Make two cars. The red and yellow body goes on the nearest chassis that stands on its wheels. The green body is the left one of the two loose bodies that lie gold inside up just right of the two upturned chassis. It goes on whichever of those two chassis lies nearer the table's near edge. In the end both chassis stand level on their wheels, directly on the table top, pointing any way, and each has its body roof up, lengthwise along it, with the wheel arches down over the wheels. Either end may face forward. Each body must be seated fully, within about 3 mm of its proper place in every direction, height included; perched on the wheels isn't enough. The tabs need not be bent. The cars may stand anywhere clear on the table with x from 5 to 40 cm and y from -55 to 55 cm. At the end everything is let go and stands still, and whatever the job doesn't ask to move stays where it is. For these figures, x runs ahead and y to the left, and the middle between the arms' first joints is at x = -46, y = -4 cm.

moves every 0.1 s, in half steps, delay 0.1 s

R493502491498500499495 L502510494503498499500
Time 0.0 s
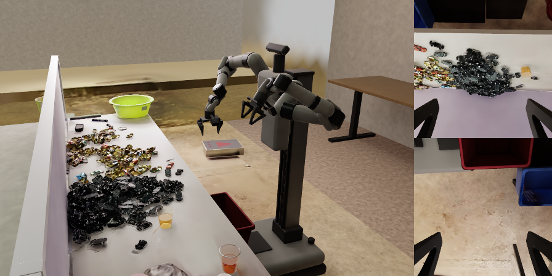C520 R502680753503600502405504468090e531590821 L542628653448584485533504406089e636623643

R482500479496502500495 L502518488506496500500
R481502472494502500500 L501528485511496500500
R480502469494502500500 L502528488511496500500
R481504472494502500500e484500481 L502526488511494500500
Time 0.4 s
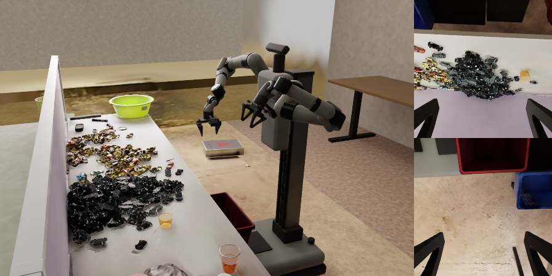C520 R500680750504600499405503469085e529592819 L542632651449585487535507407089e637624644

R479502471494502500500e484496481 L503526486511494500500
R475496469493500502500 L503528486511494500500
R481496472493498502500 L502520490508496501500
R480496473493500502494 L502518490508496501500
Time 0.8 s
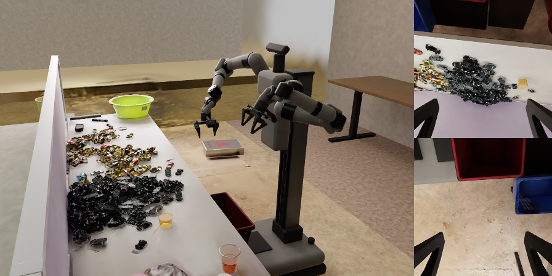C520 R496681745505600496405503471085e526593816 L542638649450586490539512409089e639627646

R480500473493502502494 L502522490508496501500
R478502468491502501500 L503528486511496500500
R480502467491500501500 L503526486511496500500
R480502469494500500500 L503524486511494500500
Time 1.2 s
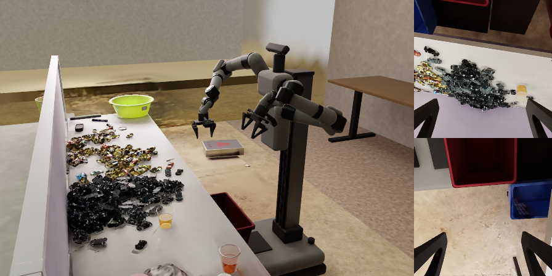C520 R493681742505600492404503472079e524595815 L543642647451587493540516410089e640629647

R480502469494500500500e485506482 L503524486510494502500e500526511
R480500467492500499500 L501526485510494502500e498528510
R481494472492500504500 L499514485506496502500
R483498472493500502495 L499512487504496501500
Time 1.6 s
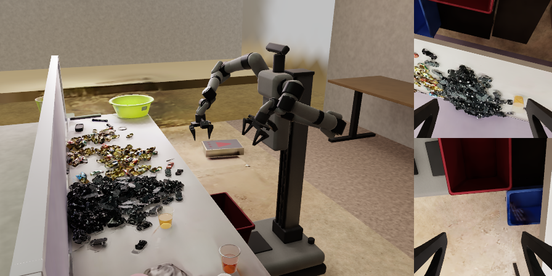C520 R490682737506599488404503473079e522597812 L544648645452587498544522413089e641633649

R479500471493502502495 L499520485506496500500
R480502469494502500500 L499520485510494502500
R482500468492502499500 L499520485510494502500
R478500468492502499500 L499520485510494502500e495524509
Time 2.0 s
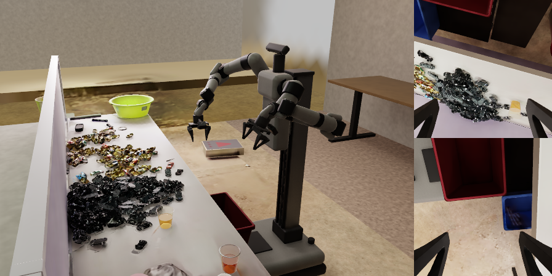C520 R487682733506599485403502475074e520600810 L544653642453588500546525415089e641635650

R480500469494500500500 L500522483510496502500e492526510
R482500468494500500500 L499518478506494502500
R487498472494500500500 L498512482504494501500
R486500474494500500494 L492510486504496501500
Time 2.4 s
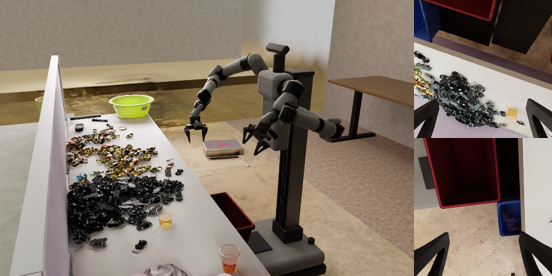C520 R483683728505598481403501476074e518602807 L545658640453588504548529417089e640638651

R485502471492500499494 L484510486505498504500
R482500468492500499500 L482512485505498504500
R482500468492502499500 L482510485
R482500468492502499500 L480510484504496501500
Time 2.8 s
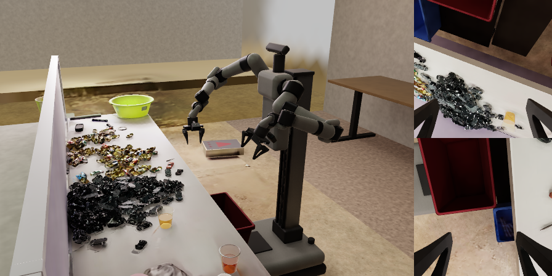C520 R479683724506597477403500477067e517605805 L543662638453588505549531419089e639640651

R483500466492500499500 L480510484504496501500
R482500468492500499500 L480510484504496501500
R486498474 L483504487
R486498474494500498495 L478496490
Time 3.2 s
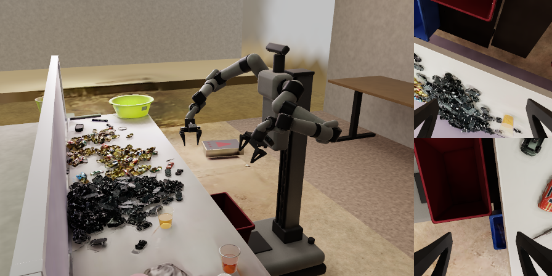C520 R476684719506596473402500479067e516608802 L540665636454588506551532420089e636640649

R485498471494502498495 L469492491499500504500
R480498469494502500500 L465490491497502503500
R482500468492500499500 L465488491497502503500
R482500468492500499500 L463488491497502503500
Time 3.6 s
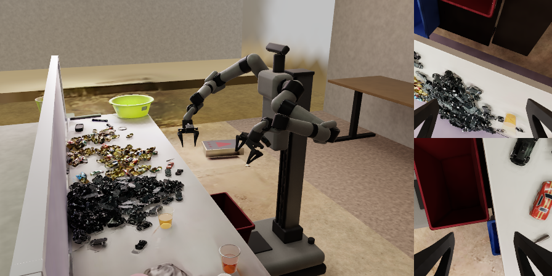C520 R473684715506595470402500481063e514610799 L536665635453588506550532419089e633639647

R483500470494500500500 L463488491494502504500
R482498468494500500500 L465486491494502504500
R484498473494500500500 L472488494
R484498475494500500494 L472488494497500503500
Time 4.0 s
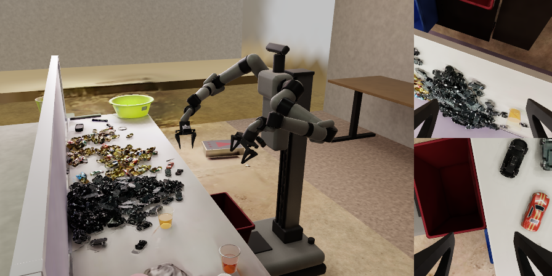C520 R469685710507594465402501482063e513613795 L529664634453588504548529417089e629637643

R482500474494500500494 L469490493497500503500
R479498471493502502500 L464488493497502503500
R482498468493500502500 L463488491495502502500
R480498467493500502500 L464486489
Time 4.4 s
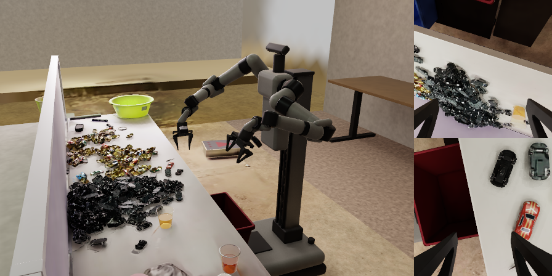C520 R466685705507592462401501483056e512616792 L524664633452588502546527416089e625634640

R480498469494502500500 L465486491497502503500
R480498469494502500500 L465486491495502502500
R486498475 L471488491
R486498474494498500495 L471486491497500503500
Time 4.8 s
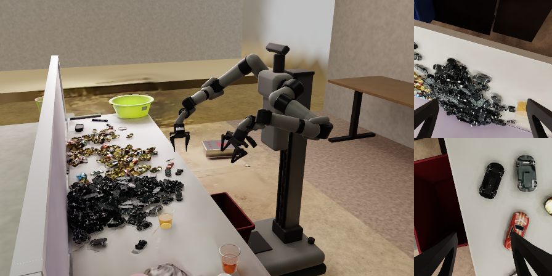C520 R463686701507591459401501485056e512617788 L519663632453588501545525414089e622631636

R483498472493500502495 L467488490497502503500
R479498471493502502500 L466488489494502504500
R482498468494500500500 L464484489494502504500
R478498468493500502500 L465486491
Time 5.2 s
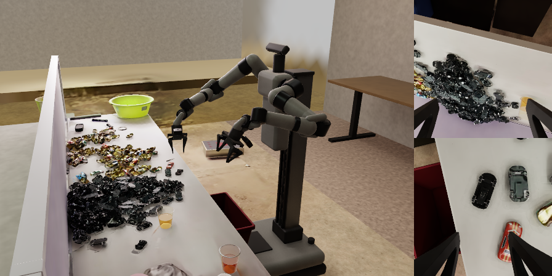C520 R460686697507589455401501486052e511619784 L514663631452588499543523413089e618627634

R480498469493500502500 L466486489495500502500
R481498470494502500500 L464482487494500504500
R488498476 L469484491496502505500
R488498474494500500494 L469484491496502505500
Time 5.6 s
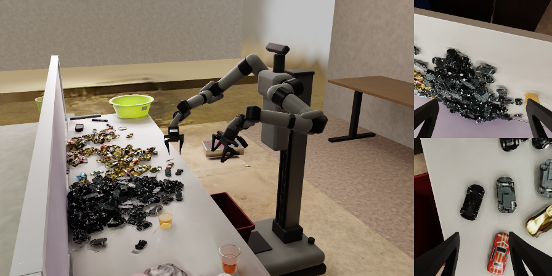C520 R456687692506588452401501489052e511621779 L508662630452588497542520411089e613622631

R483498470493500502494 L467484492497500503500
R481500472494500500500 L463484491497500503500
R484498468494500500500 L461480490494500504500
R484498468494500500500 L460480492496502505500
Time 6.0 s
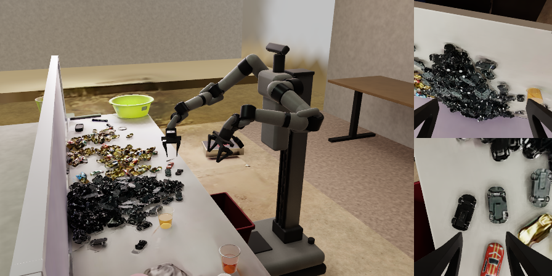C520 R453687688506586449401501490045e510622775 L503662629452588495541517411089e609620630

R484498468494500500500 L462484492496502505500
R485500471494500500500 L465486491496502505500
R488498474494500500500 L471486498
R494502481 L474488497497502503500
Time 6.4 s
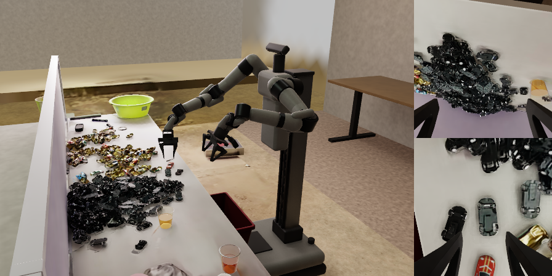C520 R449688684505584445400501491045e510623769 L497660628451587493540516410089e603621630

R496506488 L474490495
R497508490 L475492497497502501500
R496506492 L478490496
R499506491 L478488496497502503500
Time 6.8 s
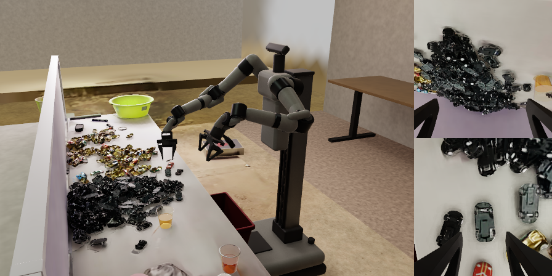C520 R448689682506583445400501491045e511623766 L493660627450586493538514409089e599622631

R499504491497500501500 L480490497
R499504491 L483494500
R496504492 L485494499
R496502492 L486494497497500501500
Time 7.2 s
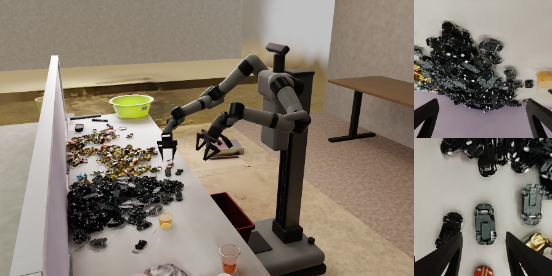C520 R448691682506583444400501491045e511624765 L490659627450586492538513408089e596622631

R496500492 L486494497
R496502494 L485494499
R494502493 L486494497497500501500
R494502493 L485494499
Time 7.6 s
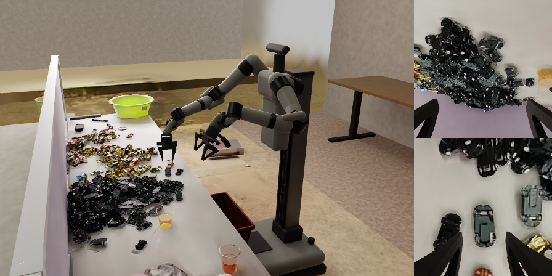C520 R448692681506583444400501491045e511624764 L488659627449586491537512408089e594622632

R496502492 L486496497
R496500492 L486496497498502499500
R496502492497500501500 L486494497
R496502494 L485492499
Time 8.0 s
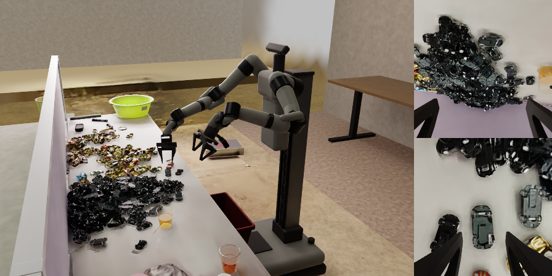C520 R448693681506582444400501492045e511624763 L486659626450586490537511408089e591623632

R498504495 L487492500
R498500495 L491494501
R498498495 L494496500
R498496495 L496498500
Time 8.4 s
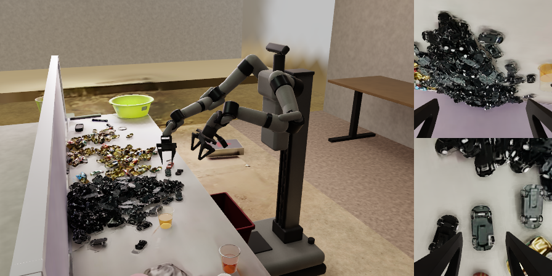C520 R448694681506582443400502492045e511625762 L485658626450586489537510408089e590622633

R498496495 L497498503
R496496494 L497496503
R498496495 L497496503
R500498496 L497496501
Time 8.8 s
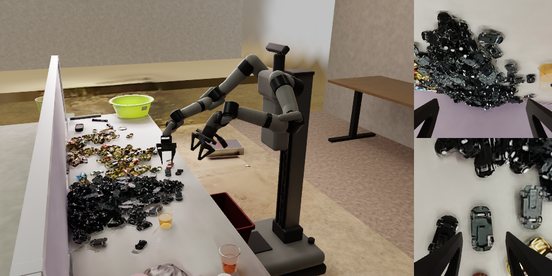C520 R447694680506582443400501492045e511625762 L485658626450586489537510408089e589622633

R498498499
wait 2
R500510494499496502500
R503522491499494502500
R509528486499492497500
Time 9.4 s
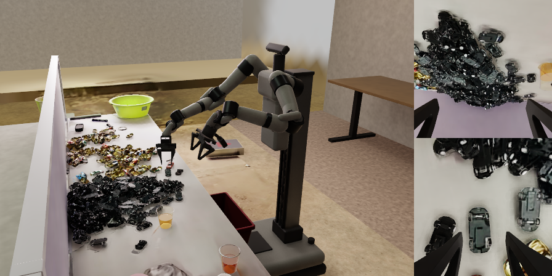C520 R447694680505582443400499490045e512625760 L485658626450586489537510408089e589622633

R511526487499492497500
R511526487501492498500
R511528487499494497500
R513526488500494496500
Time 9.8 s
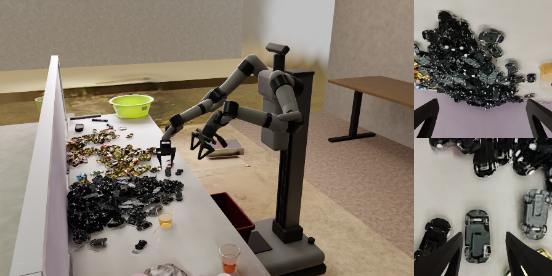C520 R447699678506582443401498486045e513625755 L485658626450586489537510408089e589622633

R514526490500496496500
R512524492
R511516493500498496495
R512510496501498496495
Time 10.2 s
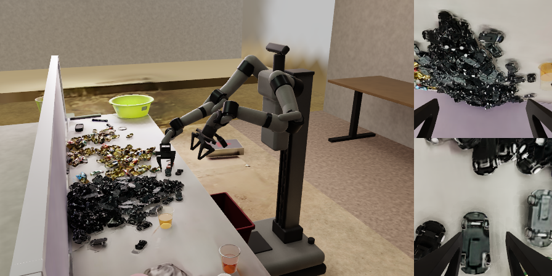C520 R446703677507582443401498485045e514626750 L485658626450586489537510408089e589622633

R510502495499498497492
R505500498499498497492
R504500501501500498492
R504500501501500498492
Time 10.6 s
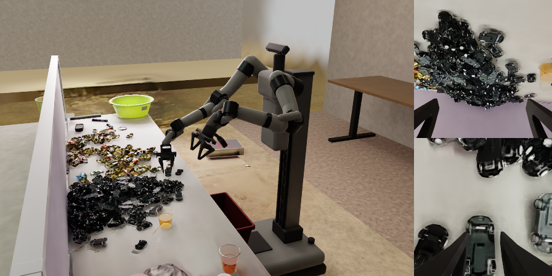C520 R448704676509582443401499484033e514626749 L485658626450586489537510408089e589622633

R504502501501500498492
R497498501500502500492
R499500502500500500492
R498500499500500500495
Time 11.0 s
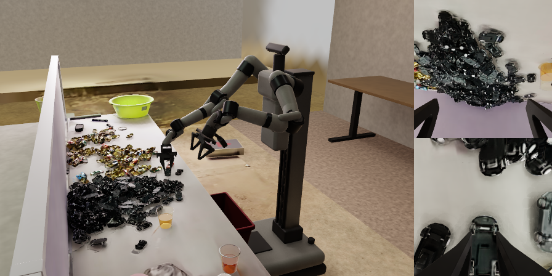C520 R448704677509582443401500484025e514626749 L485658626450586490537510408089e589622633

R501500498500500500495
R504490500501500498506 L497502507506500502500
R503476497 L494502515514500503500
R488464504 L494502517520500503500
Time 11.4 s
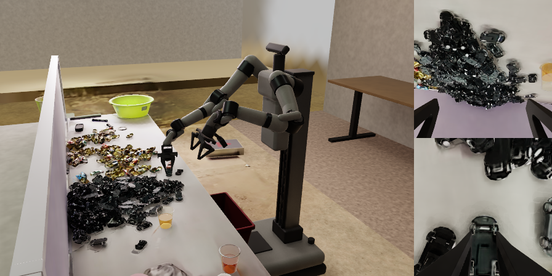C520 R450704675511581443401502483025e514625750 L484658627449586492536512408089e589623633

R482466513 L494502515520498503500
R488478510 L497500507514498503500
R492476505495502502500 L497500509513498505500
R494472504492502499500 L496506511516498504500
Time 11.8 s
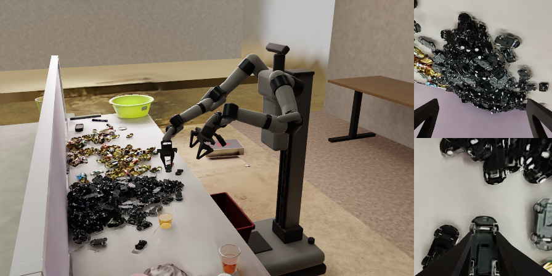C520 R450698676511581442401501483025e512622754 L483658630447585502536525410089e588624633

R493468508492502499500 L496508516518498503500
R494468511492502499500 L496506516518498503500
R495474507494502500500 L497502509516498504500
R495478509489504496500 L495504513520498503500
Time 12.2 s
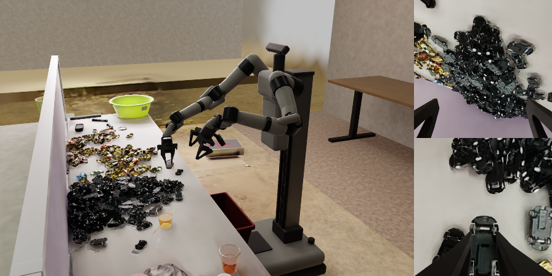C520 R450692676512577437401502483025e511623760 L482658633446583511535534413089e588625634

R500476506483504494500 L495504519526498503500
R502474505481504495500e504526542 L495506524526500503500
R503478510479504494500e506532541 L494506523528498504500
R503478510476504491500 L493506525532498506500
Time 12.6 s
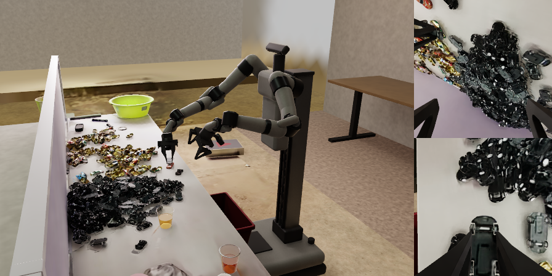C520 R452686676515567428401504484025e511626767 L480659638443578526535551421089e587628635

R500486513479504492500 L494506521526498505500
R503484510479504492500 L495506519526498505500
R507476505476502491500 L493504525530498505500
R502478505479502494500 L495506519526498503500
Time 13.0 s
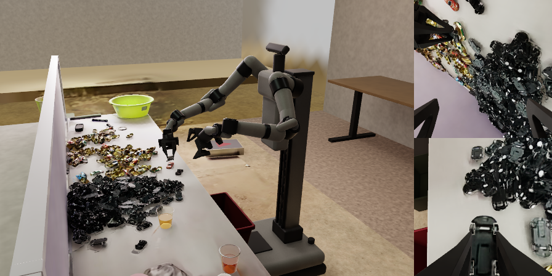C520 R453683677516557419401508486025e513630772 L479659643441571538533565431089e586631637

R502482507479502494500 L496508522526500503500
R507478505475502493500 L493504525530500505500
R504480506479502492500 L494506521526498503500
R505482508479502492500 L495506524526498503500
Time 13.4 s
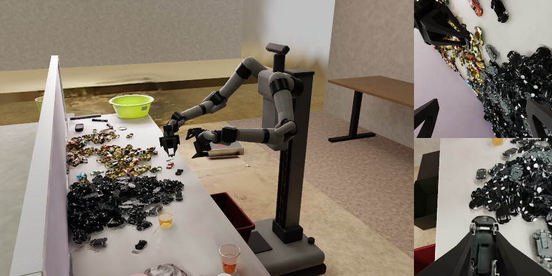C520 R454679677518542411402512486025e515634775 L477660648438559552531579447089e584635639

R504474506475502493500 L495504526530498505500
R504478506479502494500 L495506519526498503500
R505484508479502492500 L495508519526498503500
R505476508475502493500 L495504526530500505500
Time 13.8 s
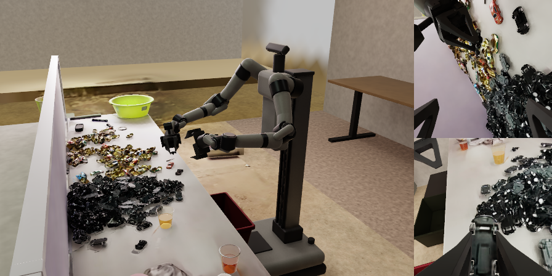C520 R456676678518529406402515486025e517638777 L476660652437549560530587460089e583638642

R502480507479502494500 L495506524526500505500
R504482506479502494500 L496508522526500503495
R504474506475504493500 L495504526530498505495e493516514
R506478507479502494500 L496504522526498503500
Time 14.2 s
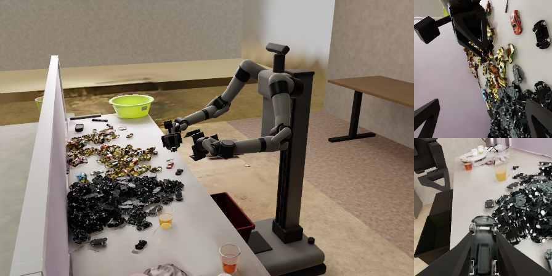C520 R457672679518513402403518485025e519642779 L474660657435534568526594478086e581641645

R506480507479502494500 L495510524526500503500
R504476508477504494500 L494508523528500504500
R505476504479502494500 L495506526526500503500
R506478502479500494500 L496504522525500503500
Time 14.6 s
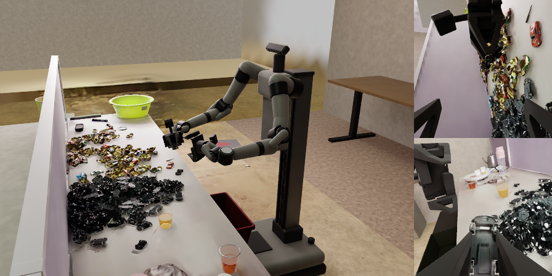C520 R459668680516497401404522484025e522646779 L472660661433517573523597497084e579644648

R503476503479502494500 L499506521525500503500
R503480503481504495500 L498508523523500502500
R504486506484502496500 L499508521520500503500
R502482505485502499500 L500506517518500503500
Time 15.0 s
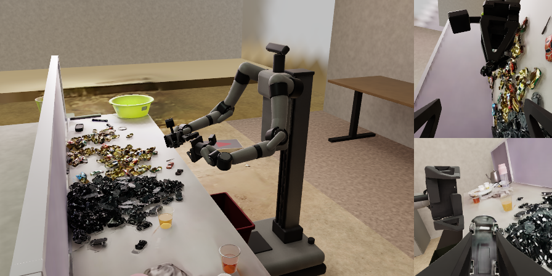C520 R460665680515486402405524482025e525649779 L471660665433506574521597510084e577647651

R500480504485502499500 L499506515516500502500
R500482504486502497500 L500504513515500501500
R500486504488502498500 L500504513514500503500
R500486504489502500500 L500504511512500502500
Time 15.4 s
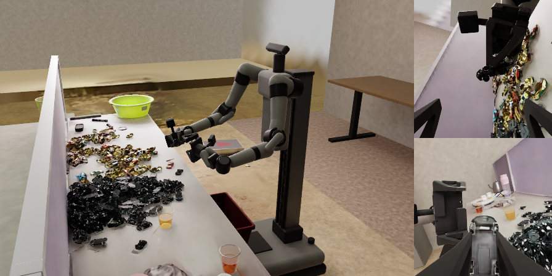C520 R460663680513478403405526481025e526651778 L471660667433497574519596521084e575648654

R500486504489502500500 L500508511513500500500e497500501
R499488504492502499500 L500506506508500501500e499496497
R498488506492502499500 L501508509506500500500
R498486506489502500500 L497496501508498501500
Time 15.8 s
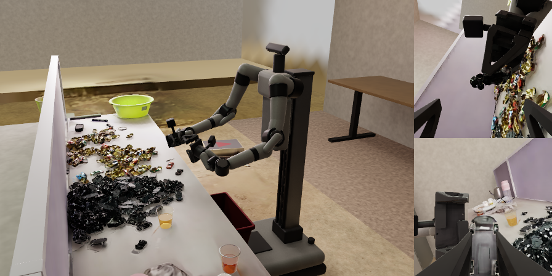C520 R461661680512472405406527480025e527652778 L471661671434491574518594528084e574649655

R500486506487502500500 L497498503510498502500
R500488504488502498500 L498502506512498502500
R500490506490502498500 L497502507512500502500
R500488506490502498500 L499504508510500502500
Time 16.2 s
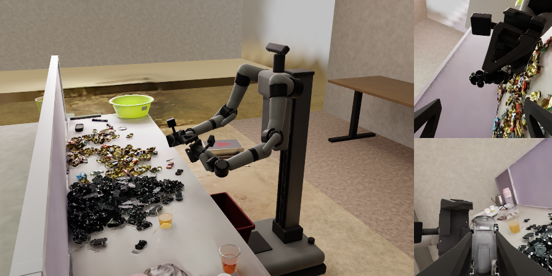C520 R462660680511466407406527479025e529654777 L470661672433484573517592536084e573650657

R498486506490502498500 L498504506510498502500
R498486506491502501500 L499498504510498502500
R498490506495502502500 Le497494497
R496494505 L503506499e500494494
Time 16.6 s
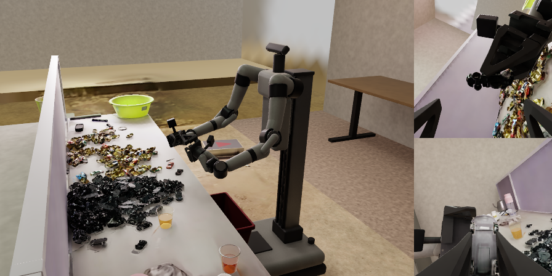C520 R462658680510461408407528478025e530655776 L469660673433478571515590542084e571650658

R496496505 L503508497
R496496505 L499502491
R496494505 L499500491
R499498504 L499500491
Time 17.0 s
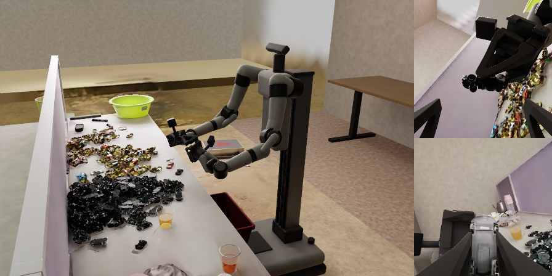C520 R462658681510461408406527478025e530655776 L470661674434478572516589542084e572650658

L500498496
hold
hold
hold
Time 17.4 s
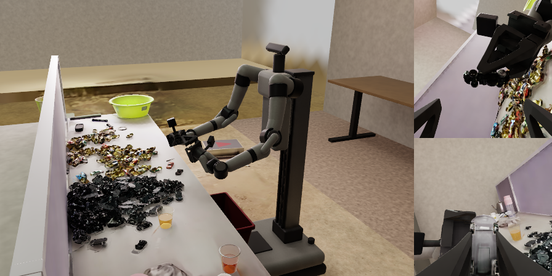C520 R462658681510461409406527478025e530655776 L469661673433479571516590542084e571650658

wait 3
L488500515
L475500527
L470498534
L471492527
L479490516
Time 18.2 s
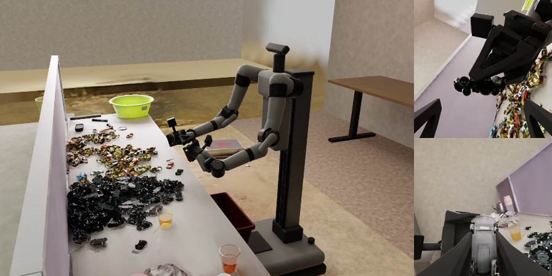C520 R462658681510461409406527478025e530655776 L466662678433480572517590541084e569650660

L483490511
L485492512
L486492514
L487492512
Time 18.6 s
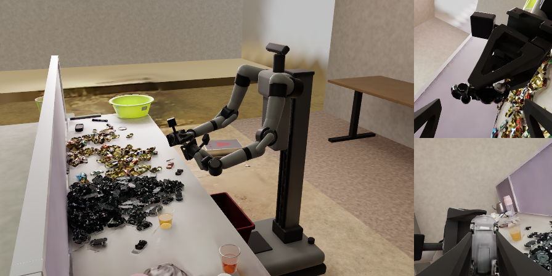C520 R462658681510461409406527478025e530655776 L463661680433480571516590541084e567650662

L491498507
L491496507
L491494507e497494497
L490492509
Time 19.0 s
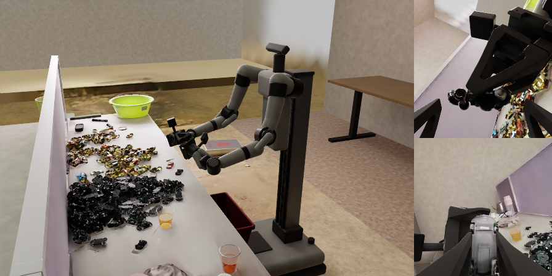C520 R462657681510461409406527478025e530655776 L461660681433479571516590541084e566649662

L492496510
L496500505500500500495
L499500504500500500495
L499498502500500500492
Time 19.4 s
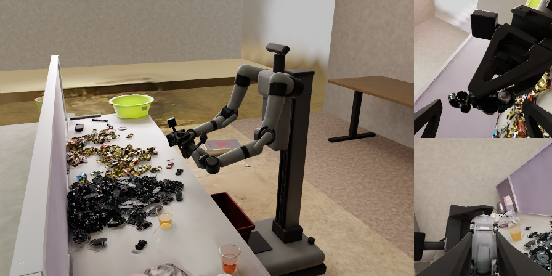C520 R462657681510461409406527478025e530655776 L460660682433480571516590541081e565649662

L499498502500500500492
L500498506500500500492
L500500504500500500492
L501502503500502500492
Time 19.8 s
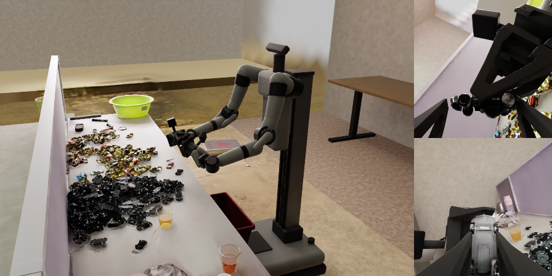C520 R462657681510460409406526478025e530655776 L460659683433480571516590541067e565649662

L503504499500500500492
L501502498500500500492
L499500497500500500495
L498498499500500500495
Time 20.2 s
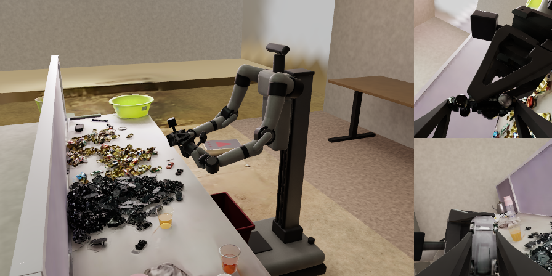C520 R462657681510460409406527478025e530655776 L460660683433480571516590541063e565649662

L501500498500500500506
hold
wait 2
R498498499500500500522
R498498499500500500522
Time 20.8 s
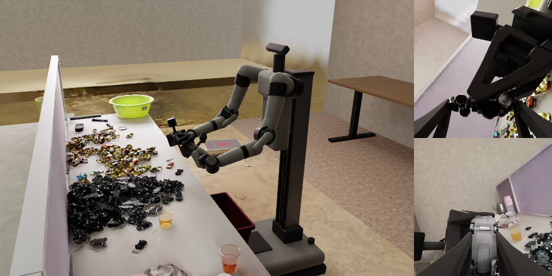C520 R462657681510460409406527478028e530655776 L460660683433480571516590541063e565649662

R500498500500500500515
hold
hold
hold
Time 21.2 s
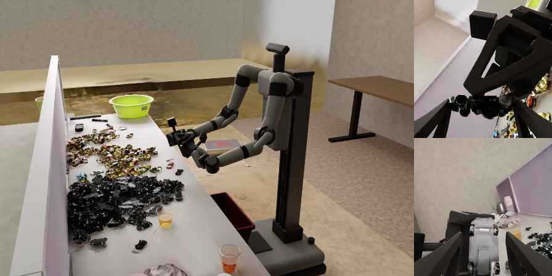C520 R462657681510460409406526478046e530655776 L460660683433480571516590541063e565649662

hold
R498506510
R497510520
R497514531
R496514533
R497516531
R495514530501502498500
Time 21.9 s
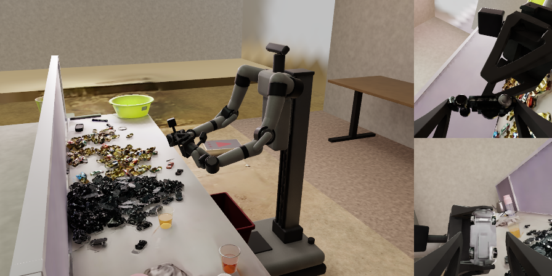C520 R461660686510461409406527478046e531656778 L460660683433480571516590541063e565649662

R493514531
R493516531503504499500
R491514524509506499500 L503506491489502500500
R487516519515510499500 L507512481477504500500
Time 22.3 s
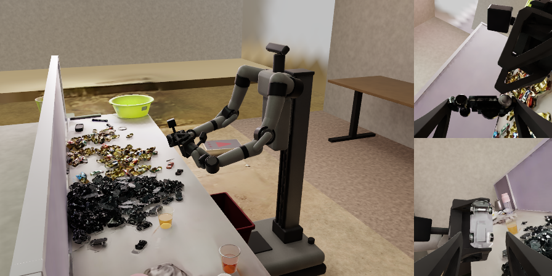C520 R460662691508463407406528481046e531656782 L461661683433482572517591539063e565648662

R484518513518510498500 L507510475475504499500
R487520506518510496500 L508508473474504501500
R489520500520512497500 L510514474472506500500
R493518497518510496500 L508512478475506499500e493472478
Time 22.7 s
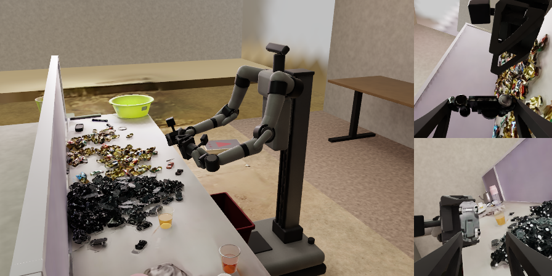C520 R456664693500472404405531491046e532655786 L462663679436494576518596523063e564645659

R493518497518508496500 L506508477477504500500e496472477
R490520498520510497500 L507512475472506500500
R491516497518510498500 L508516478473506498500
R491514497518510498500 L508510478475504499500
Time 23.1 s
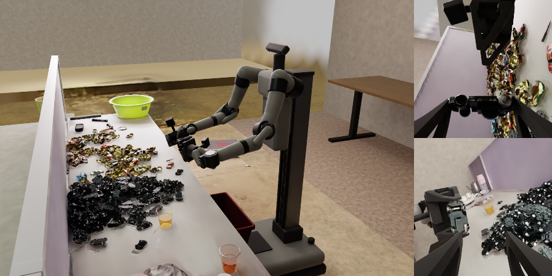C520 R454667693493484402406534502046e532654789 L464666674439509579519598504063e563640656

R489516496520510499500 L509510476474506501500
R488512498518508498500 L509514476472506500500
R488510498518510498500 L506506477476506502500
R488512498520510499500 L508510478474506501500
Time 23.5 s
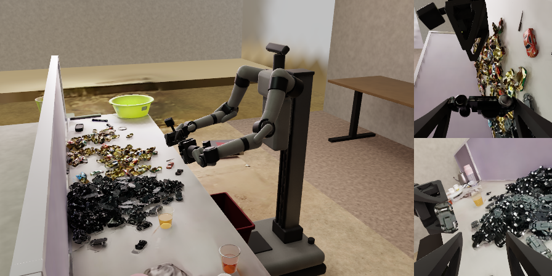C520 R452670692486496401407535512046e531653791 L466669669442523578520597486063e563637654

R491512497520510499500 L508508478474506501500
R488512498518510498500 L508508478474506501500
R489512496518510498500 L508512478472506500500
R491512497518510498500 L510512480473506498500
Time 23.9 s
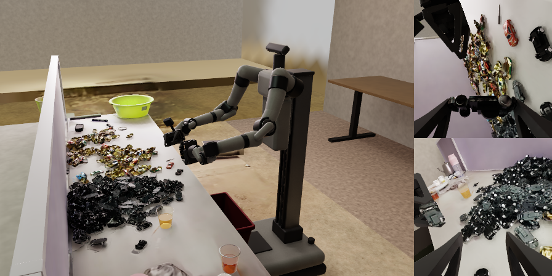C520 R449672691477510403410535525046e530651792 L468672664445539574519592466063e563635651

R490510498520510499500 L508510479474506501500
R488512498520510499500 L506514477472506500500
R488510498517508500500 L508514479474506501500
R488510498517508500500 L508510479472506500500
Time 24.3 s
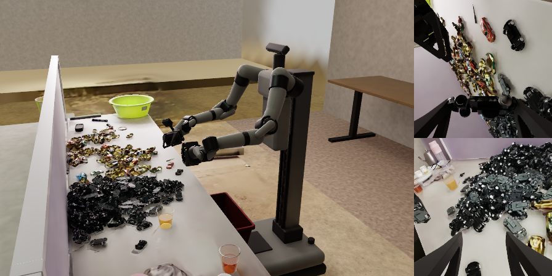C520 R447675691472521406412533534046e528649792 L470675660448550569518585451063e565633649

R489510496520510499500 L508510478472506500500e511478481
R489508496518510498500 L506514477472506500500e509476482
R488504493517510500500 L508514473472506500500
R488508493518510498500 L508510473472506500500
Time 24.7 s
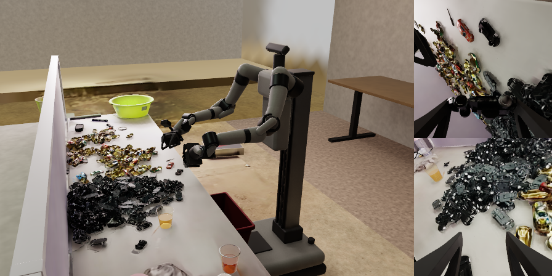C520 R444677692466533412415530544046e526648791 L471678655451563560517575436063e567630646

R489508494518510498500 L508510479474506501500
R489506494517510500500 L508512478472506500500
R489510496518510498500 L510518474470506500500
R489512496518510498500 L509518476471506498500
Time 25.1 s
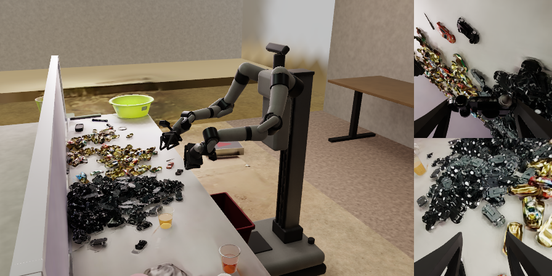C520 R442679691460544420420525554046e524646787 L473680650453573549513561422063e569628644

R487510495518510498500 L507514475472506500500
R487508495518510498500 L507512475470508500500
R489508496518510498500 L509514476472506500500e512478485
R489508494517510500500 L508514478472506500500e512476485
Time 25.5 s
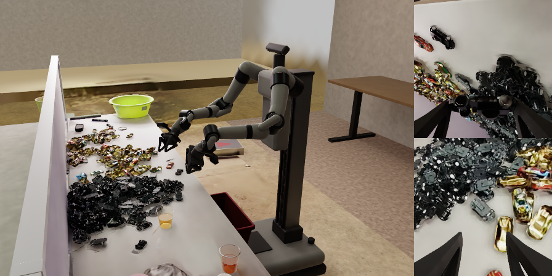C520 R440681691456553428424520561046e522645783 L475683646455581538510547412063e571627642

R488510493518510498500 L509512471470506500500
R489510496518508498500 L507510470472506500500
R487506495517508500500 L507512475472506500500
R487508495517510500500 L508518478472506500500
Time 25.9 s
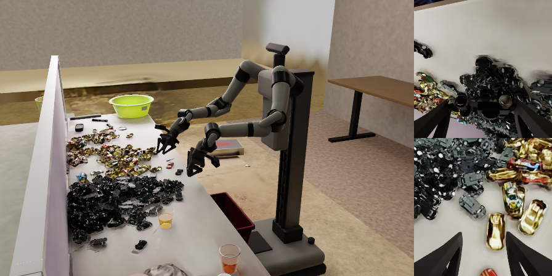C520 R437683691452563439429513569046e520642777 L477686640457587523506528404063e573623640

R489510494518510498500 L508518478472506500500e510476491
R492510493516508497500 L510524480475506499500e505474491
R492506493513506499500e501504462 L508518479479504499500
R493508495511506500500e506510466 L503512475482502502500
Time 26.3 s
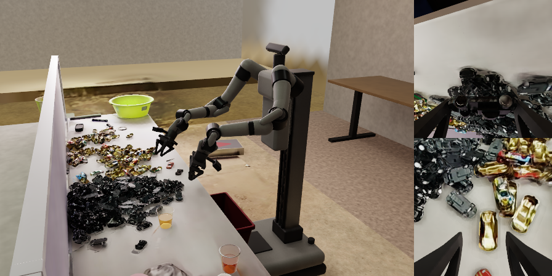C520 R435686690449570450433505574046e518641771 L478690637458590511502513401063e574620639

R496508494507506498500 L505516481483502500500
R499516497510506497500 L509522488485502499500e499482497
R494508504507506498500 L503514497489504500500e496476499
R493500502 L500510494494502500500
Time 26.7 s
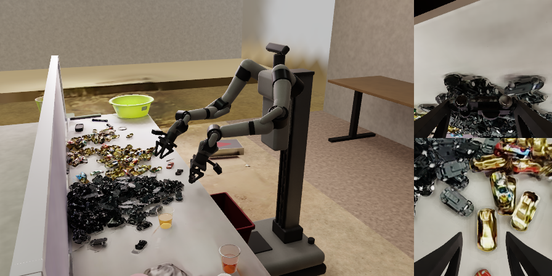C520 R435689689449573454436503576046e519642766 L480693635458591504500505400063e575619638

R493502502e509512486 L496504488
R495508502504502501500e513516483 L499512497
R505514498 L500516500
R507512494 L502518501e492486504
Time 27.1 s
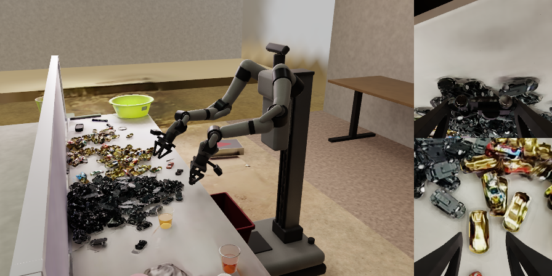C520 R433689690448574457437501578046e520643764 L479694631458591500501501400063e574617638

R501508496 L502518507e490484503
R501508498 L499510508
R499508497e511512487 L490500503
R499508497e512514485 L493506506499502502500
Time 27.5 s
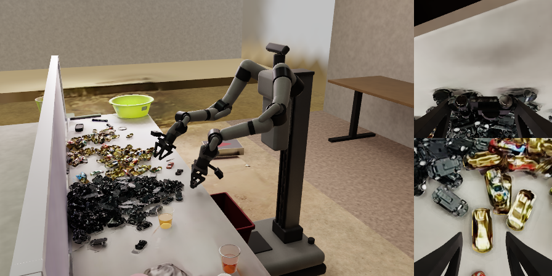C520 R433690690448574457437501578046e520643763 L480697631459591500501501400063e573616639

R505512498501502498500 L499512508
R504508495 L500514506e492490504
R499506497 L499514504e490486505
R497506503 L500512504
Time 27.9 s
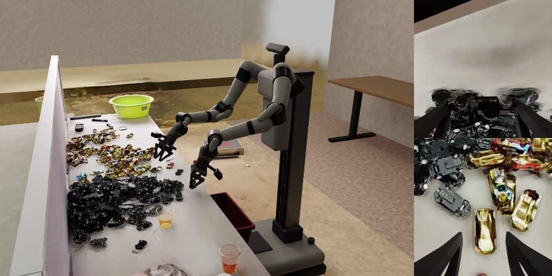C520 R434692689448574457437501578046e521645761 L480699631459591500501500400063e572615639

R496506505 L492502505
R495504502e509508488 L495504507
R495502502e509508488 L497506507
R503506497 L500506506
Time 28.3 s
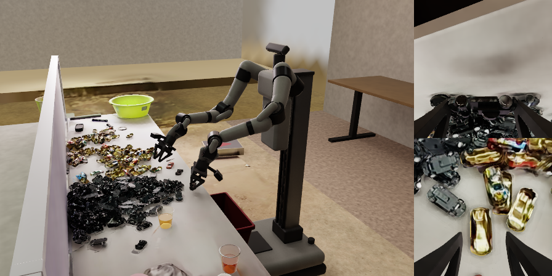C520 R433693690447574458438500578046e522645760 L480700631459591500501500400063e571615640

R504500495 L500504506
L500504506
L500504506
L500504506
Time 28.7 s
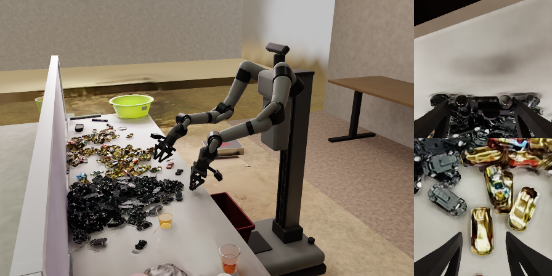C520 R433693690448574458438501578046e522646760 L480700632458591500501500400063e571615640

L500502504
L501502503
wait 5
R499502497
R496506494
R494506493502498501500
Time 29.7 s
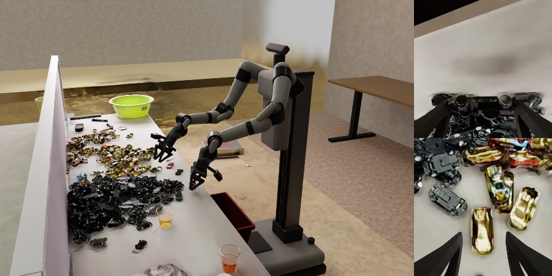C520 R434694689448575458438501578046e522646759 L480700632458591500501501400063e571615640

R491504495
R491494495
R493496491
R493500491
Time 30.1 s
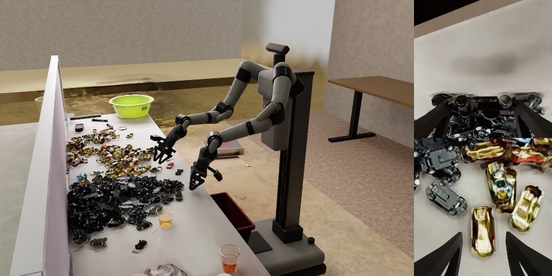C520 R433695689449575458437500578046e522645758 L480700632458591500501501400063e571615640

R491502490499498502500
R491500490
R491494495e501500492
R491496495
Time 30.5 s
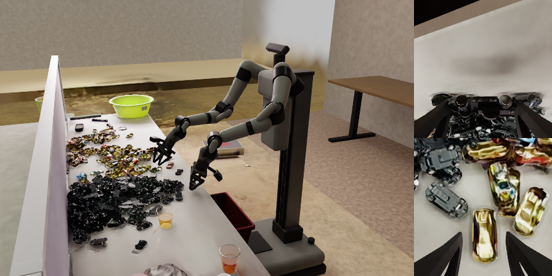C520 R432697688449575458436500577046e521644757 L480700632458591500501501400063e571615640

R494504493497498501500
R496508492
R493506495
R491496495
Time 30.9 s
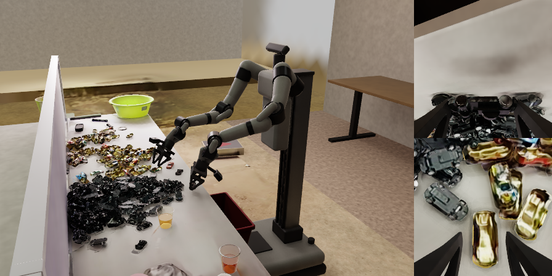C520 R432698687450575457436501577046e521643756 L480700632458591500501501400063e571615640

R492496493499498502500
R493500495
R494504498
R494504498
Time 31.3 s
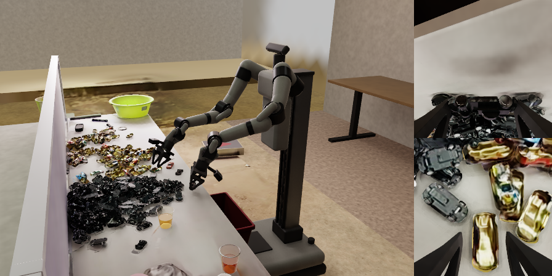C520 R431699687450575457435500576046e521642755 L480700632458591500501501400063e571615640

R494504498
R493502497
R494502498
R495502496
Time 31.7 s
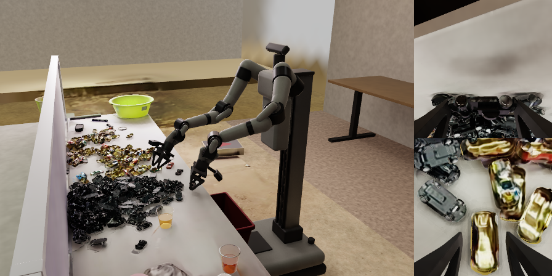C520 R431701687450575457435500576046e521642754 L480700632458591500501501400063e571615640

R495500496
R496504499
R494502498
R494504498
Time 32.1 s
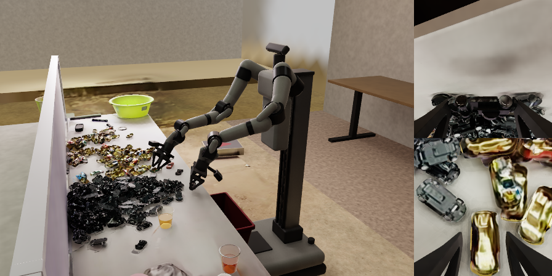C520 R431702687450575457435500576046e521642754 L480700632458591500501501400063e571615640

R495504496
R495498496
R495498496
R494502498
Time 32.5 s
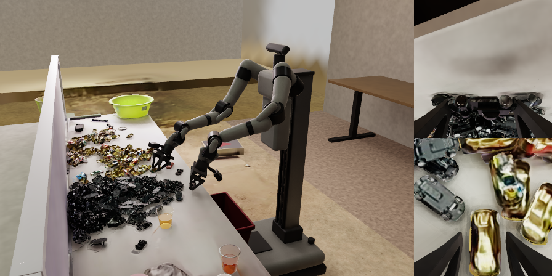C520 R431704687450575457435500576046e521642753 L480700632458591500501501400063e571615640

R494504498
R496502499
R494496498
R495492496
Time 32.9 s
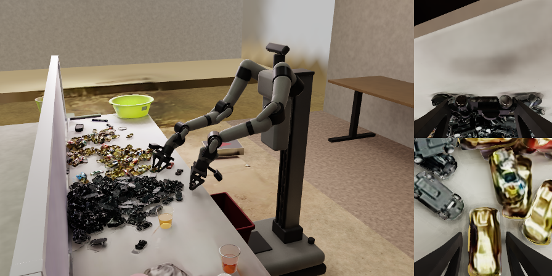C520 R431706687450575457435501576046e521641753 L480700632458591500501501400063e571615640

R495494496
R494494498
R494494498
R496496499
hold
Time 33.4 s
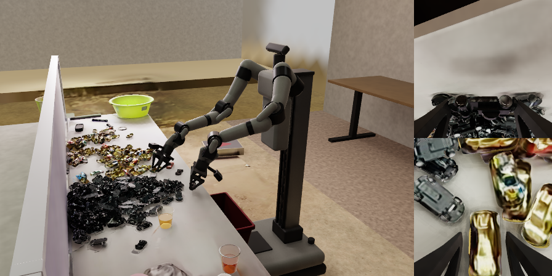C520 R431705686449575457435500576046e521641752 L480700632458591500501501400063e571615640

hold
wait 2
L499512502498500499500
L499524502
L501530503
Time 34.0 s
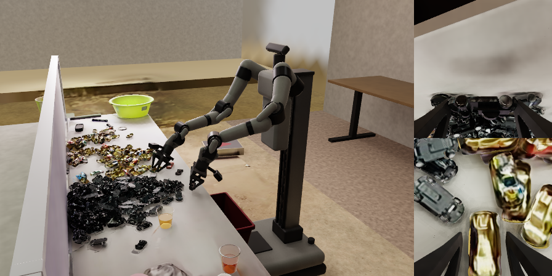C520 R431705686449575457435500576046e521641752 L479701632458591500501500400063e571615640

L503526503
L501518503e489494507
L499512502e486488508
L497506501
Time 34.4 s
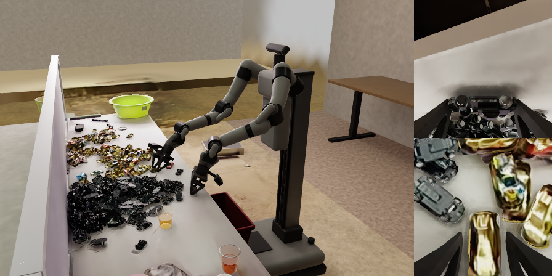C520 R431705686449575457435500576046e521641752 L481706632459591499500499400063e570617642

L500500500500500500500
L500500500
hold
hold
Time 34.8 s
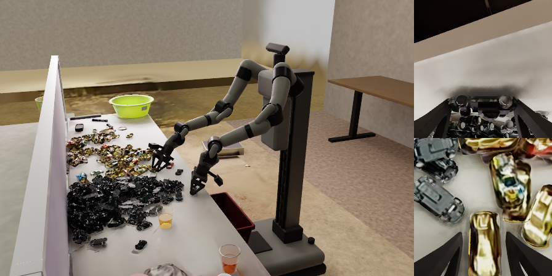C520 R431705686449575457435500576046e521641752 L480706632459591499500499400063e569617642

hold
R500500500500500500495 L499498502500500500518
R500500500500500500495 L500500500499500502518
R500500500500500500492 L501500498500500500513
R500500500500500500492
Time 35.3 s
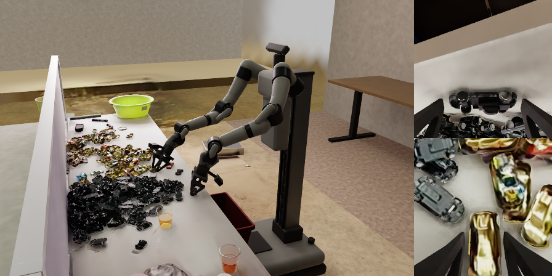C520 R431705686449575457435500576040e521641752 L480706632459591499500499400079e569617642

R500500500500500500492
R500500500500500500492
R500500500500500500492
R500500500500500500495
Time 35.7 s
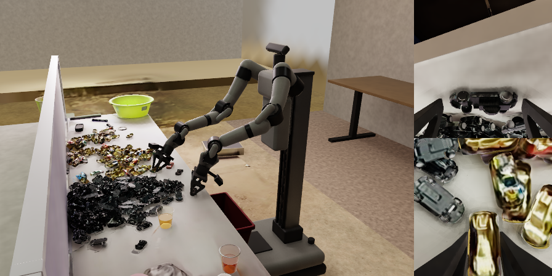C520 R431705686449575457435500576032e521641752 L480706632459591499500499400080e569617642

R500500500500500500495
R500476500500500500506 L500470500
R500452500 L500440500
R505432498493498495500 L497418503511494500500
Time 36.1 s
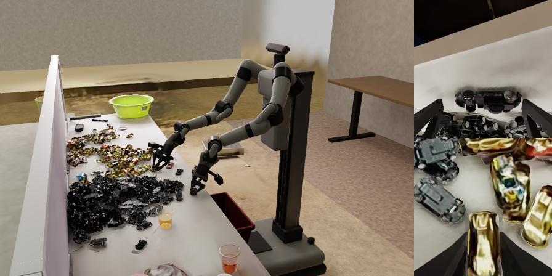C520 R430702686449574456435501576032e521641753 L481704634460591502499502400080e570616641

R515438499491496490500 L496414500520488499500
R523450502485492484500 L499436508529484496500
R533464497478488479500 L500448513534484495500
R534474500474488478500 L500460517536484494500
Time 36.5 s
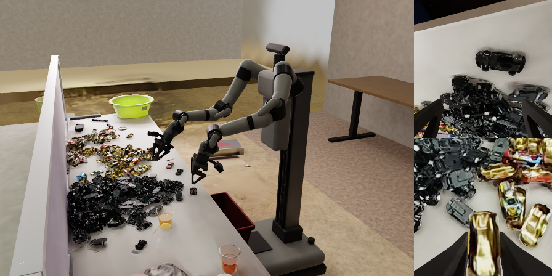C520 R433688684456573447433512573032e520642757 L481691637461591514508518402080e572610639

R529480502477490476500 L502464518535482492500
R532482499477490476500 L499462521536482494500
R532474495474488478500 L494460523536484496500e496512500
R530468494474488478500 L497462520534484494500e496516500
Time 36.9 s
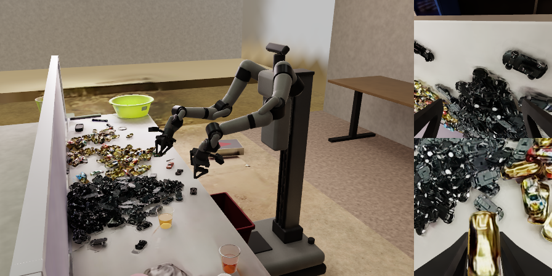C520 R438682683470567432431534564032e520643762 L482683641463587533521542412080e571609639

R532476499476488478500 L501472522535484492500
R531472497476488478500 L510486525536484490500
R530468494474490478500 L505480521535484492500
R531472497474490478500 L502470518535484492500
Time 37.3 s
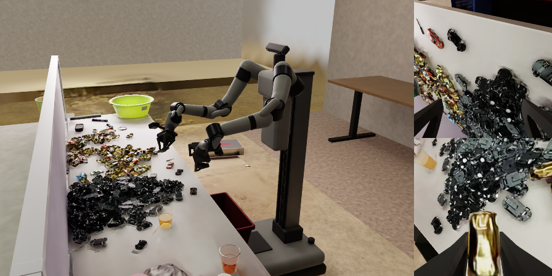C520 R444674681486555418433556549032e519643765 L482676646461576553533565431080e570610639

R531470497474488478500 L500468517535484492500
R533472497476488478500 L499464521534484494500
R531470497476488478500 L501464522533484493500
R532470495474488478500 L504470517533486491500
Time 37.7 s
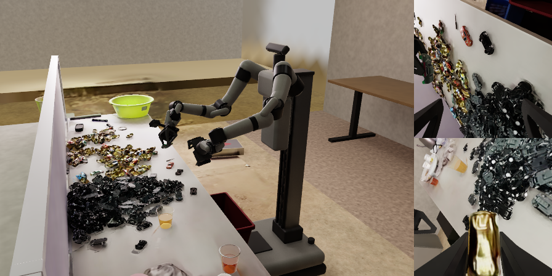C520 R449667680499541409439572532032e519643766 L481669652457560567543579456080e569609639

R531470497474488478500 L505470510533484493500
R529468498474488478500 L501468513533484493500e512492496
R529468498474488478500 L502468518533486491500
R529466498474488478500 L503466516533484493500
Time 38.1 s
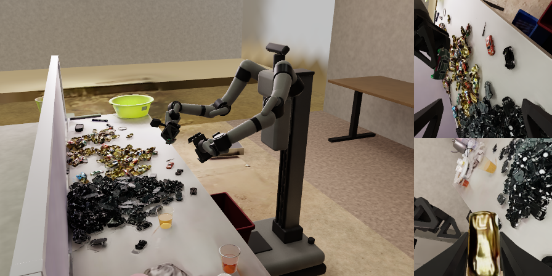C520 R454662679510525404447583516032e519643766 L482663655453546575550584480080e570608639

R529466496474488478500 L507476515531484490500
R529466496476488478500 L504468512533484493500
R529464496474488478500 L500462517533486493500
R529462496473488479500e495492509 L501466520533486493500
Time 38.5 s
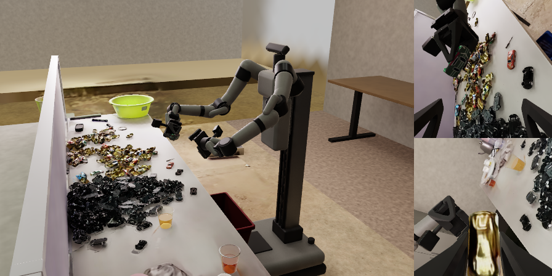C520 R459655678520504402460592495032e518642767 L482655659445526579555583512080e574606638

R529462496473488479500e495492509 L504468518533484493500e535496485
R527464495475488480500 L503466516534484494505e538496484
R527466497473488479500 L507472515535484492505
R532466495474488478500 L509482516534486489500
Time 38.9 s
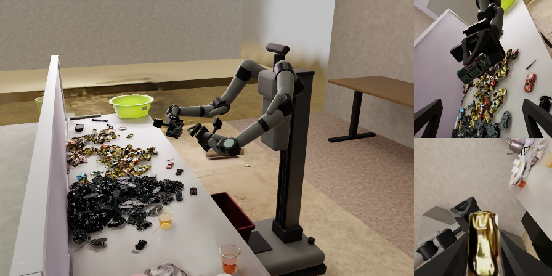C520 R463648678525485404472593478032e517641767 L482648663437510577555576535083e579605636

R534464494474486478500 L508476520536486490500
R533462493472486477500e500496496 L502468518537484492500
R530468494474486478500 L504470518537484492500
R529466496473488479500 L503468516535484492500
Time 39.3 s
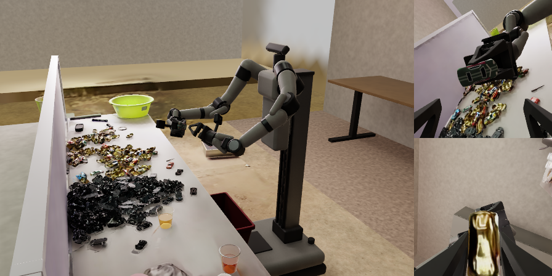C520 R469642676529465411488591460032e518641765 L483643667430495571555560558084e584603635

R525462496473490479500 L503470516535484492500
R520476497482492485500 L503482510520490497500e519500494
R511492500492494493500e499498504 L501492503504496500500e512504496
R506500502e495494507 L500502494
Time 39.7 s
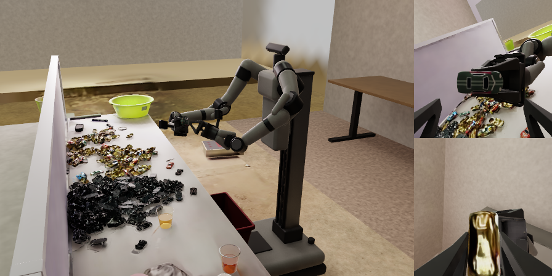C520 R472636675530450419499585448032e518641763 L483637670424484563551545573084e587602634

L503504499
R500496504 L500500500
R501496503
hold
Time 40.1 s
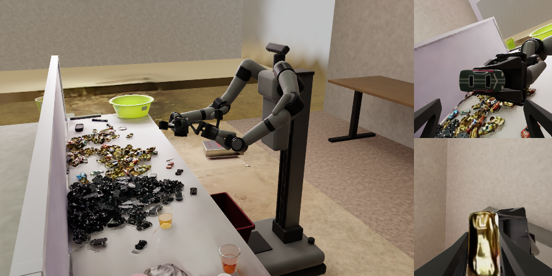C520 R472636675530450419500585447032e518640764 L483638670424485563551545573084e587603634

hold
hold
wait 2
L486498514
L471496526501504498500
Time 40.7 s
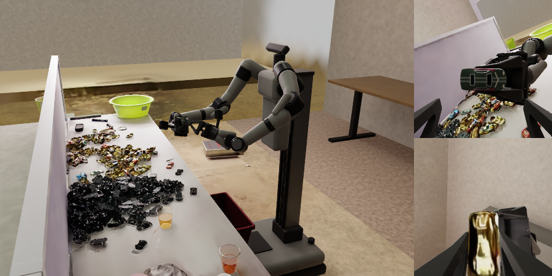C520 R472636676530449419501585447032e517640764 L483638669423486562551545573084e587603634

L465490530
L469488531
L479492518
L480490514
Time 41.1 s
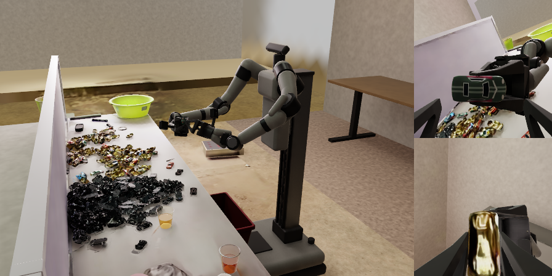C520 R472636676530449419501585447032e517640764 L477638675424486564553544572084e584605635

L481492510
L483492511
L486492510
L488492504
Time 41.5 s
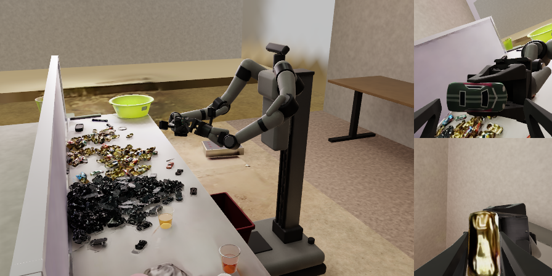C520 R472636676530449419501585447032e517640764 L475638677425486564553544572084e582605635

L489490502
L488492504
L485490505
L488490504
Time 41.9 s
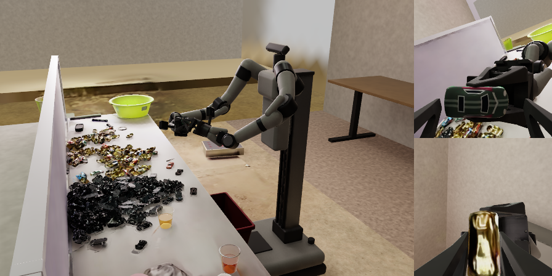C520 R472636676530449419501585447032e517640764 L474637678425486564553544572084e581605636

L491492501497500501495
L494494500497500501495
L496494499499500502492e503504499
L497494501499500502492e503506499
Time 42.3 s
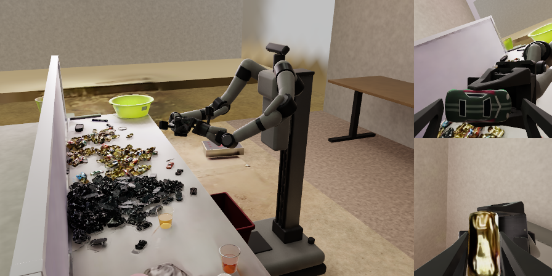C520 R472636676530449419501585447032e517640764 L472636678424486564552545572077e581605636

L499498502500500500492
L500504504501500498492
L499502502500500500492
L500502500500500500492
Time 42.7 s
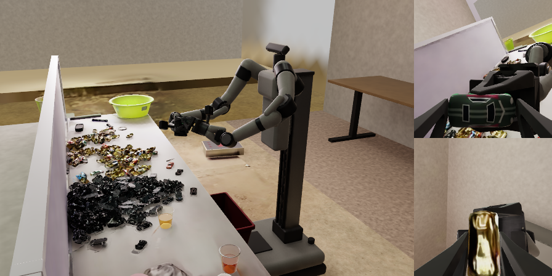C520 R472636676530449419501585447032e517640764 L472635679424486564552546572067e581606636

L501502498500500500492
L501502498500500500495
L500500500500500500495
L500500500500500500506
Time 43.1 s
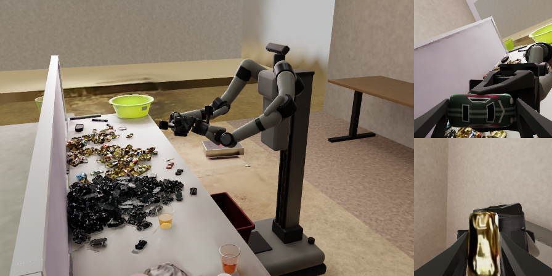C520 R472636676530449419501585447032e517640764 L472636679424486564552546572066e581606636

hold
hold
hold
R500500500500500500517
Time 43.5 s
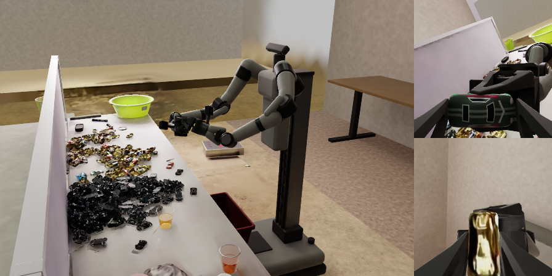C520 R472636676530449419501585447032e517640764 L472636679424486564552545572066e581606636

R500500500500500500517
R500500500500500500511
hold
hold
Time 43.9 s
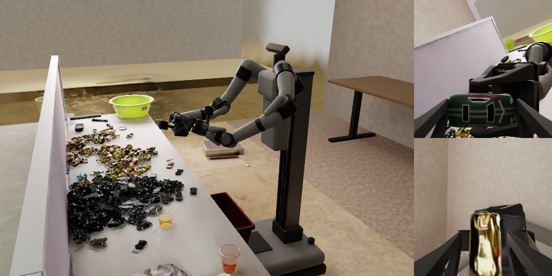C520 R472636676530449419501585447047e517640764 L472636679424486564552545572066e581606636

hold
R497506509
R493512519
R490520526
R490520526
R491518524
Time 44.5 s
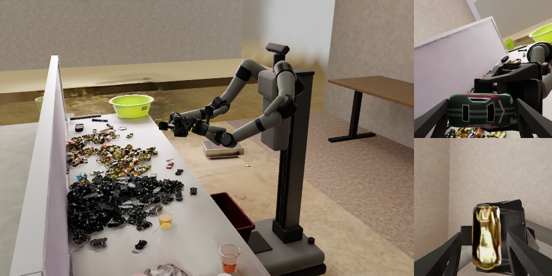C520 R471638680530448420502584446047e517639766 L472636679424486564552545572066e581606636

R492514516
R492516516505502504500e489480519
R491518518507500509500e486476520
R484518526508502512500
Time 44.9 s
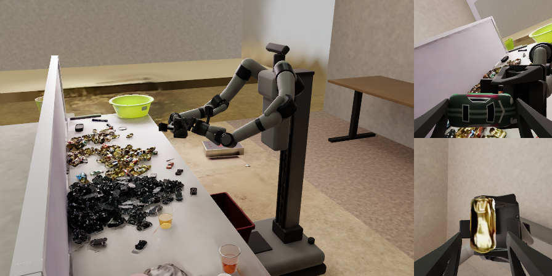C520 R471641682531450419501585448047e515637769 L472636679424486564552545572066e581606636

R484518526507502511500
R487518523507502511500
R491512514506500507500
R493512508507500509500e490480505 L503510493500496494500
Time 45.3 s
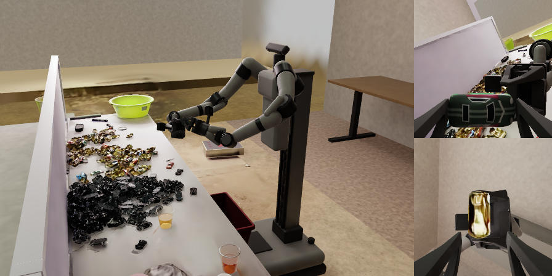C520 R468644687533456417495587451047e514634771 L472636679424486564552545572066e581606636

R493514506509500516500 L506518485500492487500
R492516510512500519500 L508524479500490483500
R491518512513500518500 L508524479502490484500
R492518510513500518500 L506520479502488484500
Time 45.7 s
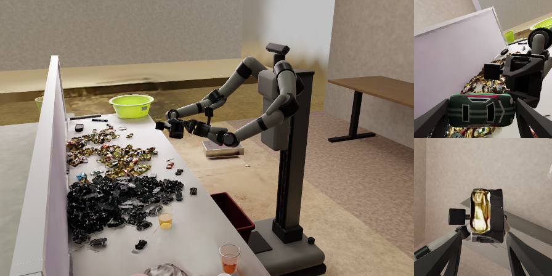C520 R467647688537465414486589457047e512631772 L473639676421492561553541574066e583604635

R492518510513500518500 L508522479500488483500
R492518510514500520500 L508522479500488483500
R493520508515500518500 L506522479501488485500
R492520505515500518500 L507522481501490485500
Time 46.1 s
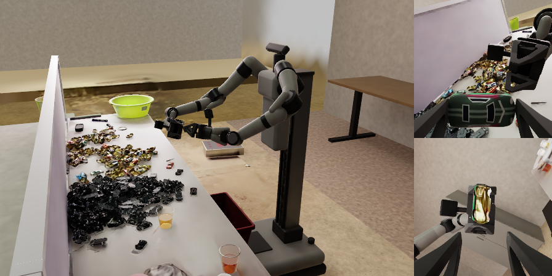C520 R465651690540476412476590464047e511629773 L474644672416502555552535578066e586601634

R492520505514500520500 L509524482502490484500
R491520507514500520500 L510522480500488483500
R491520507514500520500 L509520482499490485500
R491520507514500520500 L508520479499490485500
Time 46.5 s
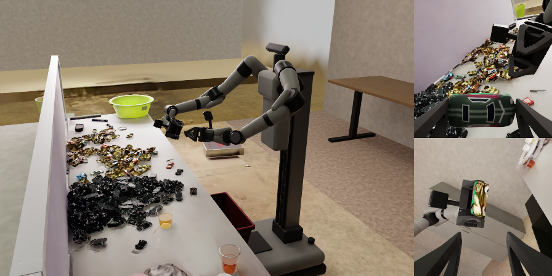C520 R464655691542488410466590472047e511627775 L476648669414511549550530581066e588599634

R491518507516500521500 L508524478500490483500
R490520509516500521500e496480511 L510524480502490484500
R490518509515500518500e497482509 L508522484502490484500e514498497
R488512508513500518500 L510524485500490483500
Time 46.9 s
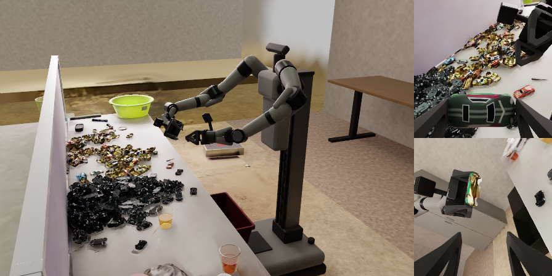C520 R463658692544502410455587480047e510625777 L477653664412520543547525585066e590596634

R488518510512500519500 L510524480501488485500
R490520509514500520500 L511530476502488484500
R491520507515500518500 L509526482502490484500
R490520509514500520500 L510526485500490483500
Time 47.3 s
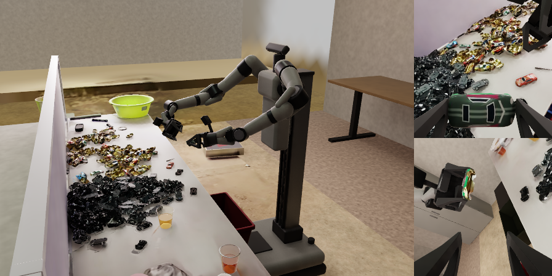C520 R461662694543515411444582487047e510624779 L478658660412531536543519588066e592595633

R490520509514500520500 L510522485500490483500
R490520509514500520500 L510522480500488483500
R489522511515500518500 L510524480501490485500
R489518511514500520500 L511522483501490485500
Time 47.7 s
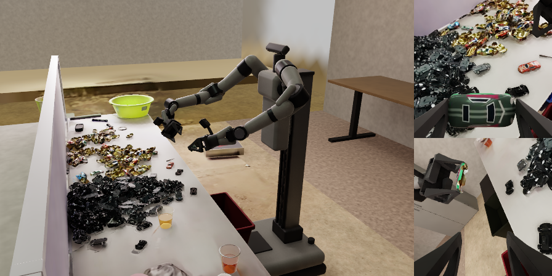C520 R460665695541526413436576493047e510623780 L480661657414539531540515591066e592594633

R488518510514500520500 L511526481500488483500
R488518508514500520500 L510526478500488483500
R490520509515500518500 L509522482499490485500
R490518509512500519500 L509524482500490483500
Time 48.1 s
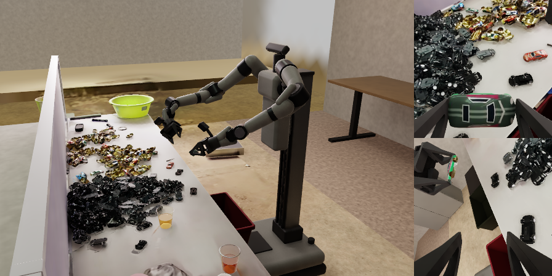C520 R458669697537540416426568500047e511622783 L481666653417549525534510593066e592593634

R488518510514500520500 L509524482500490483500
R489520511514500520500 L510526478500488483500
R490522509513500518500 L507524481499488485500
R488518508512500519500 L507522481499490485500
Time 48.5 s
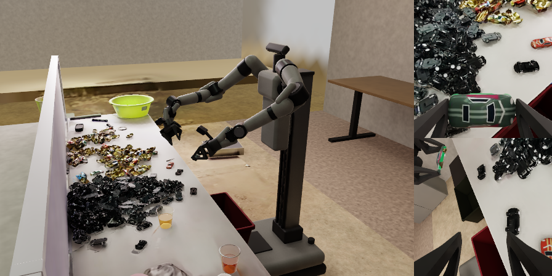C520 R457672698531551420419558505047e511622785 L484671649421559519528506596066e592592634

R489522511514500520500 L507522481499490485500
R489518511514500520500 L508522479499488485500
R489518511512500519500 L507522481499490485500e494510498
R489520511512500519500 L505520481499490485500e494512498
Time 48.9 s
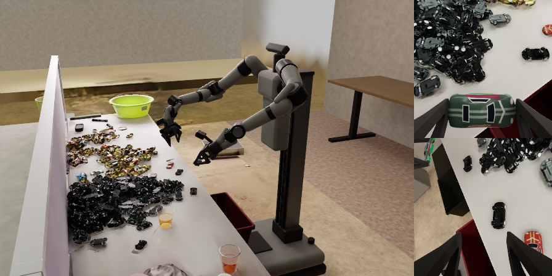C520 R455675699525560424413548509047e511622786 L485675646427566515523504597066e590593634

R489520511514500520500 L505524481501488485500
R491522512515500518500 L514536484503488482500
R490520509513500518500 L514534484501490481500
R488518508513500518500 L506524483499490485500
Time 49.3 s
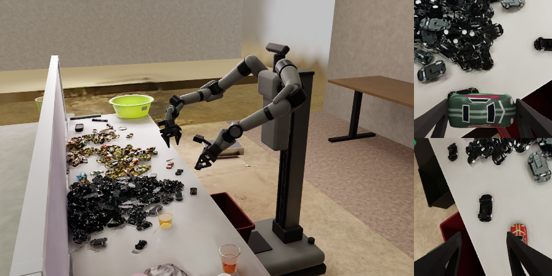C520 R454678701518569429408536512047e512621787 L487680642433574510517502599066e589594634

R490518509514500520500 L504522482499490485500
R490518509514500520500 L506524483501488485500
R489516511512500519500 L506522483501490485500
R489520511511500517500 L504522484501490485500
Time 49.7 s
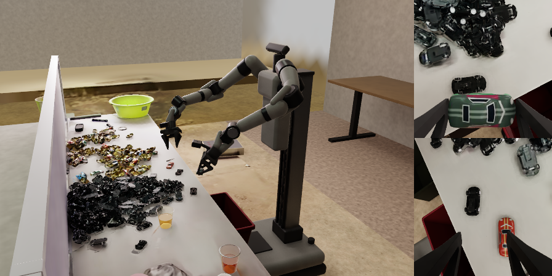C520 R452681702509576436404524515047e512621788 L488684638441581506511501599066e586595634

R490518509511500517500 L503522486500492487500
R493518508510500514500 L502520488500492489500
R495516507508500512500 L504522489500492487500
R493516508508500512500 L503522491500492489500
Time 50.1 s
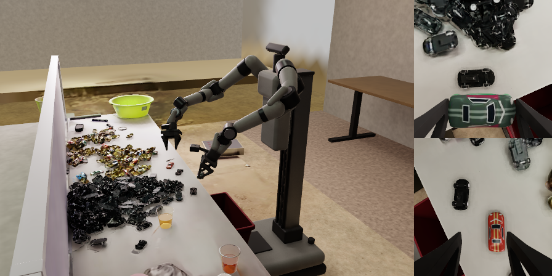C520 R451684704502581441402513516047e512621789 L489687635448585503505500600066e583597635

R495514507508500512500 L502520494499494491500
R496510505506500507500 L504514500500496494500
R499510504 L500514500
R499514504503500503500 L496514499
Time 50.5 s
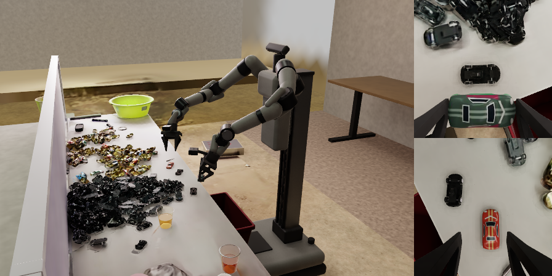C520 R450686704497583444402507516047e512622789 L489690633452587501502500600066e581598636

R499516504 L496516500
R499520504502500505500 L497516503501500496500
R497518503 L497516501
R499516502503500503500 L497514501
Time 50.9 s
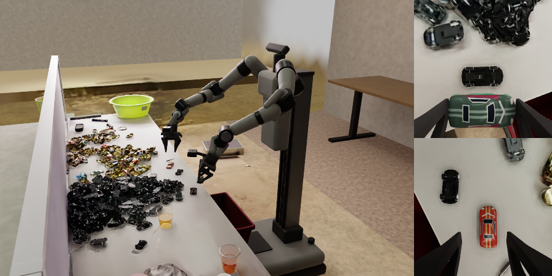C520 R449688705496583445401506516047e513622789 L488692632452588500501500600066e579600636

R497514501 L499516504
R498512499503500503500 L496514505501498498500
R498512499 L496514505
R500514500502500505500 L496514505
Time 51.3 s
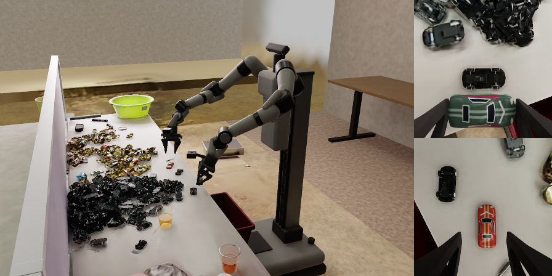C520 R449690705495584446401504516047e513623788 L487693632453588500501500600066e578601637

R500516500 L498516499501498496500
R500516500 L498514499e485502507
R498512499502500505500 L495512502
R498512499 L496510505
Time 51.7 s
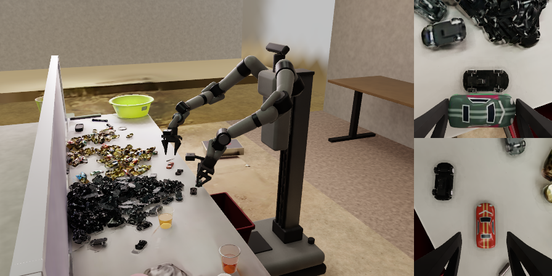C520 R449692706493585447401502517047e513624788 L487696631455589499499501600066e576602638

R503510499 L493504506
R503506499 L498502506
R501504498 L500502504
L499502504
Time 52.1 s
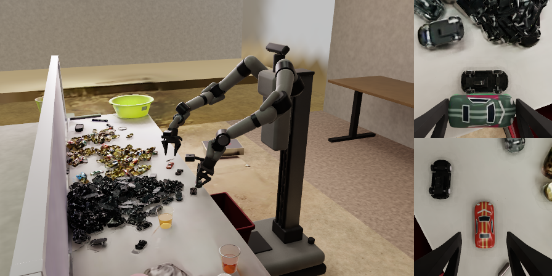C520 R449693706492585448401501517047e513624788 L486697632455589500499500600066e575603638

hold
L499502504
hold
hold
hold
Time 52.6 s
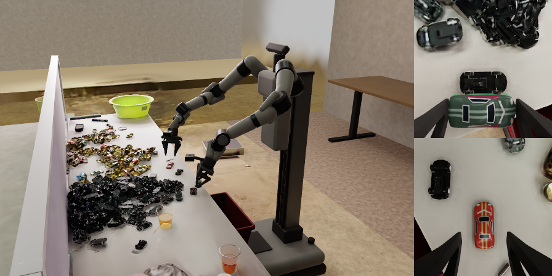C520 R449693706492585448401501517047e513624788 L486697632454589500500500600066e575603638

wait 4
L494510500
L487516501
L486516503
L487516506
L489514502502498501500
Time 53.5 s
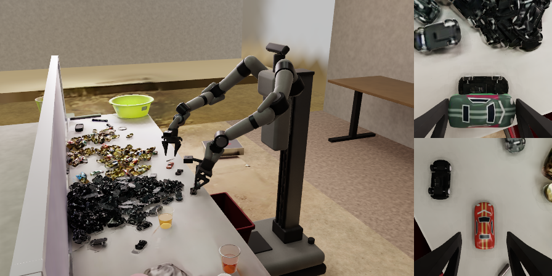C520 R449693706492585448401501516047e513624788 L484699632455589500500500600066e573604639

L490512503
L492512504
L493510502
L491510501
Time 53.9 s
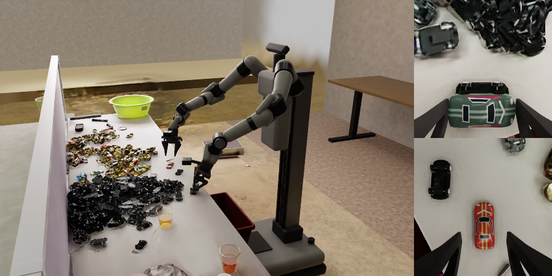C520 R449693706492585448401501516047e513624788 L483701632455589500499500600066e571606640

L493508502
L495508502
L496506500
L498504499
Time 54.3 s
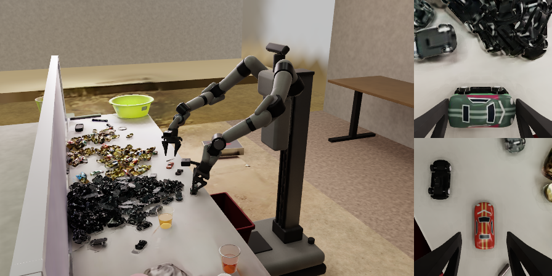C520 R449693706492585448401501516047e513624788 L482702633455589500499500600066e570607641

hold
hold
hold
hold
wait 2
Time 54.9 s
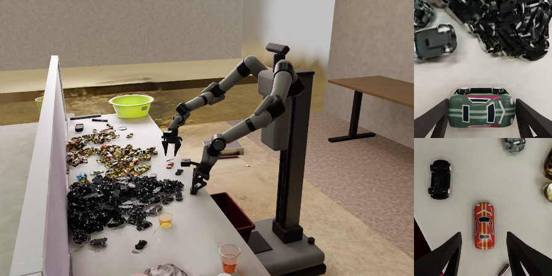C520 R449693706492585448401501516047e513624788 L482703633455589500499499600066e570608641

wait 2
L498502499500498500508
L498506499
L498508499
L497508501
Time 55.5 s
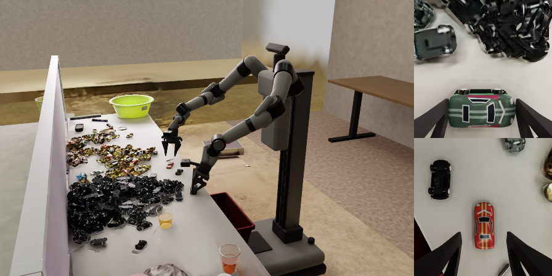C520 R449693706492585448401501516047e513624788 L481703633454589500499499600067e570608641

L498504499
L496504499
L497504497
hold
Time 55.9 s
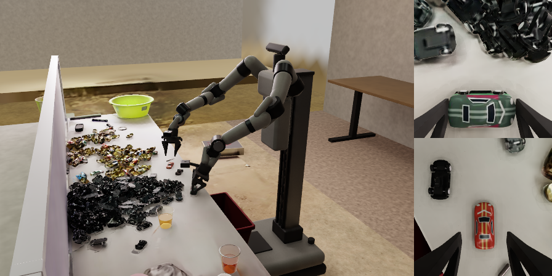C520 R449693706492585448401501516047e513624788 L481704632454589500498499600067e569609642

hold
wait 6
L498500499
hold
hold
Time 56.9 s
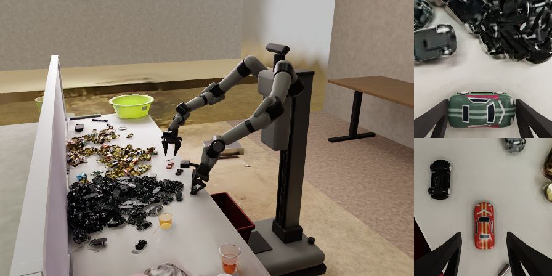C520 R449693706492585448401501516047e513624788 L481705632454589500498499600067e569609642

hold
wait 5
L500500500499500497516
L500500500499500497516
L498498499500500500511
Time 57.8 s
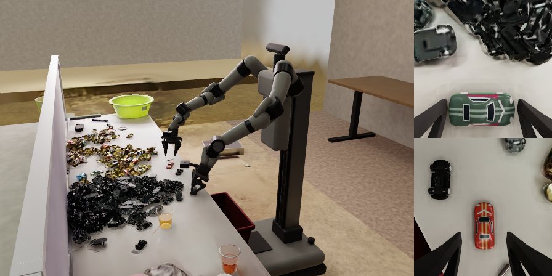C520 R449693706492585448401501516047e513624788 L481705633455589500498499600080e568609642

L499498497
hold
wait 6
R500510496500500500495 L500488500
R499522491500500500495 L500476500
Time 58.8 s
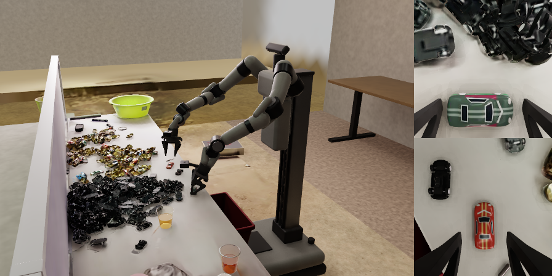C520 R449693706492585448401500516046e513625787 L480705633455589500498499600081e568609642

R500528489 L501466498
R500528489 L500464496
R496518492 L501476496
R498514493 L510482495
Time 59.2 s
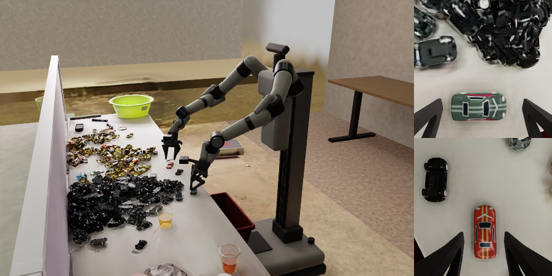C520 R449699704492585448401501516043e513627785 L479698633454589501499498600081e570606641

R498512495 L518480492
R497516497 L524476488
R497516497 L523474485
R497516497 L521476489
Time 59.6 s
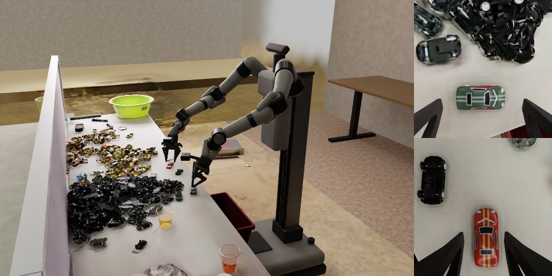C520 R449702703492585448401501516043e513628783 L482694632454589501499498600081e573603639

R498512495 L521480491
R497508497 L523482489
R496506499 L528484487
R495504502 L532484484
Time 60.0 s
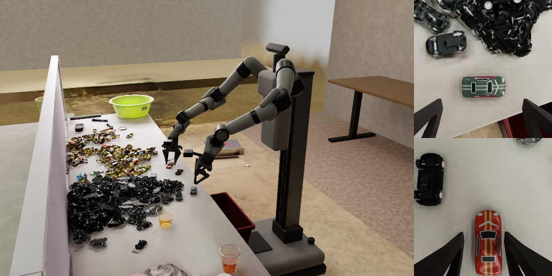C520 R449704702492585448401501516043e514629781 L485690631454589502499498600081e576599638

R495506502 L530484483
R495504502 L528484487
R496504500 L528484489
R496506500 L530484488
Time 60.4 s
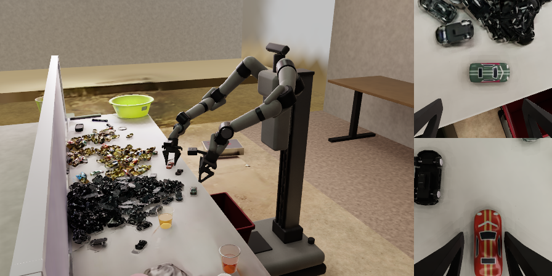C520 R449705702492585448401501516043e514630781 L491687629455589501499498600081e581595636

R496504500 L521490491
L520488492
R495496502 L523488496
R495498502 L528484489
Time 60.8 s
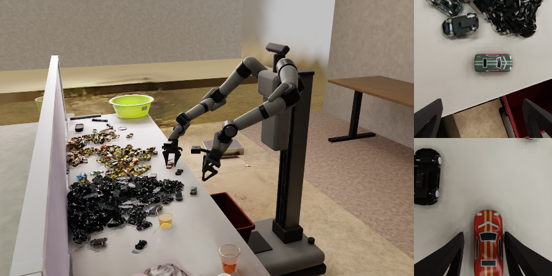C520 R449706702492585448401501516043e514630780 L495685628455589501499499600081e585592635

R497498501 L527482484
L527482491
L525484495
L528484493
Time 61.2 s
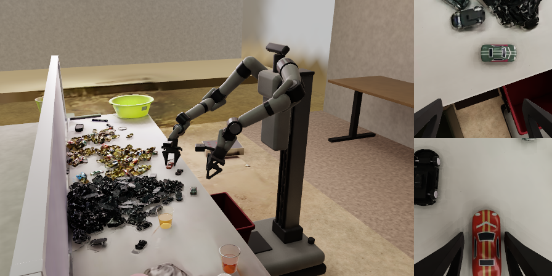C520 R449706702492585448401501516043e514630781 L499681625455589499498500600081e589589635

L519490494
R499500502500498500495 L510496497
R499500502500498500495 L503500503
R500500500500500500492 L502502505
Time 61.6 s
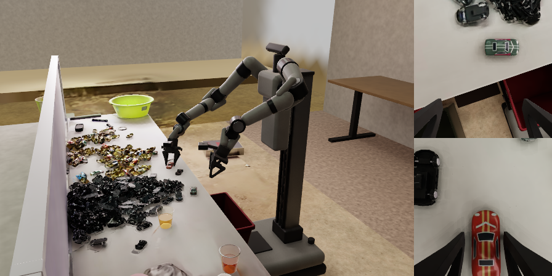C520 R449706702492585448401500516039e514630781 L501680624455589499498500600081e591587634

R500500500500500500492 L502502505
R502500501500500500492 L503502503
R502500501500500500492
R502500501501500498492
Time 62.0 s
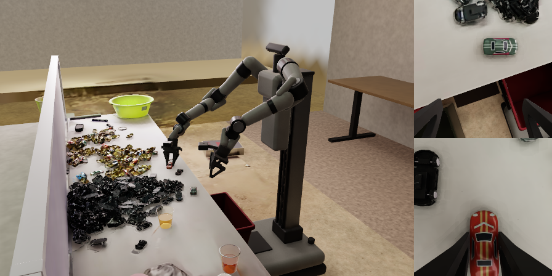C520 R449706702492585448401500516030e514630781 L502680624455589500498500600081e591587635

R502502501501500498495
R501500498500500500495
R500488500500500500506
R500476500
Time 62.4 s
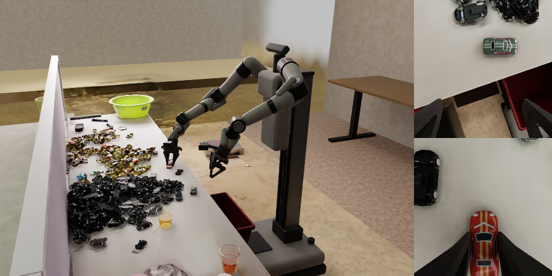C520 R449706702492585448401500516029e514630781 L502680624455589500498500600081e591587635

R500470500
R497464501
R499478502
R504482500
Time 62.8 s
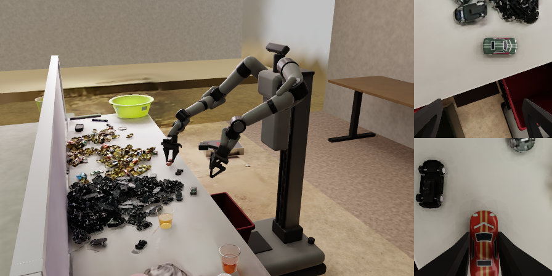C520 R448700702491585447401500516029e513628782 L502680624455589500498499600081e591587635

R511480498
R515474493
R510470495
R510478497
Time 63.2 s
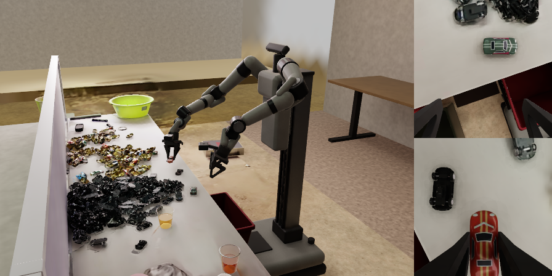C520 R451696701492585447401501516029e513627784 L502680624455589500498499600081e591587635

R515488495
R522494491500504500500
R528496489
R529500490
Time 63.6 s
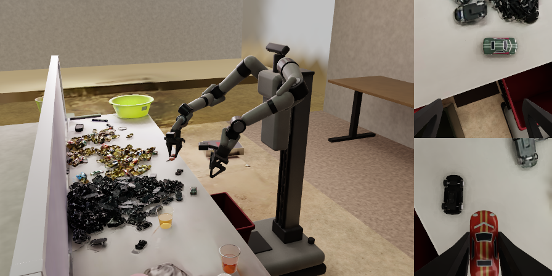C520 R454692698491584447401500517029e513626786 L502680624455589500498499600081e591587635

R530502494
R531502490503502499500
R524502494
R522504491
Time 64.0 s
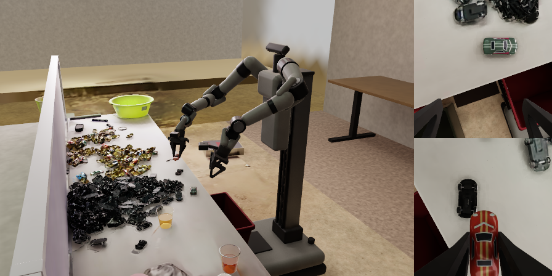C520 R459691697491585447402500518029e514627787 L502680624455589500498499600081e591587635

R526504488500502500500
R528504487 Le494492504
R528506487 Le494492504
R525504490503502499500 L495496496
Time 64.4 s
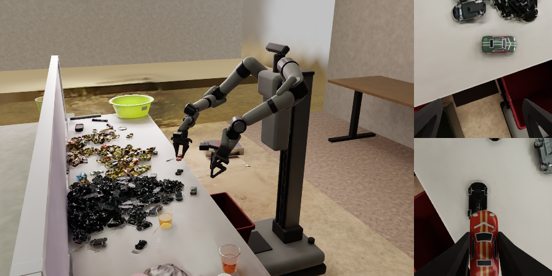C520 R463691695490584447402500519029e515629787 L503681624456590500498499600081e591586635

R523504489 L491494501
R522502487
R522502487
R518504492
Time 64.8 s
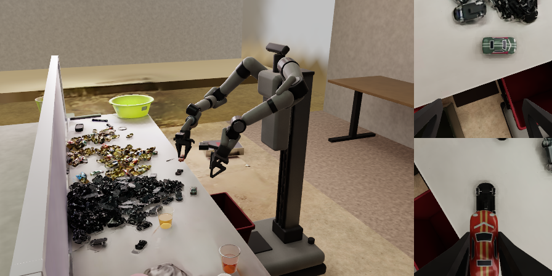C520 R466692693489585448402500520029e515630786 L502680625455589500498499600081e591586635

R512508492500502500500
R506510489 L503502499
R504510489 L503502499
R500508489
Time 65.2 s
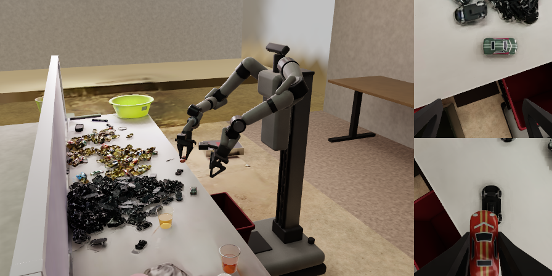C520 R467692692489585448402500520029e516632786 L502679624455589500498500600081e591586635

R498512493
R498510493
R500508489
R500508487
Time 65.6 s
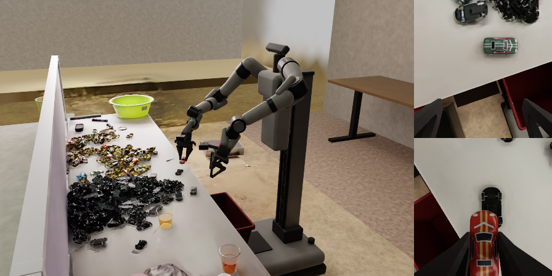C520 R467694691489585448402500521029e516632784 L502680624455589500498500600081e591586635

R502510490
R502508488
R502510490
R500510489
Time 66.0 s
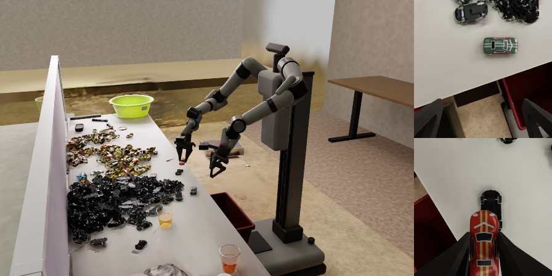C520 R466695689489585448402500521029e516633782 L502680624455589500498500600081e591586635

R502510490
R503506491
R505502493
R504502495
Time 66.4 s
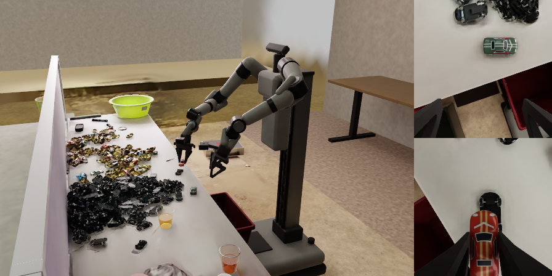C520 R466696688489585448402500521029e516633781 L502680624455589500498499600081e591586635

R503502497
R503502497
R503502497
hold
hold
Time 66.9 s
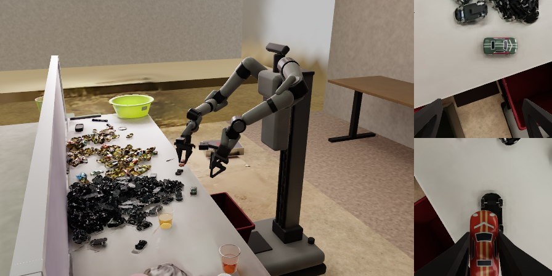C520 R466696688489585448402500521029e516633781 L502680624455589500498499600081e591586635

hold
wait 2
R497504497
R494508493499500497500
R495510492
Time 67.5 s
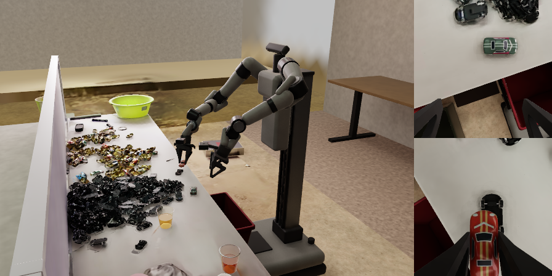C520 R466697687490585448402501520029e516633780 L502680624455589500498499600081e591586635

R493504491
R493502491
R494500493
R493500495
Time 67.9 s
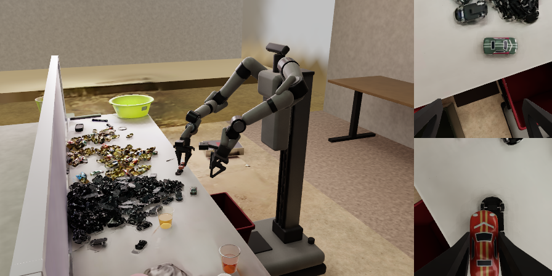C520 R466699686490585448402501520029e516634778 L502680624455589500498499600081e591586635

R491500495
R491502495
R490500492
R490500492
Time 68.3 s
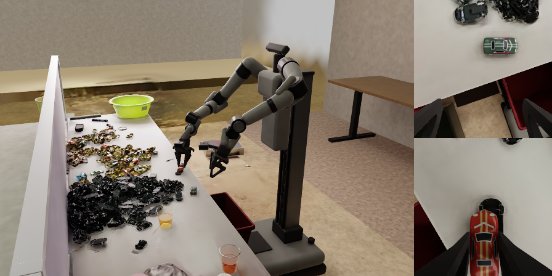C520 R465701685491585448402502520029e516634777 L502680624455589500498499600081e591586635

R492498493
R492498493
R490498492
R489498494
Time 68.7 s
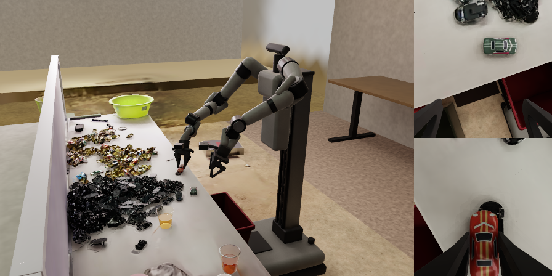C520 R465702684491585448402502520029e516634775 L502680624455589500498499600081e591586635

R491496495
R491496495
R491496497
R493494497
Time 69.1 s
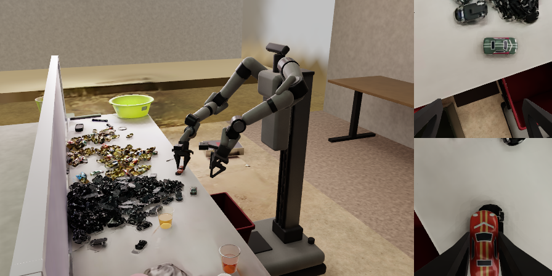C520 R464703683491585448402502520029e516634774 L502680624455589500498499600081e591586635

R494494500
R493494502
R493494502
R493494502
R496494500
R495496502
hold
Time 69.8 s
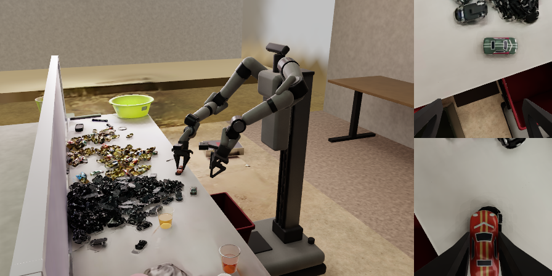C520 R464702683491585448402501520029e516634774 L502680624455589500498499600081e591586635

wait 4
R499500497501500498508
R496500494
R496502494
R496502492
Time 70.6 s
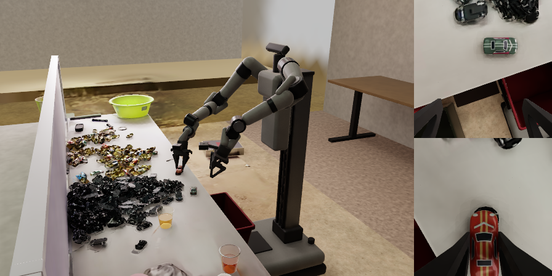C520 R463702683491585448402502520029e515634773 L502680624455589500498499600081e591586635

R498504493
R496504492
R498504493
R498504493
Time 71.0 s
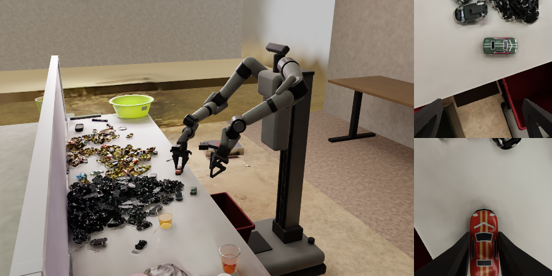C520 R462703682491585449402502521029e515634771 L502680624455589500498499600081e591586635

R500502496
R501500496
R501500496
hold
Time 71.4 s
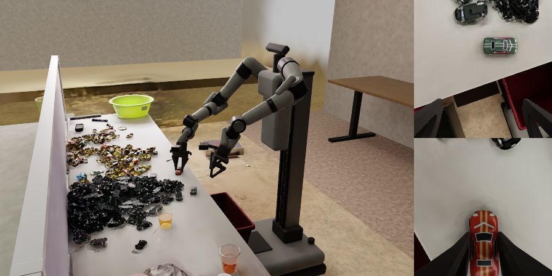C520 R462704682491585449402502521029e515634771 L502680624455589500498499600081e591586635

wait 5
R502502501
R503504499501502498500
R503504499
hold
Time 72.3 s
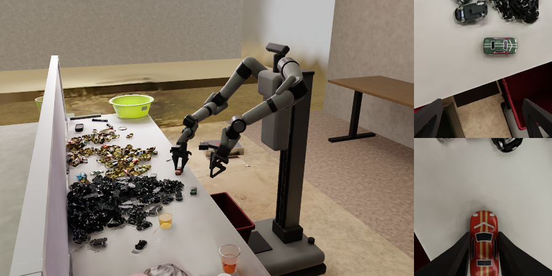C520 R462703681491585448402502520029e515634771 L502680624455589500498499600081e591586635

R500502504
R500502504
R500502504
R499502504
hold
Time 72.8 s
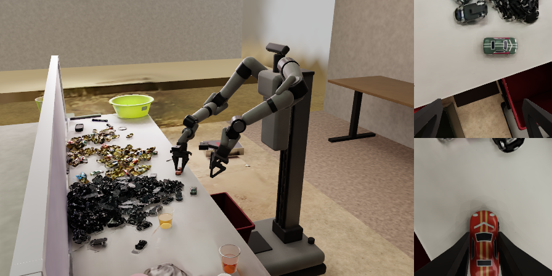C520 R462704681491585448402503521029e515634770 L502680624455589500498499600081e591586635

hold
R500500500500500500516
R500500500500500500516
R500500500500500500511
hold
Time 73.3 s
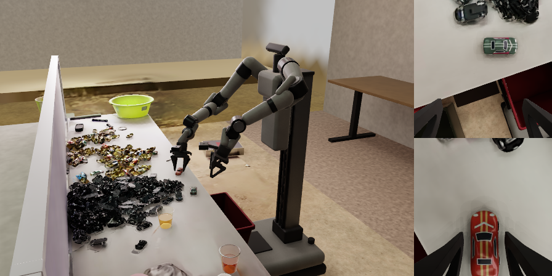C520 R462704681491585448402503521044e515634770 L502680624455589500498499600081e591586635

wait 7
R500474500
R499448502
R506426519
R513422541
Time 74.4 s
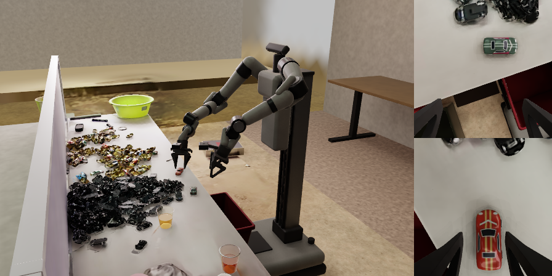C520 R464698682492585448402504521044e515633773 L502680624455589500498499600081e591586635

R521436576
R527448595
R531450599
R536456599
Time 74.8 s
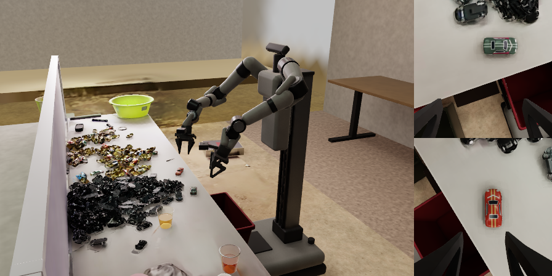C520 R469683694491585447402503520044e515628788 L502680624455589500498499600081e591586635

R520476561
R505498527
R503506503
R502504501
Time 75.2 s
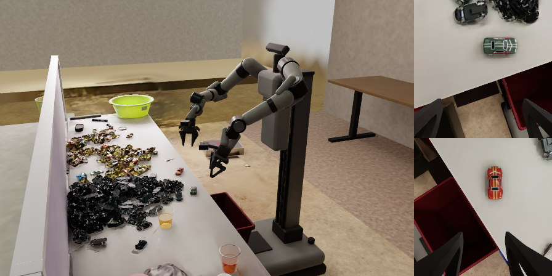C520 R472679704491585448402502521044e517625799 L502680624455589500498499600081e591586635

hold
hold
hold
hold
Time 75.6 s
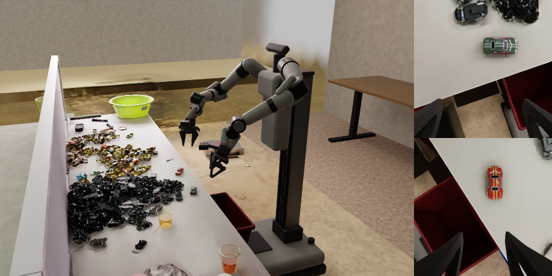C520 R472679704491585448402502521044e517625799 L502680624455589500498499600081e591586635

hold
hold
hold
hold
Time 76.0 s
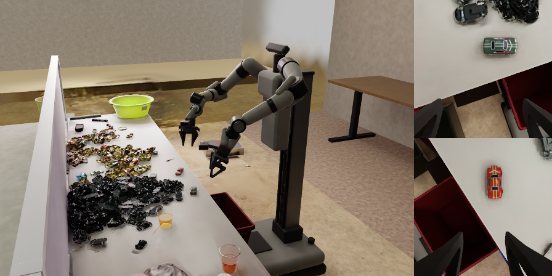C520 R472679704491585449402502521044e517625799 L502680624455589500498499600081e591586635

hold
hold
hold
hold
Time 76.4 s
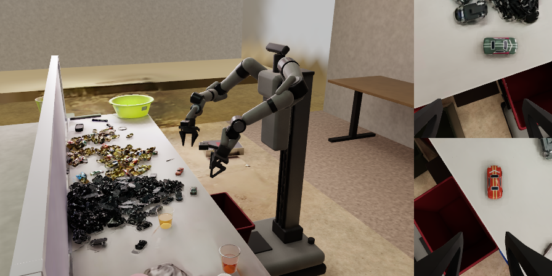C520 R472679704491585449402502521044e517625799 L502680624455589500498499600081e591586635

done
